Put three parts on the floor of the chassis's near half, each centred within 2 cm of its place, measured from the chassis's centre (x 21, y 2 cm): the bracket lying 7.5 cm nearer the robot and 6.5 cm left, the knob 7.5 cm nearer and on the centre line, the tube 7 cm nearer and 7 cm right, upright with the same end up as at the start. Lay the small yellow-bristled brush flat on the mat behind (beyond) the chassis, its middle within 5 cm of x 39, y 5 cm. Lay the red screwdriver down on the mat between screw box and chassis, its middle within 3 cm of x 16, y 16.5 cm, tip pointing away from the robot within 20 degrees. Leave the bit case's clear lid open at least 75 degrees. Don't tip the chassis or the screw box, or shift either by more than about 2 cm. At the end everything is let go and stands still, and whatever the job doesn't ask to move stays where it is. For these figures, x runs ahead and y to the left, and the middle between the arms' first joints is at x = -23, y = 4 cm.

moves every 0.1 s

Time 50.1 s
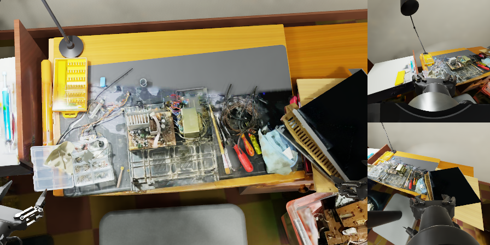C574 R597780301475585547590502543090e617685178 L403779288518560578598497480090e411733145

L510508502496500501460
L520515503493499501460
L531516506492500501460
L533518506491500502460e423465517
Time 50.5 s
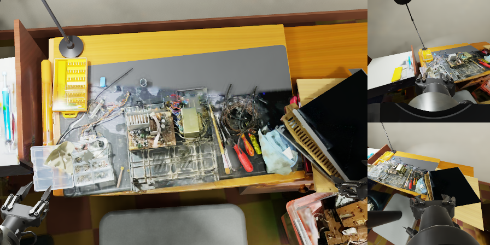C574 R597780301475585547590502543090e617685178 L410784289514567573599498483043e403732149

L532518505490502502467e405455528
L534524500488502502479e409462547
L534524501489501502492
L533520502490501501500
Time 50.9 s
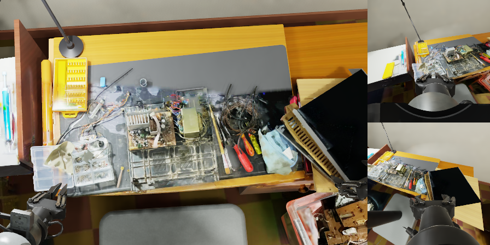C574 R597780301475585547590502543090e617685178 L422793290512578561599498484016e372722168

L532519504490501501500e456502569
L530520505490501502500e465510573
L528520506491501503500
L527522507491501502500
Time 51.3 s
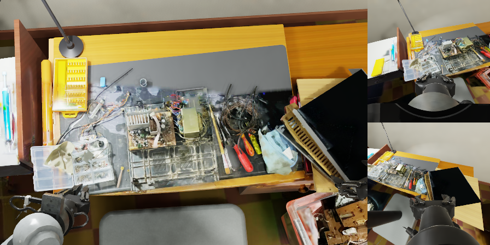C574 R597780301475585547590502543090e617685178 L433802290509587549599498485015e362727194

L528524506490500501500e499525561
L524523507491500502500e503523557
L521522507492501502500
L517521505493500502500
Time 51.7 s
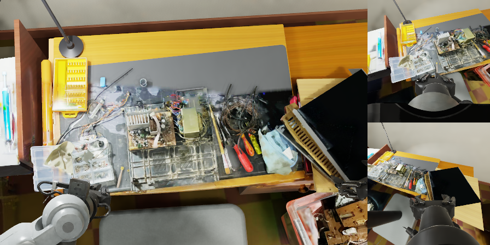C574 R597780301475585547590502543090e617685178 L443811292507593537599499485015e364737213

L513519504494499502500
L511515503495500501500e507509525
L508511503497500501500e502502522
L505509504498500501500
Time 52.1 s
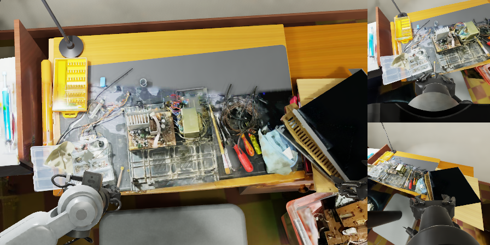C574 R597780301475585547590502543090e617685178 L447817292505595531599500486015e368741222

L506508502497500501500
L504507502
L504505502e496492519
L502505501498500500500e493487522
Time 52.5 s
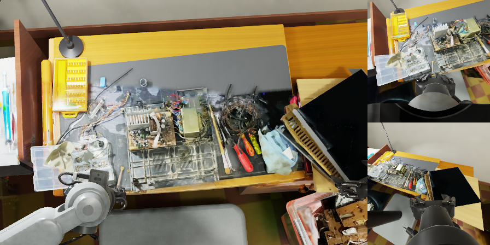C574 R597780301475585547590502543090e617685178 L450819292505596529599499486015e369742227

L500504502
L501505502
L503504501499500501500e498494515
L501502501e497492515
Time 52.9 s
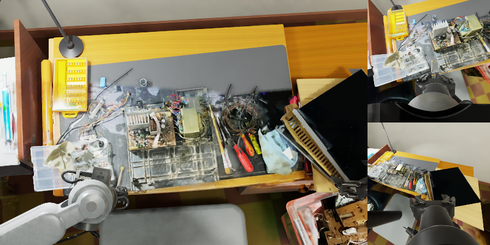C574 R597780301475585547590502543090e617685178 L451821292504596527599500486015e368740232

L498500503
L498501500
hold
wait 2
L499500503
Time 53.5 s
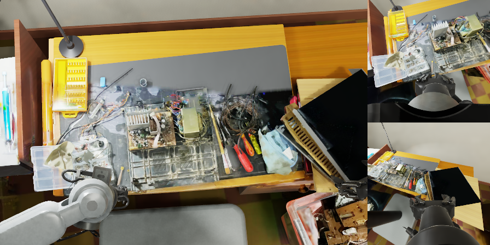C574 R597780301475585547590502543090e617685178 L450821293503596527599500486015e368738234

L499501505
L500501506e496490513
L502501506e495487517
L499500507
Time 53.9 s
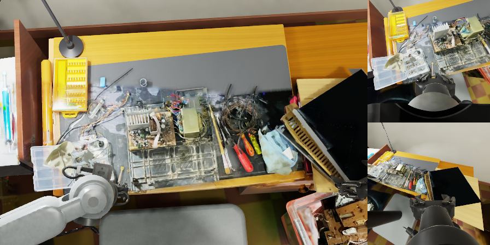C574 R597780301475585547590502543090e617685178 L450821295503596527599501486015e367736238

L499502505500501500500
L500502505e497490512
L500501504e496487515
L499502504
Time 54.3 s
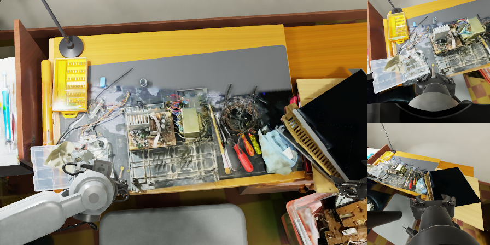C574 R597780301475585547590502543090e617685178 L450822297504596527599500485015e367733242

L500505502
L501506501
L502503501e498491510
L502504500e498490512
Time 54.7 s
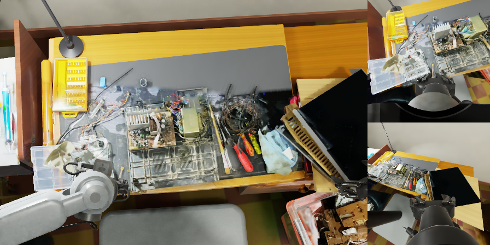C574 R597780301475585547590502543090e617685178 L450824297504596527599500485015e367732244

L500504501
L499506499
L501504499
L501505499e500495507
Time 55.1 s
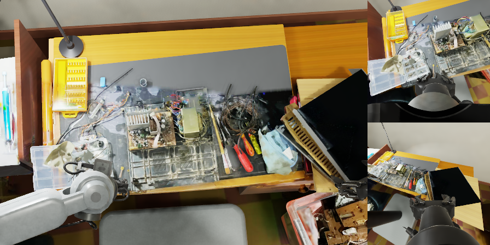C574 R597780301475585547590502543090e617685178 L450825298504596527599500485015e366730246

L502507498e500494508
L501504500
L501503500
L501504500
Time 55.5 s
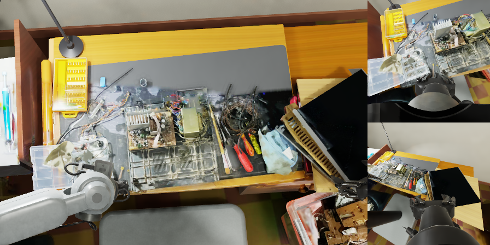C574 R597780301475585547590502543090e617685178 L450827298504596527599500485015e367729248

L501506500
L501507499e501496507
L501507498e501496507
L500500500
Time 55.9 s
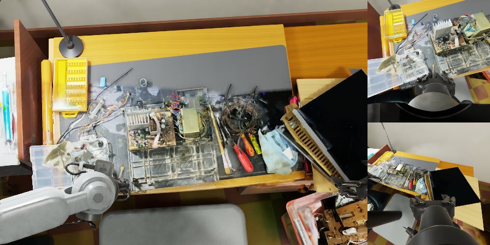C574 R597780301475585547590502543090e617685178 L450828299504596528599500485015e367728249

L500500500500500500500
hold
hold
L501501498
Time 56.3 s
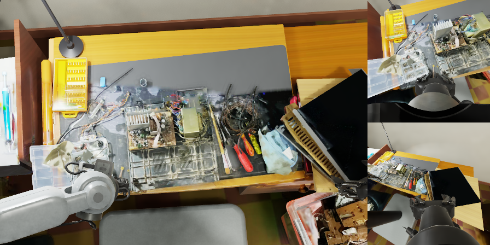C574 R597780301475585547590502543090e617685178 L450828299504596528599501485015e367728249

L501501498500500500494
L501501499500500500494
L501500499500500500492
L501500499500500500494
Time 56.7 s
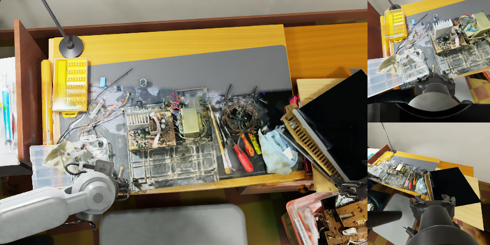C574 R597780301475585547590502543090e617685178 L450828299504596528599501486007e367728249

L501500499500500500495
L501500500500500500495
L501500500500500500495
L500490500500500500504
L499480500
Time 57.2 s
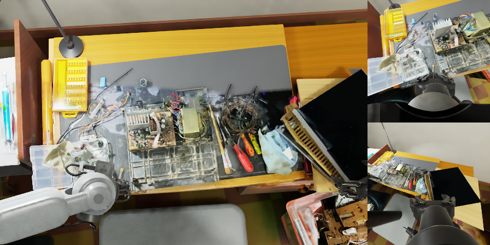C574 R597780301475585547590502543090e617685178 L450826297503596527599501486007e367728249

L500474503
L500476504
L500486503
L499494504
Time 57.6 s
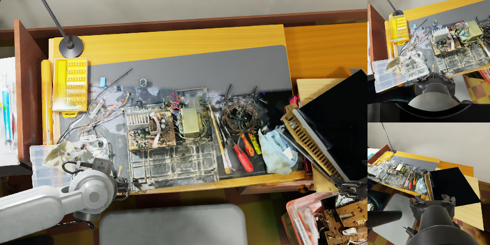C574 R597780301475585547590502543090e617685178 L450819298504596528599500485007e365725249

L498498502
L498498502
L499499502
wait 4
L500491510
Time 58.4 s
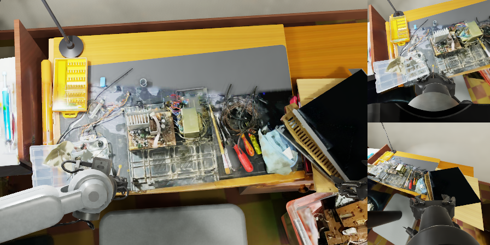C574 R597780301475585547590502543090e617685178 L450819299504596528599501485007e365724250

L500482520
L501470535
L500465539
L503465546e506480529
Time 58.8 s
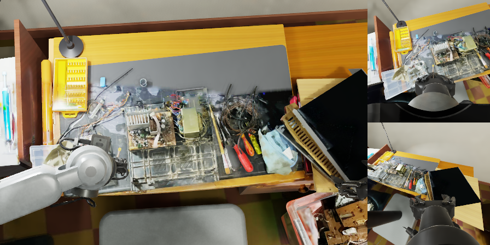C574 R597780301475585547590502543090e617685178 L451807311504596527599500485007e367721256

L505469548e510478534
L507480545
L508489539500499500500
L510494534
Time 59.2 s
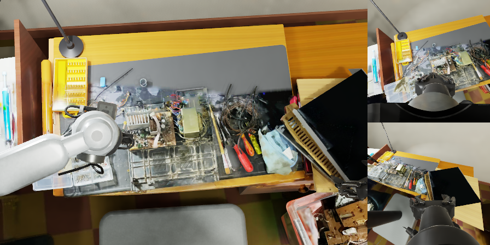C574 R597780301475585547590502543090e617685178 L455800327504596527599500485007e373716268

L511496536500498500500e518485530
L512499536e520482532
L510500536500498501500
L511502535
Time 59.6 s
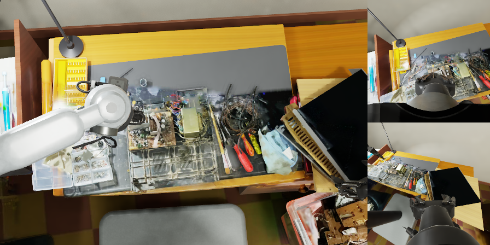C574 R597780301475585547590502543090e617685178 L461799341504596527599500487007e381711278

L513502534500498500500
L513501534e524486525
L512506534500498500500e526485525
L509511535
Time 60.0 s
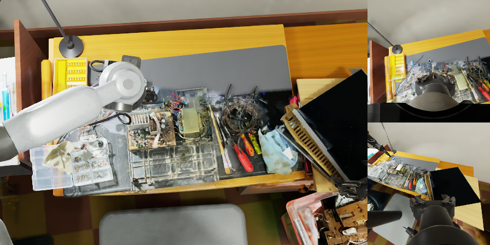C574 R597780301475585547590502543090e617685178 L468800354504596528599499489007e391708287

L509515531499498501500
L508522526
L507530522e526501514
L505534518e526500513
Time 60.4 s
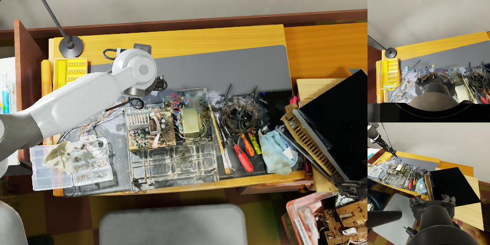C574 R597780301475585547590502543090e617685178 L473809364504596527599499490007e402710293

L502531518
L501527516
L501527509
L500520506e515500506
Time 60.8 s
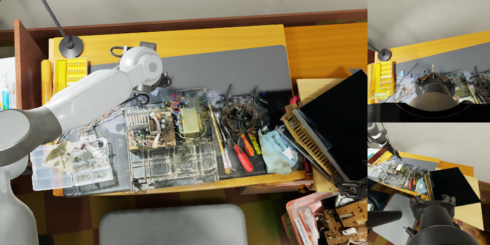C574 R597780301475585547590502543090e617685178 L474819369503596527600499490007e411713295

L500516504e512496505
L498513504
L499512503
L500512501
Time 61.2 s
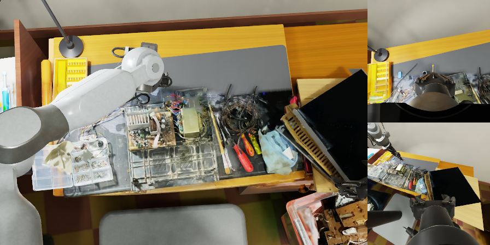C574 R597780301475585547590502543090e617685178 L474823371503596527600500490007e414712296

L501511500
L501507500e506495504
L500507499e506493504
L499505501
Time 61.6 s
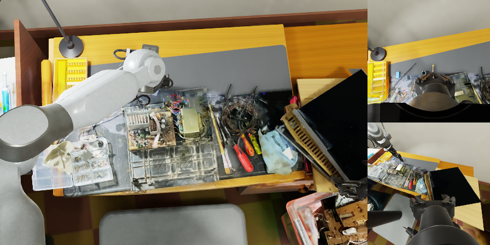C574 R597780301475585547590502543090e617685178 L475826371503596527600500490007e417712297

L499506501
L501505500
L500506498
L500505498
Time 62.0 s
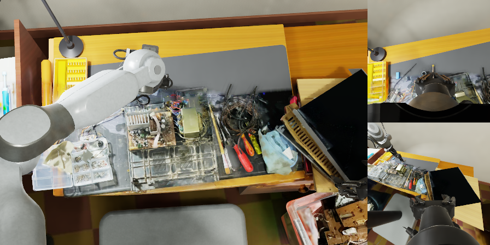C574 R597780301475585547590502543090e617685178 L474827372503596527600500491007e417712297

L500504498500500500514e503496502
L501503499500500500512e503496502
L500501500500500500508
hold
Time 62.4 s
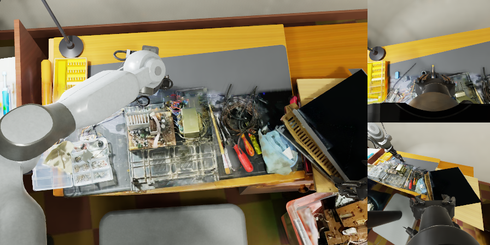C574 R597780301475585547590502543090e617685178 L475827371503596527600500491018e418711298

hold
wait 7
L499486500
L499473500
L492469502502497503494
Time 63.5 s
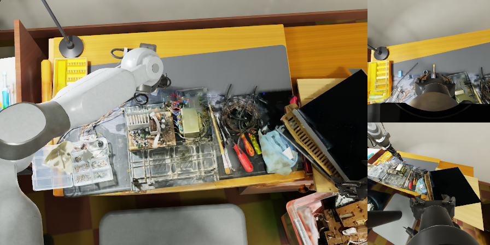C574 R597780301475585547590502543090e617685178 L473822371501596527600501493017e415708298

L487474500503494505494
L478487495502490507491
L471493495503488509492
L467496495503487510494
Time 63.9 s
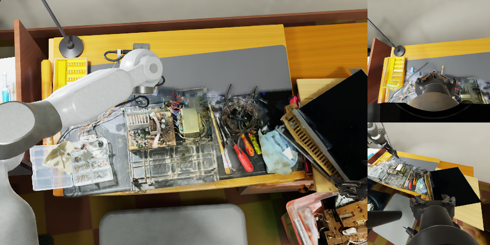C574 R597780301475585547590502543090e617685178 L462817370486594530599512509003e412706297

L467497494503486510495
L467498495504486510500
L467500494503487510500e496513496
L466502492502486510500e498515495
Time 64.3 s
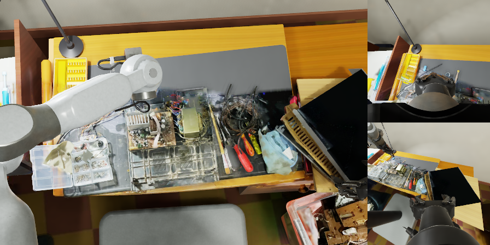C574 R597780301475585547590502543090e617685178 L447817369465589530592526530000e410708296

L467503493503485509504
L470502496503489507500
L476503497502493505500
L478503497501495504500
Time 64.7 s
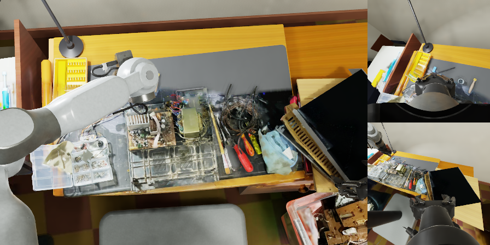C574 R597780301475585547590502543090e617685178 L436818367454584527584532544000e410711295

L481502497501496503500
L488501498501497502500
L491501498500498502500
L492501499500498502500
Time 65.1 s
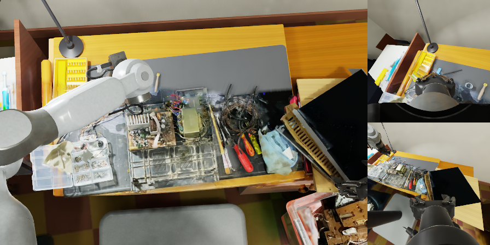C574 R597780301475585547590502543090e617685178 L430819367450583526581534548000e409711295

L492501499
L494501499500499501500e502494502
L494501499500499501500e503494503
L495498502501499502500
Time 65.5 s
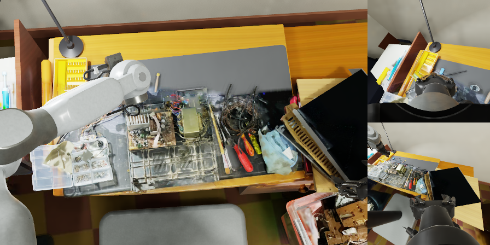C574 R597780301475585547590502543090e617685178 L427820366448582525579535549000e409711295

L496498502
L497499501501499501500
L498499501
hold
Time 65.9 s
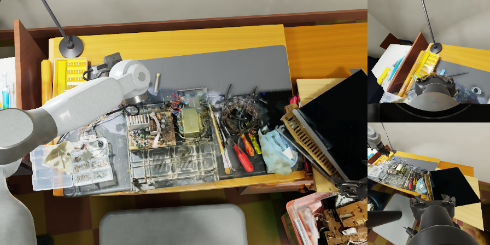C574 R597780301475585547590502543090e617685178 L426820366447581525578535551000e409711295

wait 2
L497504499
L493510498
L492509498
L492505498
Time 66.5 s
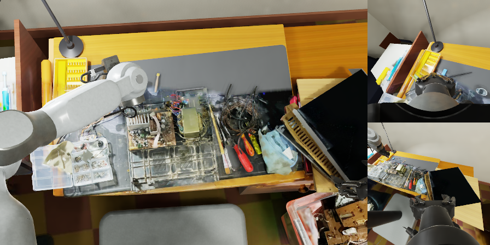C574 R597780301475585547590502543090e617685178 L424823366447581525578536551000e408712295

L495500500
L496499500
L497495500
L497491501
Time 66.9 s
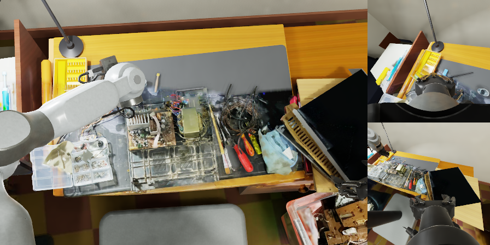C574 R597780301475585547590502543090e617685178 L423822365447581525579535551000e407711294

L496486501
L496484501
L493480501
L491476500
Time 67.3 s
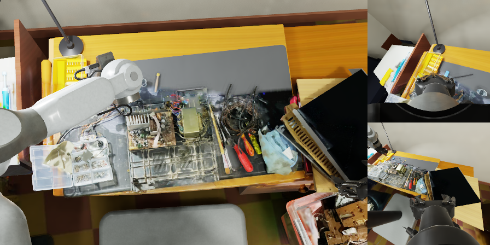C574 R597780301475585547590502543090e617685178 L421816365447581525579536551000e404707294

L488475500
L486476499
L484478499e486479497
L482479499e487479496
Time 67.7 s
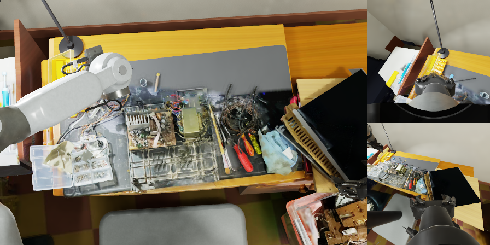C574 R597780301475585547590502543090e617685178 L416807365447581525578535551000e398701293

L480482499
L479484498
L478486497
L477488498
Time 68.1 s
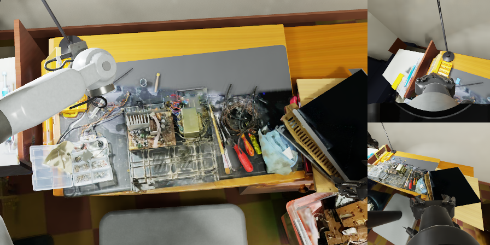C574 R597780301475585547590502543090e617685178 L407801365447581525578535551000e392695290

L485494499
L487496498
L487497498
L484497498
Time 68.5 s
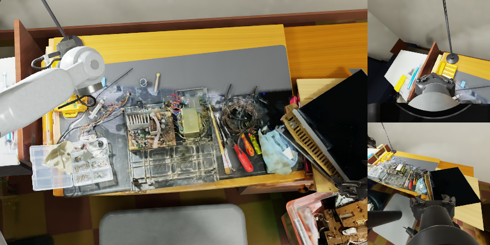C574 R597780301475585547590502543090e617685178 L401799365447581525578536551000e388693288

L491499498e497492499
L494500498e499492500
L494500498
L494500499
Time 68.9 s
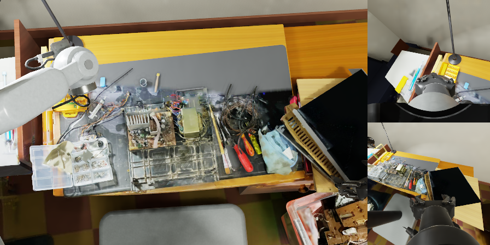C574 R597780301475585547590502543090e617685178 L398798364447581525578536551000e387691287

L494500499
L494501499
L495501499
L495501499
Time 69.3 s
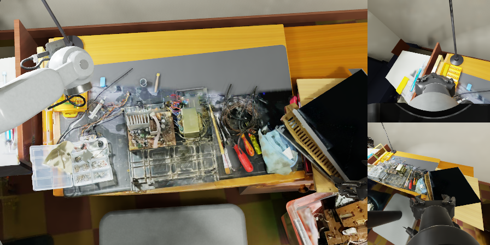C574 R597780301475585547590502543090e617685178 L396798364447581525578536551000e386691286

L497501499
hold
hold
hold
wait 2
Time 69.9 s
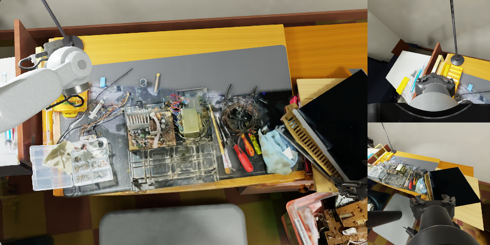C574 R597780301475585547590502543090e617685178 L395798364447581525578536551000e385691286

L512494501499503498534
L522487502499505497534
L532491504499508495527
L536497506499510493509
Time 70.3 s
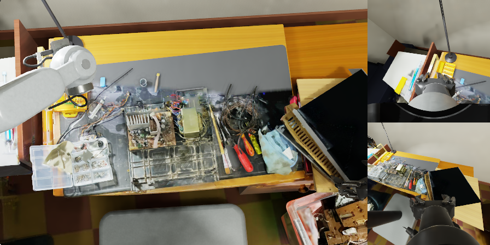C574 R597780301475585547590502543090e617685178 L404797364454584527584532543033e385689286

L533501505499510493500
L532503506500509495500
L533506507500509495500
L536510507499509494500e505514503
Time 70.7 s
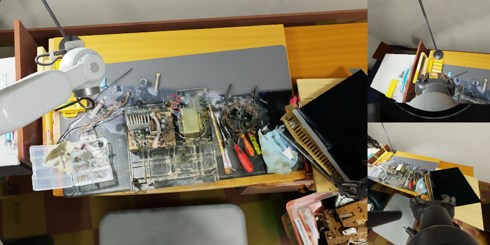C574 R597780301475585547590502543090e617685178 L417799366465588531592525531034e387690287

L533512506499508495500e505517503
L534513506499507494500
L534512506499507495500
L532512507500508495500
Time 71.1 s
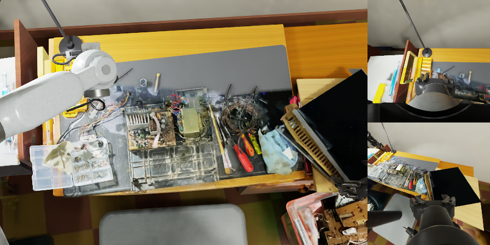C574 R597780301475585547590502543090e617685178 L431804367476591533596518519034e390695289

L533513507499508495500
L531513506499507495500
L532512508500507495500
L532513507499508495500
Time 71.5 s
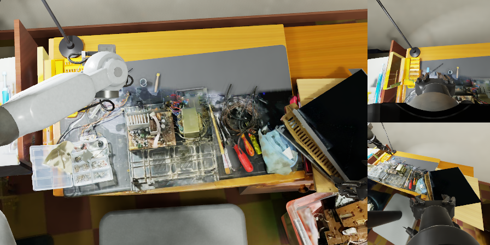C574 R597780301475585547590502543090e617685178 L445810368487593533599511507034e395698291

L532513507499508495500
L528511507500506496500
L522509506500505497500
L519507505499505497500
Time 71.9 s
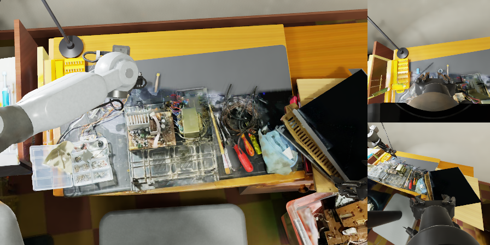C574 R597780301475585547590502543090e617685178 L456815369496595532600505498034e400701294

L515505505500504498500
L512504505500502498500
L508502503
L505501504500501499500
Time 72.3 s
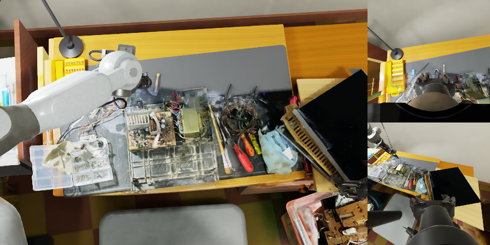C574 R597780301475585547590502543090e617685178 L460817370500595532600502494034e403702295

L506501504e507494504
L507502503501501500500e508493505
L505500504501502500500
L503499505
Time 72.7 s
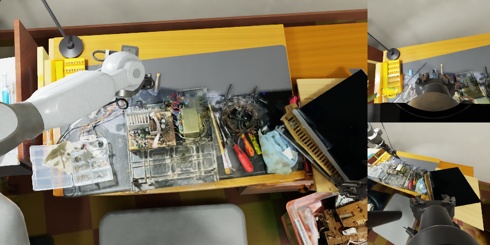C574 R597780301475585547590502543090e617685178 L463818370502595531600501492034e405701296

L503500505
L505500504501501500500
L504501502
Le503496502
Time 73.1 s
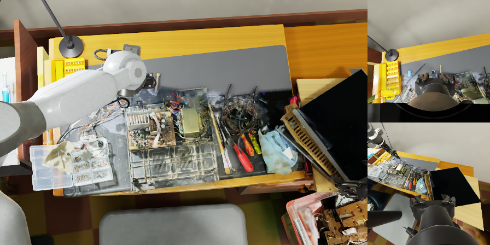C574 R597780301475585547590502543090e617685178 L464819370503595531600500491034e406702296

Le503495502
L499497504
L500496504
L500497504
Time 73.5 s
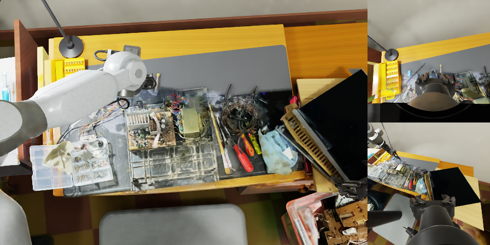C574 R597780301475585547590502543090e617685178 L464819370503595531600500491034e406701296

L500498503
L500498502
hold
hold
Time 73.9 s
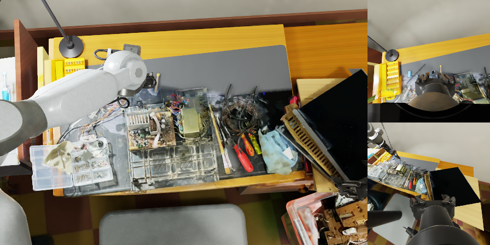C574 R597780301475585547590502543090e617685178 L464818371502595532600501491034e407701297

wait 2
L501508502
L503515504
L501518502
L499515500
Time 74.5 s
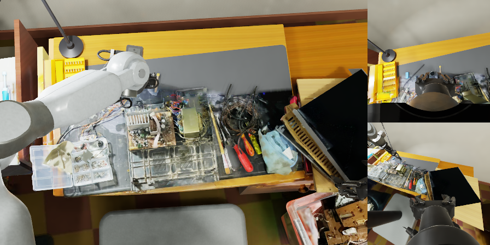C574 R597780301475585547590502543090e617685178 L465822372503595532600500491034e409703297

L498511501
L499510500
L499508499
L498506499
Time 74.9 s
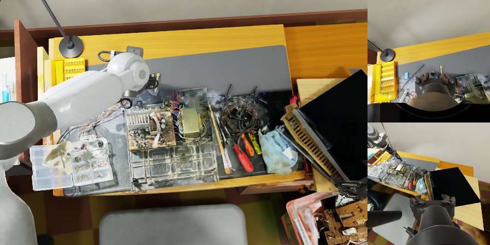C574 R597780301475585547590502543090e617685178 L465825373502595532600501491034e411705297

L499504499499500499494
L499503499499500499494
L499502498499500500487
L499502498500500500487
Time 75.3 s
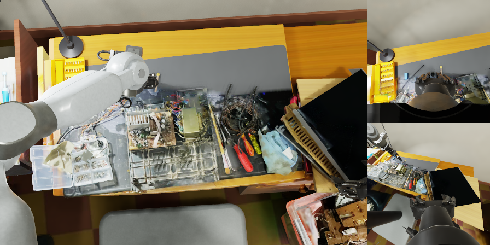C574 R597780301475585547590502543090e617685178 L465825373503595532600500491023e411705297

L499502498500500500487
L499502498499500500488
L499502498499500500490
L499502499500500500490
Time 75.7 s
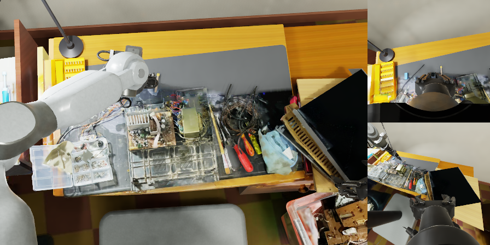C574 R597780301475585547590502543090e617685178 L465825373503595532600500491018e411705297

L500502499500500500494
L500502499500500500494
L500490499500500500494
L500479499500500500504
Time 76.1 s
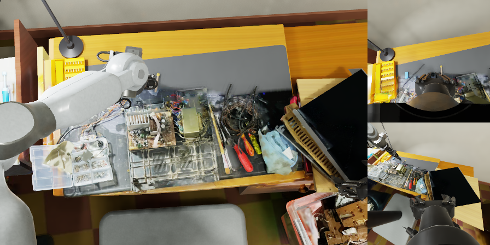C574 R597780301475585547590502543090e617685178 L465824372503595531600500491018e410704297

L500472501
L502471504
L502483503
L502492503
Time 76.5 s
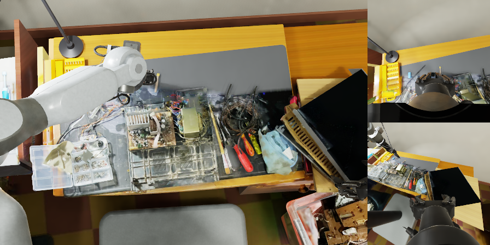C574 R597780301475585547590502543090e617685178 L465816372503595532600500491018e407700297

L501497502
L501497502
L501497502
L501497502
L501498501
hold
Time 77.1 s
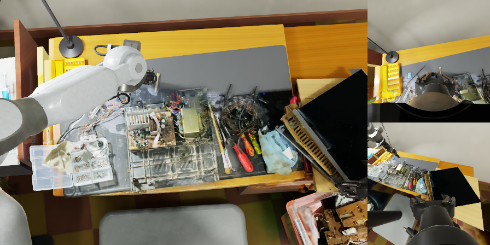C574 R597780301475585547590502543090e617685178 L465816373503595532600500491018e407699297

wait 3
L504487494
L509476488
L518464480
L522460472
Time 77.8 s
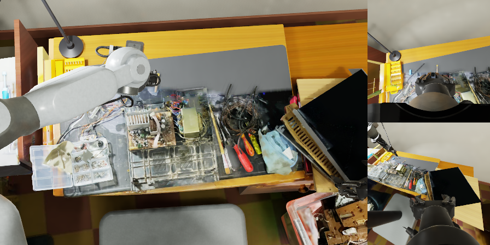C574 R597780301475585547590502543090e617685178 L468806367502595532600500492018e404694296

L525469469
L524480471500503500500
L522488469499503500500
L521492470500503500500
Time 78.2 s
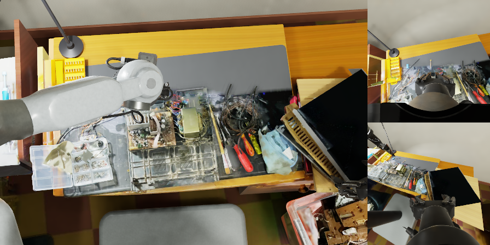C574 R597780301475585547590502543090e617685178 L477797355503595532599500489018e402689296

L522497470e497510498
L523501468499503500500e498516499
L516502478
L515502479
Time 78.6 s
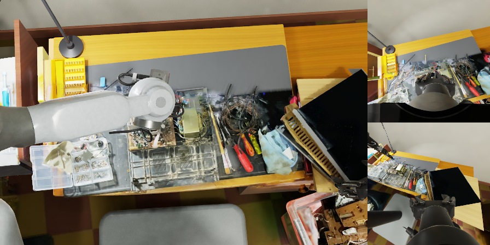C574 R597780301475585547590502543090e617685178 L483797345504595532599500487018e402692295

L518502475500502500500
L525503466500504499500
L516502478e501516499
L515506478e502521499
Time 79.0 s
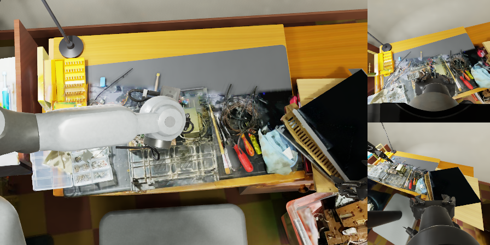C574 R597780301475585547590502543090e617685178 L490797336505594532599500484018e403695296

L518510474499501500500
L523512467499503500500
L515508479
L511515482
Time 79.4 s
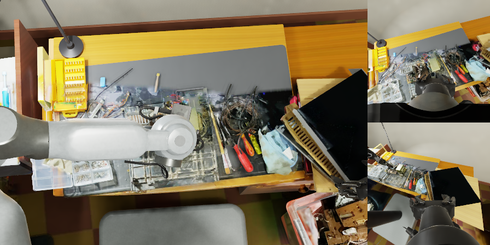C574 R597780301475585547590502543090e617685178 L496800327506595532598500482018e407701296

L512522482
L516529474e513529499
L513530477e512530497
L512529481
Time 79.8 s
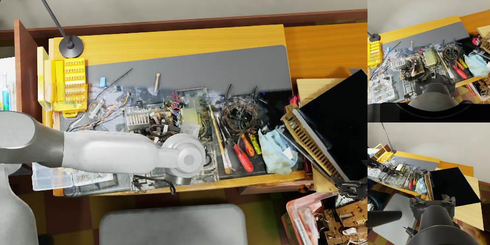C574 R597780301475585547590502543090e617685178 L502810319506595532598500482018e411709296

L508524487
L505517491
L503515494
L502514496e501516495
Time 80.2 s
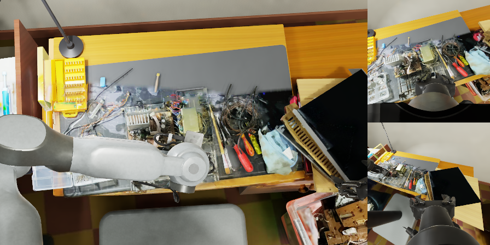C574 R597780301475585547590502543090e617685178 L503816316506595532598500482018e414714296

L501515496e500517494
L501512496
L500509498
L501507498
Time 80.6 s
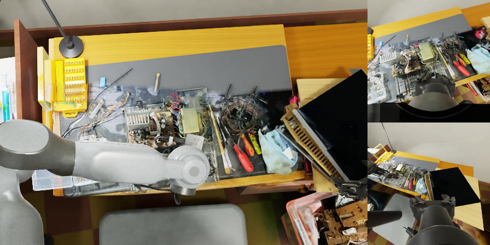C574 R597780301475585547590502543090e617685178 L504820315506595532598500482018e414718294

L501507498
L501507499
L500508499e499511495
L500507498e498512495
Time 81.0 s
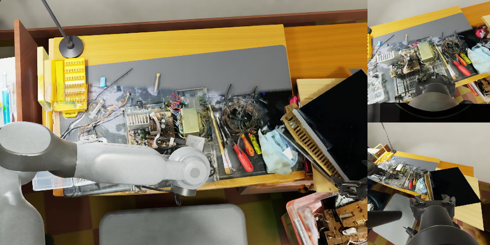C574 R597780301475585547590502543090e617685178 L504822315506595532598500482018e414720294

L499506497
L499504500
L499503500499500500515
L500502499499500500515
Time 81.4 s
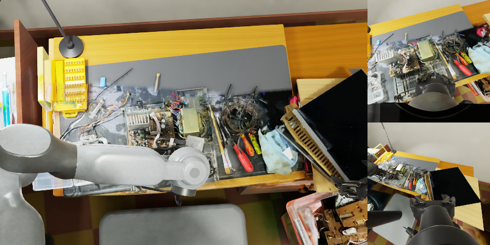C574 R597780301475585547590502543090e617685178 L504823315506595531598500482024e414721293

L500501499500500500512
hold
L499502499
L499502499
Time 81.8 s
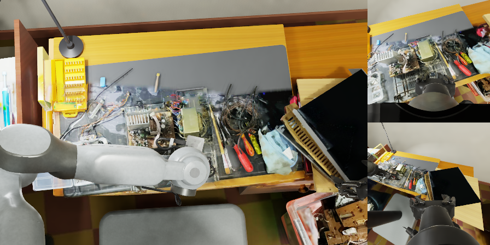C574 R597780301475585547590502543090e617685178 L504823315506595531598500482032e414721293

hold
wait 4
L501487500
L501474500
L509471503499497497500
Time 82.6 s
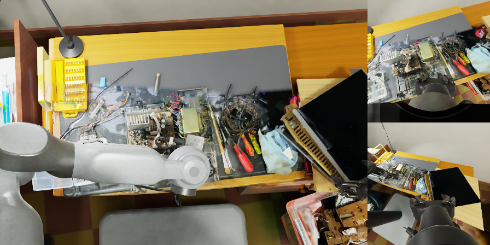C574 R597780301475585547590502543090e617685178 L504818314506595530599499483032e413720293

L514478503498495495500
L519489502496491493500
L523495502494488491500
L526500502493486490500
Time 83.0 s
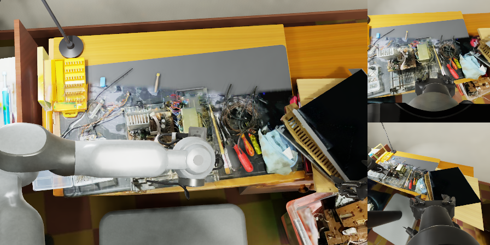C574 R597780301475585547590502543090e617685178 L512814315512596525599489497032e414722293

L527502502493486490500
L528502502492487490500
L528503502492487490500
L527502504493486491500e511524490
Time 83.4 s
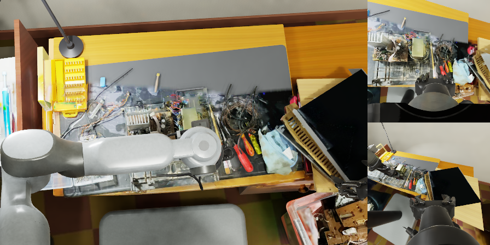C574 R597780301475585547590502543090e617685178 L523815315521596517595476518032e418728291

L527503501493486491500e511526488
L518502500496492494500
L515501501496493495500
L516500502496492494500
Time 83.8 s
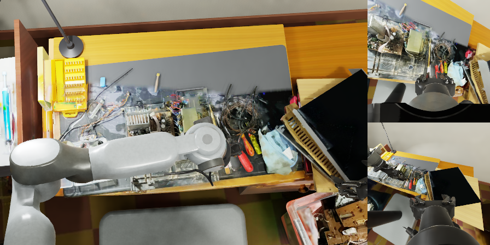C574 R597780301475585547590502543090e617685178 L530816315527595513590470533032e421735287

L517500501496492494500
L511500500497495496500e505514491
L511499500498496497500e505514491
L510500499497496497500
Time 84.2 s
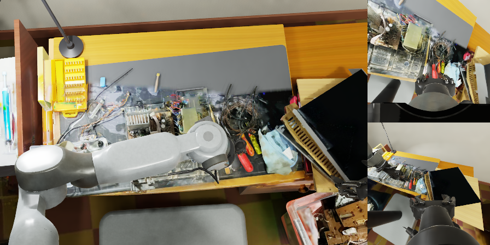C574 R597780301475585547590502543090e617685178 L534817315531594512585467541032e422740284

L509500500498497497500
L507499502498497497500
L507499500498497497500
L508499501499497497500
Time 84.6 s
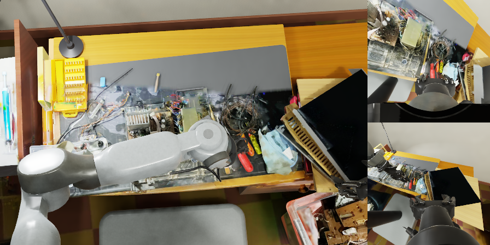C574 R597780301475585547590502543090e617685178 L537817315534593511582465546032e423741283

L508500500499497498500
L506499500e505508495
L504498500e503506496
L502499499
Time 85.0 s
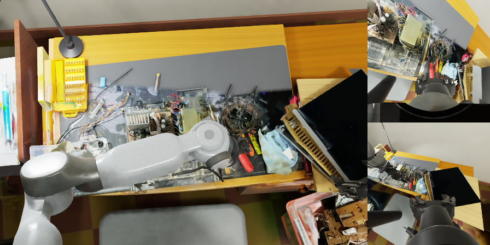C574 R597780301475585547590502543090e617685178 L538817316535593511580465548032e424743282

L502498500
L502498500
L502498500
L501499499
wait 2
L501507496
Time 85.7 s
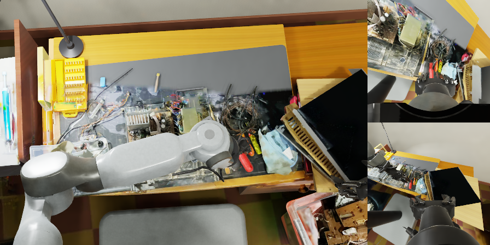C574 R597780301475585547590502543090e617685178 L538817315535593511580464548032e425744281

L501515492
L502518492
L503516496
L504512501
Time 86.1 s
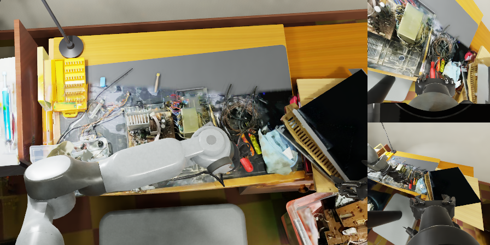C574 R597780301475585547590502543090e617685178 L540822313535593511580464548032e426746280

L503511501
L501508501
L500505500
L500502500500501500468
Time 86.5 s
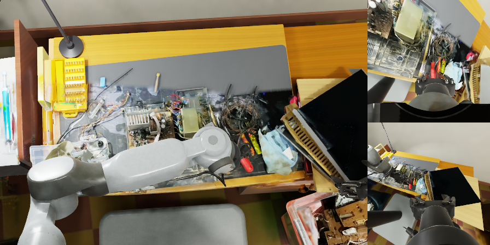C574 R597780301475585547590502543090e617685178 L540825314535593510580464548028e427746280

L500501499500501500468
L500501500500500500478
L500501500500500500478
L500501500500500500478
L504500493
L508498486
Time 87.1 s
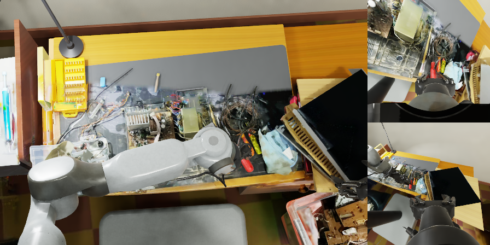C574 R597780301475585547590502543090e617685178 L541825313535593511580464548023e427746279

L514497477
L516496474
L511497483
L507487488
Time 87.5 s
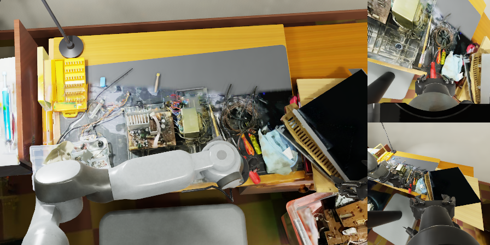C574 R597780301475585547590502543090e617685178 L545824305535593510581465547023e430748278

L506477490
L508471493e502498503
L506473497
L503484500
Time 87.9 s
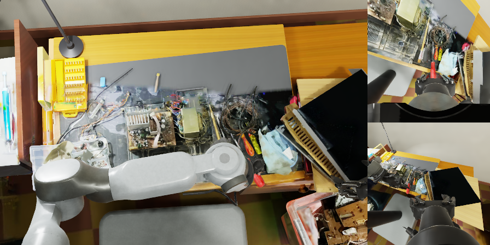C574 R597780301475585547590502543090e617685178 L546815302535593510581465547023e430747279

L502493500
L500498501
L500498501
L500498501
L500498501
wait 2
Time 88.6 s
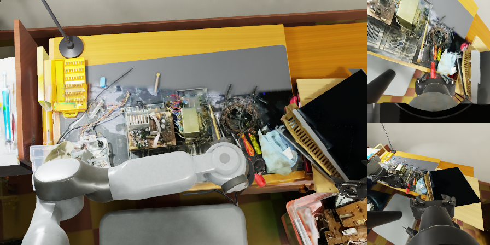C574 R597780301475585547590502543090e617685178 L547814302535593510581464547023e429746280

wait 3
L495486499501506500490
L489473498501513500490
L480467501501515500490
L473470500501515500490
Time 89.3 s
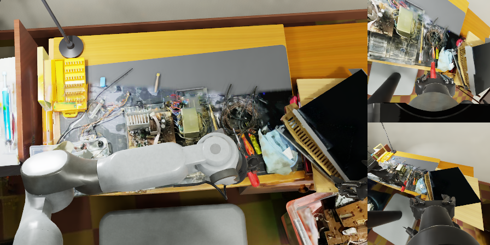C574 R597780301475585547590502543090e617685178 L541805301536593504588465532023e423742283

L467482499500510500490
L465491498500506500490
L463497496500504500490
L477498497
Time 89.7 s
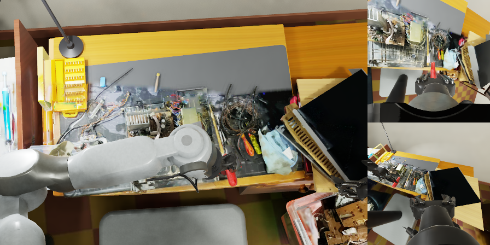C574 R597780301475585547590502543090e617685178 L526801301536593501590465524023e410738282

L478498498501503499490
L472498496500505499490
L462500498500504500490
L477499499
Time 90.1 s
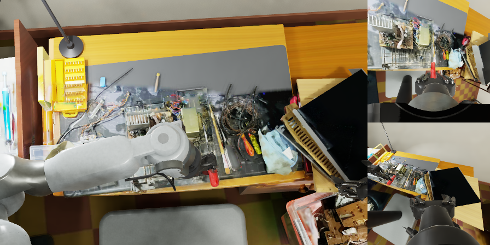C574 R597780301475585547590502543090e617685178 L515801300536593499591465519023e399735278

L477499497500503500490
L472498496500504500490
L463500498500504500490
L477499498
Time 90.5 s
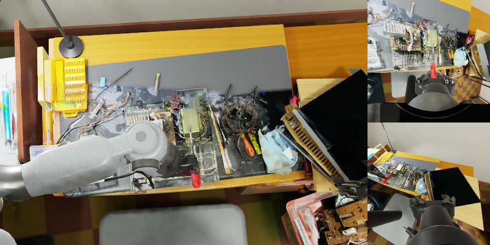C574 R597780301475585547590502543090e617685178 L503801299536593497592465515023e389732274

L476500498500502500490
L471499496
L462501498501502500490e473495476
L477500498e483498483
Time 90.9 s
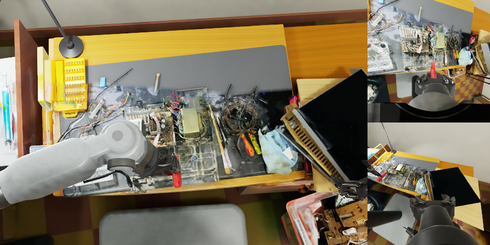C574 R597780301475585547590502543090e617685178 L491801299536593497593465511023e380729267

L478501496
L472501494
L463503495
L477502495
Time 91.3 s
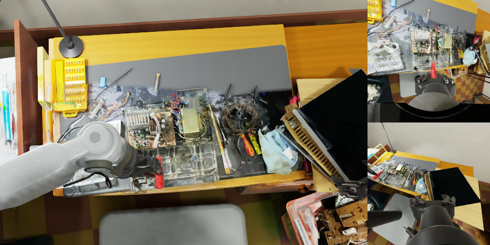C574 R597780301475585547590502543090e617685178 L479801298536593496593464511023e372726260

L476502496
L471502495
L462504496
L477503496
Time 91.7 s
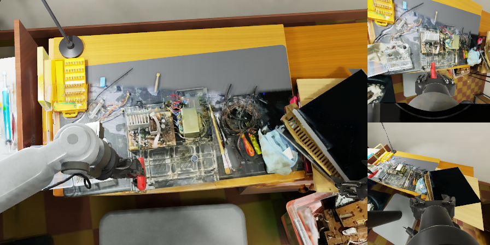C574 R597780301475585547590502543090e617685178 L467802297536593497593464511023e365722252

L478510498
L475516499
L466522501
L480515500
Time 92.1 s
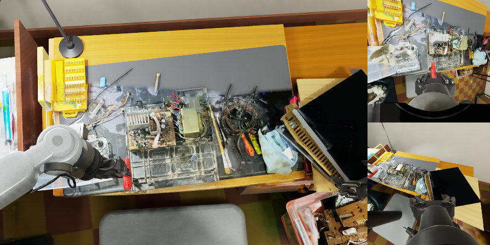C574 R597780301475585547590502543090e617685178 L457807298536593497593464510023e362720247

L488520502
L493526505e502500507
L491529504e503499509
L494517503
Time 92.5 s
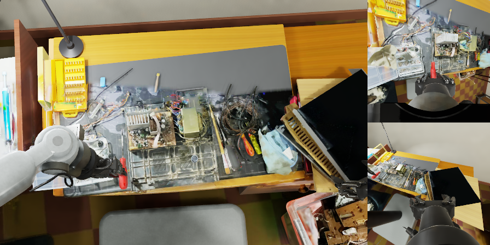C574 R597780301475585547590502543090e617685178 L454815299537593496593464511023e362719248

L498513503
L501514503
L500516501e504498510
L500514500e503495511
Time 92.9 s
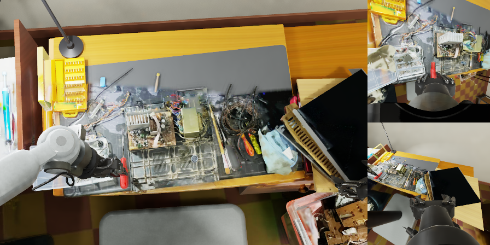C574 R597780301475585547590502543090e617685178 L454820301537593496593464511023e363720250

L499510503
L499507502
L500506501
L500507500e502494509
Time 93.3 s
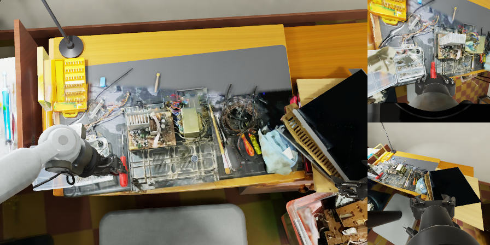C574 R597780301475585547590502543090e617685178 L454823302537593497593464511023e364719252

L501508498e502492511
L499507500
L500505500
L500504500
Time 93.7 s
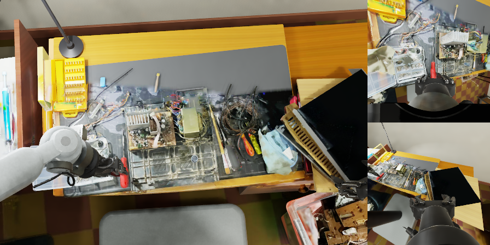C574 R597780301475585547590502543090e617685178 L454824302536593496593464511023e364717254

L501503500499500500514e501495506
L501502499499500500508e501495506
L500501500500500500506
hold
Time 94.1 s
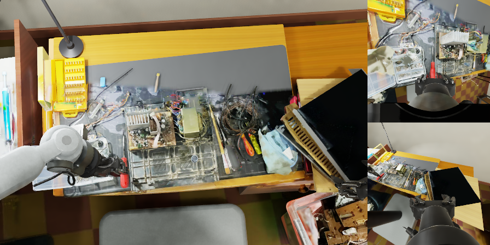C574 R597780301475585547590502543090e617685178 L454825302537593496593464511031e364716255

hold
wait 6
L494489500
L489477501
L480477508502503505509
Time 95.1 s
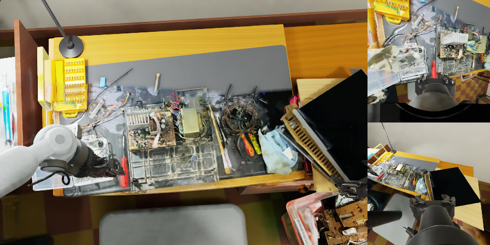C574 R597780301475585547590502543090e617685178 L450820301535593495593465511032e362713254

L475483512503507510509
L470491514503509513506e502482514
L469496514503509513500e503482517
L480499510502506509500
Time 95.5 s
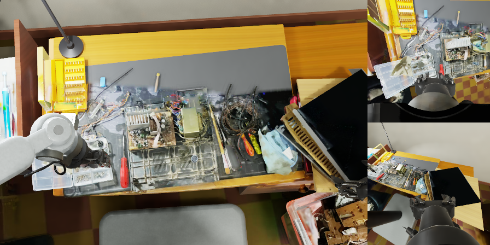C574 R597780301475585547590502543090e617685178 L439817306519598496598481500039e363707258

L483499509501504507500
L482499508501505508500
L481498510502505508500
L486499508502505506500
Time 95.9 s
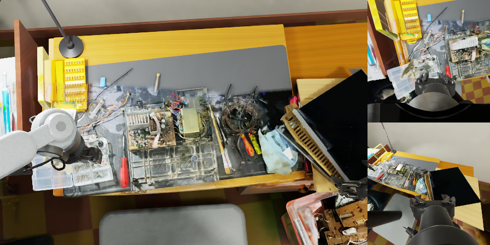C574 R597780301475585547590502543090e617685178 L432818309509600497599491493039e364703261

L492499505501503504500
L493499504500502503500
L493499505501502503500e505484512
L493498506501502503500e505483512
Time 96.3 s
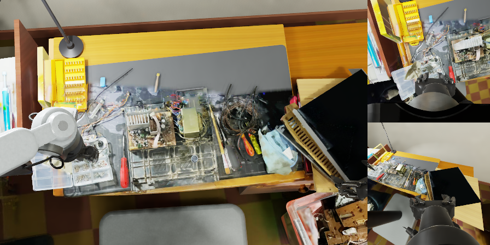C574 R597780301475585547590502543090e617685178 L429818310505600498599495490039e365699265

L493498504501502503500
L494499504501502503500
L494499504501502503500e506486511
L495498504500502503500e507482513
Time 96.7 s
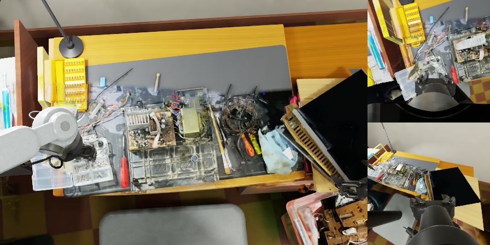C574 R597780301475585547590502543090e617685178 L427818311501600499599499488039e367695267

L495498504
L498499503
L500499502e502494503
L500499502e502494503
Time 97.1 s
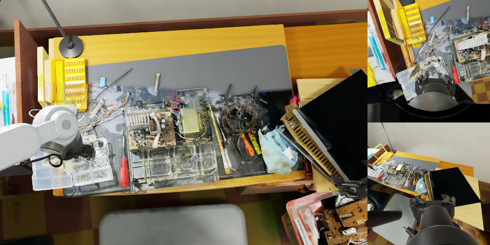C574 R597780301475585547590502543090e617685178 L426818311500600498599500487039e368692269

L500498503
L500499502
L500499502
hold
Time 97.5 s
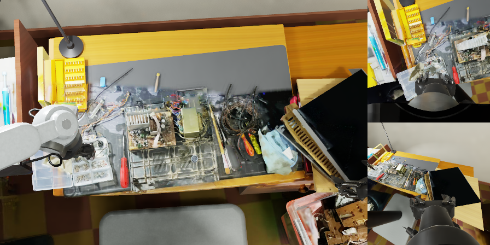C574 R597780301475585547590502543090e617685178 L426818312500600499599500487039e368692270

hold
hold
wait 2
L501502501
L501503503
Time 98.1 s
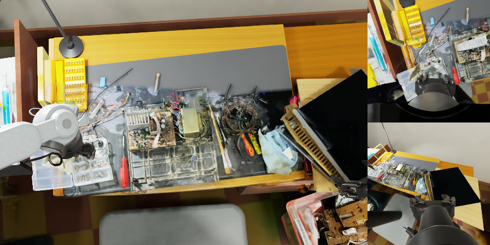C574 R597780301475585547590502543090e617685178 L426818313500600499599500487039e369691271

L501505503501501500500
L500504501e508487511
L501504500e511483514
L498503504
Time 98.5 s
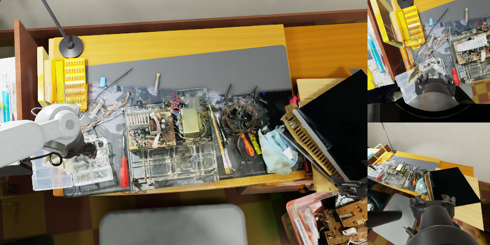C574 R597780301475585547590502543090e617685178 L427819314500600500599500486039e372688274

L499505504
L500503502
L501504500e510489511
L501506501e513487514
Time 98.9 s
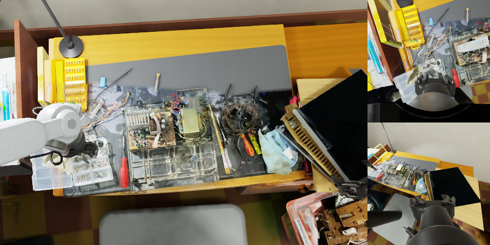C574 R597780301475585547590502543090e617685178 L428821314500600500599499486039e374686277

L498505503
L497505501
L499505500
L500505498e510491509
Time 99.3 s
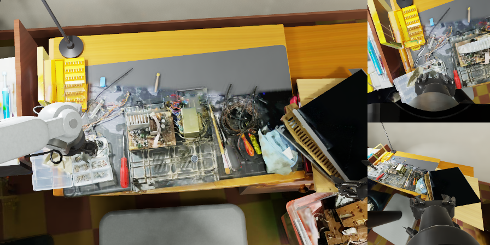C574 R597780301475585547590502543090e617685178 L427822315500600500599500486039e376685279

L500504498e512488511
L498501500500501501494
L498501500500501500494
L500501500500500500487
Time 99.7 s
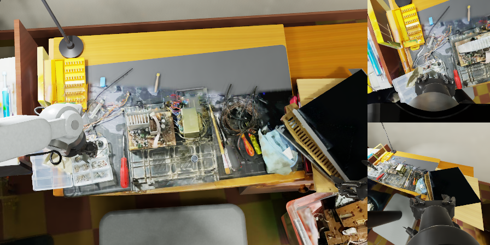C574 R597780301475585547590502543090e617685178 L427823315500600500599500485033e379682281

L499500499500500500487
L499500499500500500487
L500500499500500500488
L500500499500500500494
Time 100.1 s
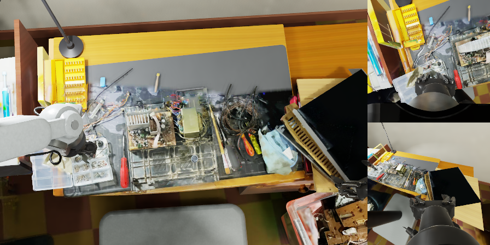C574 R597780301475585547590502543090e617685178 L427823315500600500599500485029e379682281

L500500500500500500494
L500498500500500500494
L500496500500500500504
L500494500
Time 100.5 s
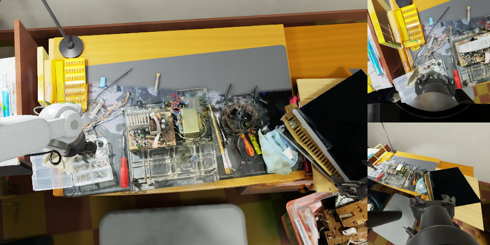C574 R597780301475585547590502543090e617685178 L427822315500600500599500485029e379681281

L500495500e508487506
L500495500e510484507
L499494501
L500494500
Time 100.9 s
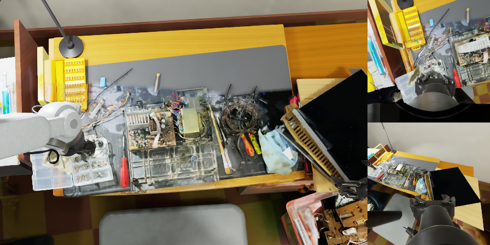C574 R597780301475585547590502543090e617685178 L427820315500600500599500485029e381677282

L501495499
L500497499e506492504
Le507493504
hold
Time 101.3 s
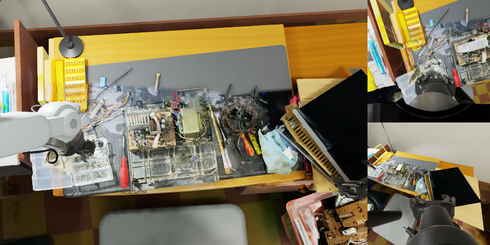C574 R597780301475585547590502543090e617685178 L426819315500600500599500485029e383675283

hold
hold
L502500501
hold
hold
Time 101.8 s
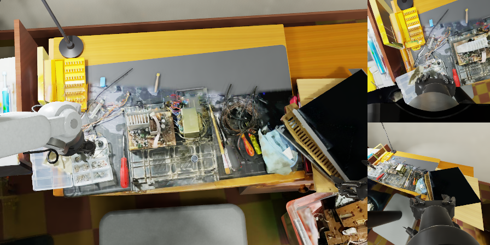C574 R597780301475585547590502543090e617685178 L427819315500600500599500485029e383674283

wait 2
L509492500500497500500
L518484499500495500500
L530487498500492500500
L536495496500489500500
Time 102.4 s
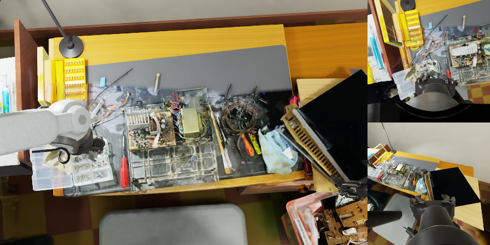C574 R597780301475585547590502543090e617685178 L435815315500600500600500496029e385673285

L532500494500490500500
L531501493500490500500e497522502
L534501493500488500500e494530500
L533501492499489498500
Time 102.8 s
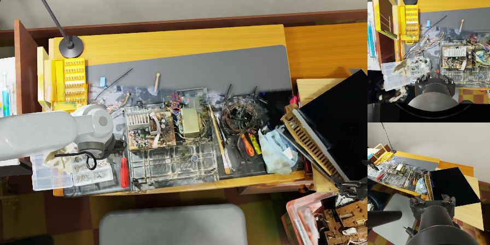C574 R597780301475585547590502543090e617685178 L448815312499600500599501513029e387681287

L532502494499493498500
L534504496500494500500e504531504
L529504495500495500500e500536501
L529507495499497499500
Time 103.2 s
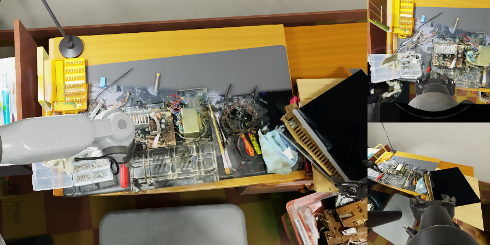C574 R597780301475585547590502543090e617685178 L460816310500600500598500521029e389691288

L525508499
L525508499e507531502
L517506499e499534495
L513509497
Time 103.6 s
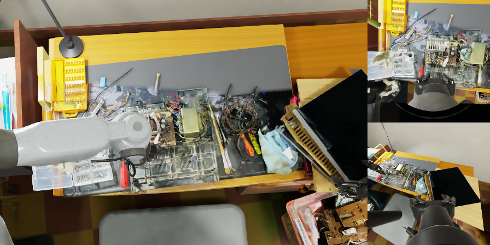C574 R597780301475585547590502543090e617685178 L468819310499600500598501521029e392701289

L508510500
L505510500e498525493
L504509499e495530489
L504508497
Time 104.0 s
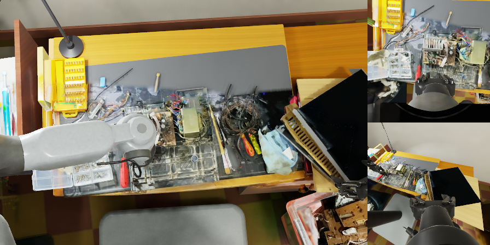C574 R597780301475585547590502543090e617685178 L470822310500600500598500521029e392709287

L501504499
L500504500e496516492
L500505499e496520490
L500507497
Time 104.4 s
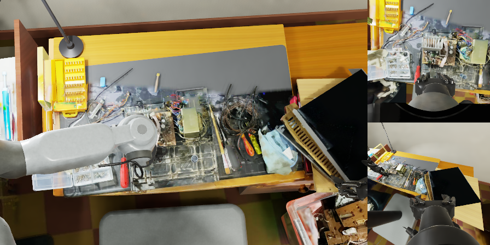C574 R597780301475585547590502543090e617685178 L471824310500600500598500521029e391714285

L499505500
L499503500
L500503499e497512493
L500502499500501499514e497512493
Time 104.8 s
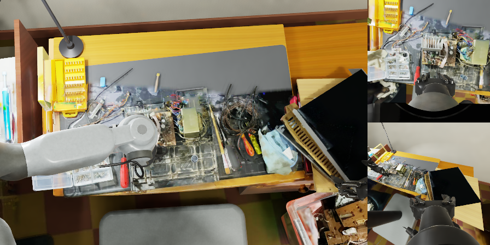C574 R597780301475585547590502543090e617685178 L471825310500600500598500521030e391717284

L499502498499500499511
L499500500500500500508
hold
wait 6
L498487499
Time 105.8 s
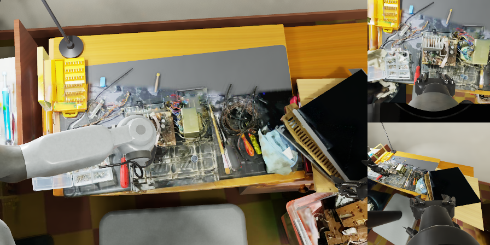C574 R597780301475585547590502543090e617685178 L471825309500600499598500521039e390717283

L497473499
L484473503501500500494
L471483504501500500494e475494482
L465491502500499500487e474498478
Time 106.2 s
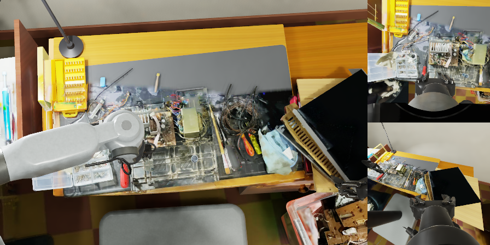C574 R597780301475585547590502543090e617685178 L462816310499600500598501521033e383714279

L468496504500499499489
L467500507500500500493
L464502509
L467503513
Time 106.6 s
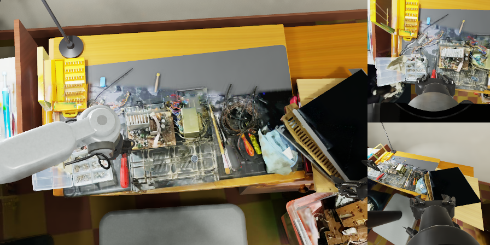C574 R597780301475585547590502543090e617685178 L450816313500600499598500520025e375712273

L471504514e490500488
L477504514e493502491
L482504510
L486503508
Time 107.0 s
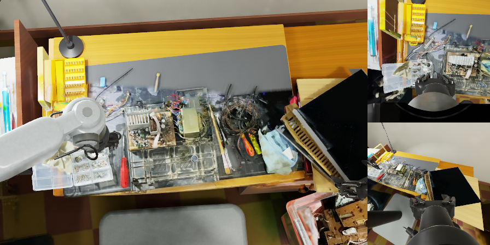C574 R597780301475585547590502543090e617685178 L442818318500600500598500520025e373712270

L488502507
L490502507
L492501506
L493501505
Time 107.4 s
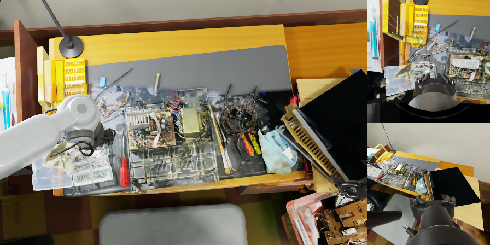C574 R597780301475585547590502543090e617685178 L438819319500600499598501520025e372711269

L493500505
L493500505
L493500506
L494500506
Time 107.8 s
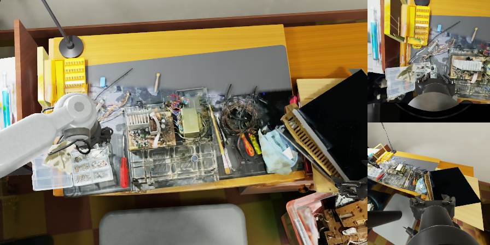C574 R597780301475585547590502543090e617685178 L436819320500600499598501520025e372711269

L496500504
L498499503
L499499502
L499499502
L499499502
L499499502
hold
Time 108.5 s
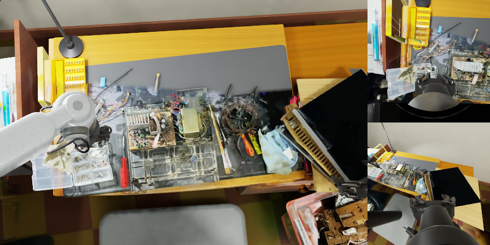C574 R597780301475585547590502543090e617685178 L436819321500600500598500521025e372711269

hold
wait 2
L499501502
L499503504
L499503505
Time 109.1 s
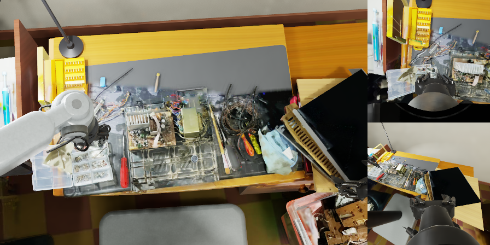C574 R597780301475585547590502543090e617685178 L435820323500600500598500521025e372711269

L501502502
L500503502
L500504503
L500505503
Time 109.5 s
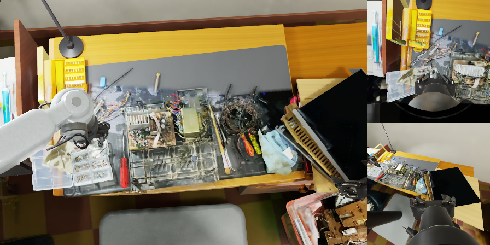C574 R597780301475585547590502543090e617685178 L435820324500600500598500521025e372711270

L501504501
L501505499
L502506499
L502508499e503498504
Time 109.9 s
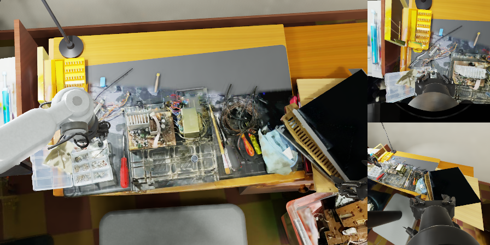C574 R597780301475585547590502543090e617685178 L435822325500600500598500521025e373712270

L501508498e503497504
L499507499
L500506500
L502506499
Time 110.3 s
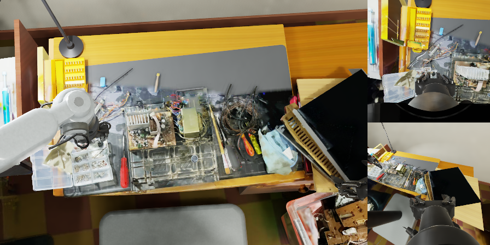C574 R597780301475585547590502543090e617685178 L435824325500600500598500521025e374712271

L502508497
L501506497
L501505497
L501504498
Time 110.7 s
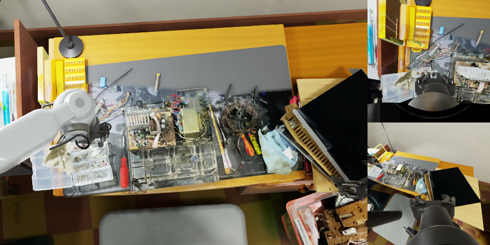C574 R597780301475585547590502543090e617685178 L435825325500600500598500521025e374712272

L501503498499500499494
L501502498499500499494e501497503
L501502498499500500487e501497503
L500501499500500501488
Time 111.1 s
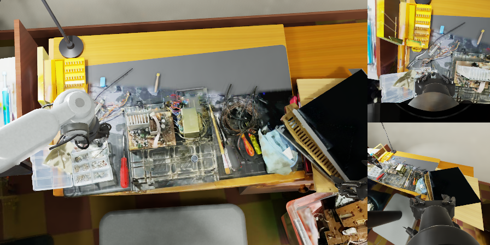C574 R597780301475585547590502543090e617685178 L435826325500600499598500522019e374712272

L501501499500500500489
L501501499500500500494
L501501498500500500494
L501498498500500500494
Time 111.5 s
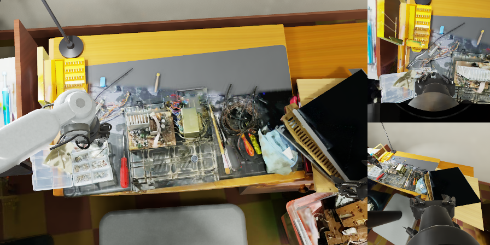C574 R597780301475585547590502543090e617685178 L435826325500600500598500522019e375712272

L501496499500500500504
L499494500
L498495502
L499495502
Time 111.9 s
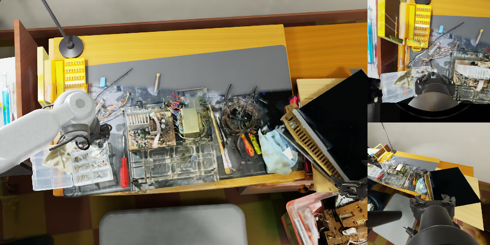C574 R597780301475585547590502543090e617685178 L435825324500600499598500521019e374711272

L499493502
L499492502
L499494503
L499495502
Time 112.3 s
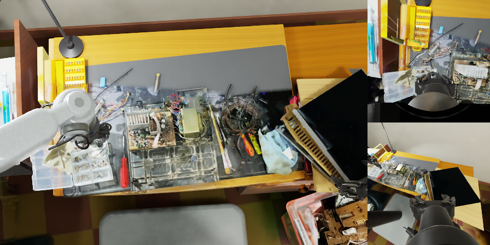C574 R597780301475585547590502543090e617685178 L435823324500600499598500521019e374710272

L499493502
L499492502
L499494503
L499497502
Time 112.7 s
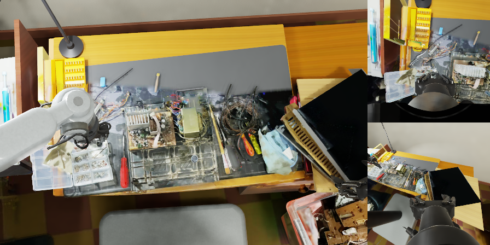C574 R597780301475585547590502543090e617685178 L435821324500600499598500522019e373709272

L499498502e500495502
L499498502e500495502
L499498502
hold
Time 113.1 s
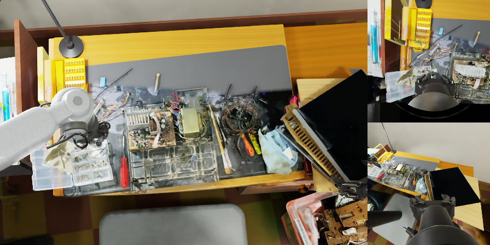C574 R597780301475585547590502543090e617685178 L435821324500600500598500522019e373708272

hold
hold
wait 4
L507490497
L513480494
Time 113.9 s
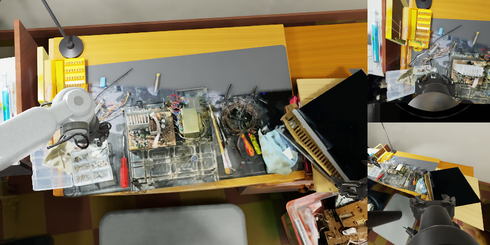C574 R597780301475585547590502543090e617685178 L436819323500600499598501522019e373708272

L522482488
L526491482
L529497476
L532499478e507514503
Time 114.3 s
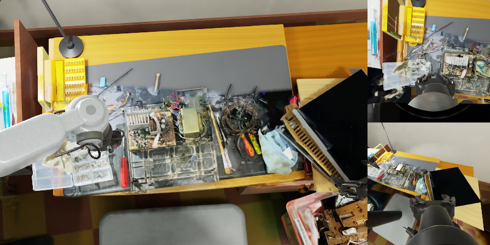C574 R597780301475585547590502543090e617685178 L446814317499600500597500522019e375708274

L534499482e510517505
L535499485
L536499490
L536500494
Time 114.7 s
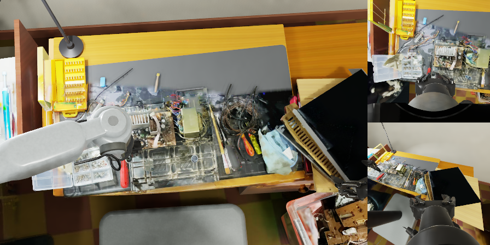C574 R597780301475585547590502543090e617685178 L460814312500600500598500522019e380713277

L536500497
L535501500
L535502501e526516513
L534502502e525516512
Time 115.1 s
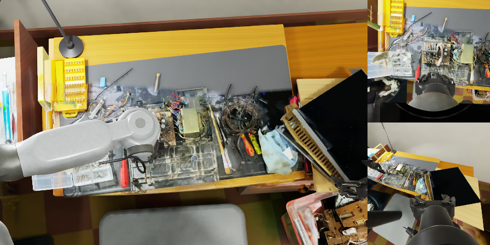C574 R597780301475585547590502543090e617685178 L474814311500600500598500521019e391717284

L530507501
L524511502
L518512501
L509508501
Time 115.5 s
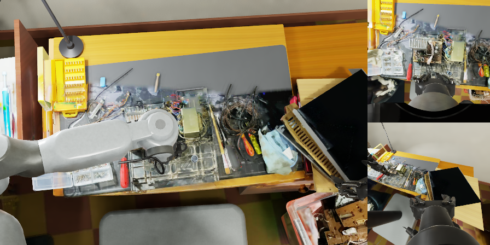C574 R597780301475585547590502543090e617685178 L484817311500600500598500521019e399721287

L506509501
L504511501
L505512499
L503510500
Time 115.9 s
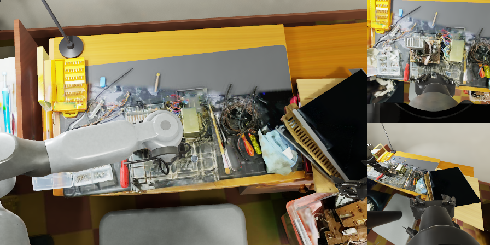C574 R597780301475585547590502543090e617685178 L486820311500600500598500521019e401723287

L503508500
L502506499
L501506499
L500507500
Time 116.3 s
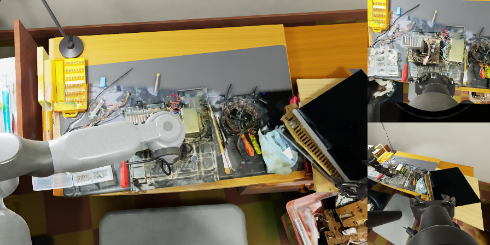C574 R597780301475585547590502543090e617685178 L487822312500600500598500522019e402724287

L500508500
L499506499
L499504498
L500504499
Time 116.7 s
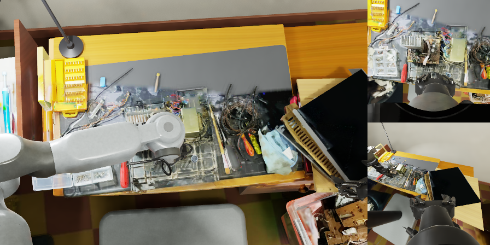C574 R597780301475585547590502543090e617685178 L487823312500600500598500522019e403724287

L500503499499500500514
L499502499499500500512
L499502499500500500508
hold
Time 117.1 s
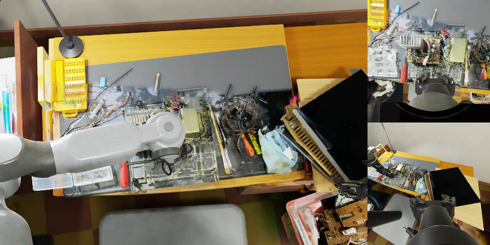C574 R597780301475585547590502543090e617685178 L487824312500600500598500522030e403724287

hold
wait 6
L500488500
L500476500
L497462496501500499540
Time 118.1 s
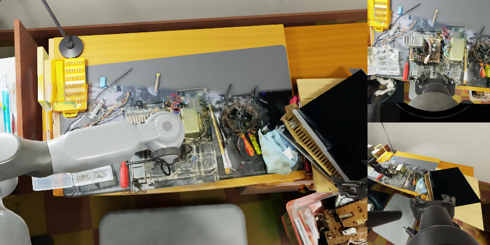C574 R597780301475585547590502543090e617685178 L486819310500600499598500522035e401723287

L494456490501500499540
L492456484500501500530
L493457483500501499511
L493467487
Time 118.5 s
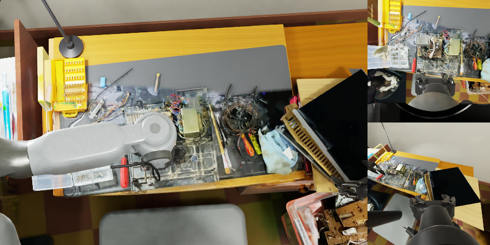C574 R597780301475585547590502543090e617685178 L482803304500600499598500522070e394716286

L494475490
L498487495
L500494500
L500498501
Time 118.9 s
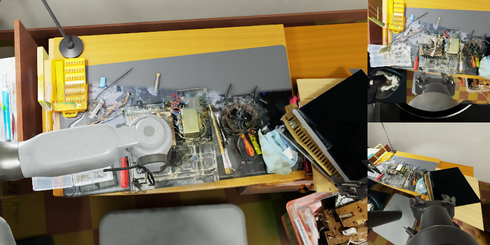C574 R597780301475585547590502543090e617685178 L481798302501600499598500522070e391714285

L500498501
L500498501
L500498502
hold
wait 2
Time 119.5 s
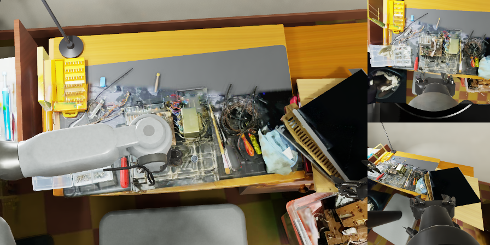C574 R597780301475585547590502543090e617685178 L481798302501600499598500522070e391714285

hold
hold
hold
hold
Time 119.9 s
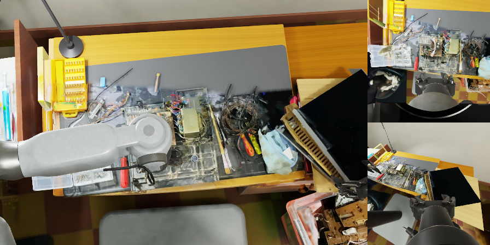C574 R597780301475585547590502543090e617685178 L481798302501600499598500522070e391714285

hold
hold
hold
hold
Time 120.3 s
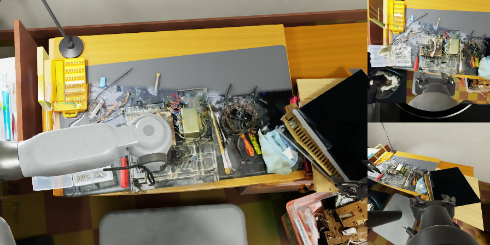C574 R597780301475585547590502543090e617685178 L481798302501600499598500522070e391714285

hold
hold
hold
hold
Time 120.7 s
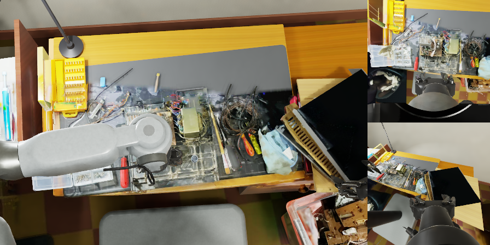C574 R597780301475585547590502543090e617685178 L481798302501600499598500522070e391714285

done
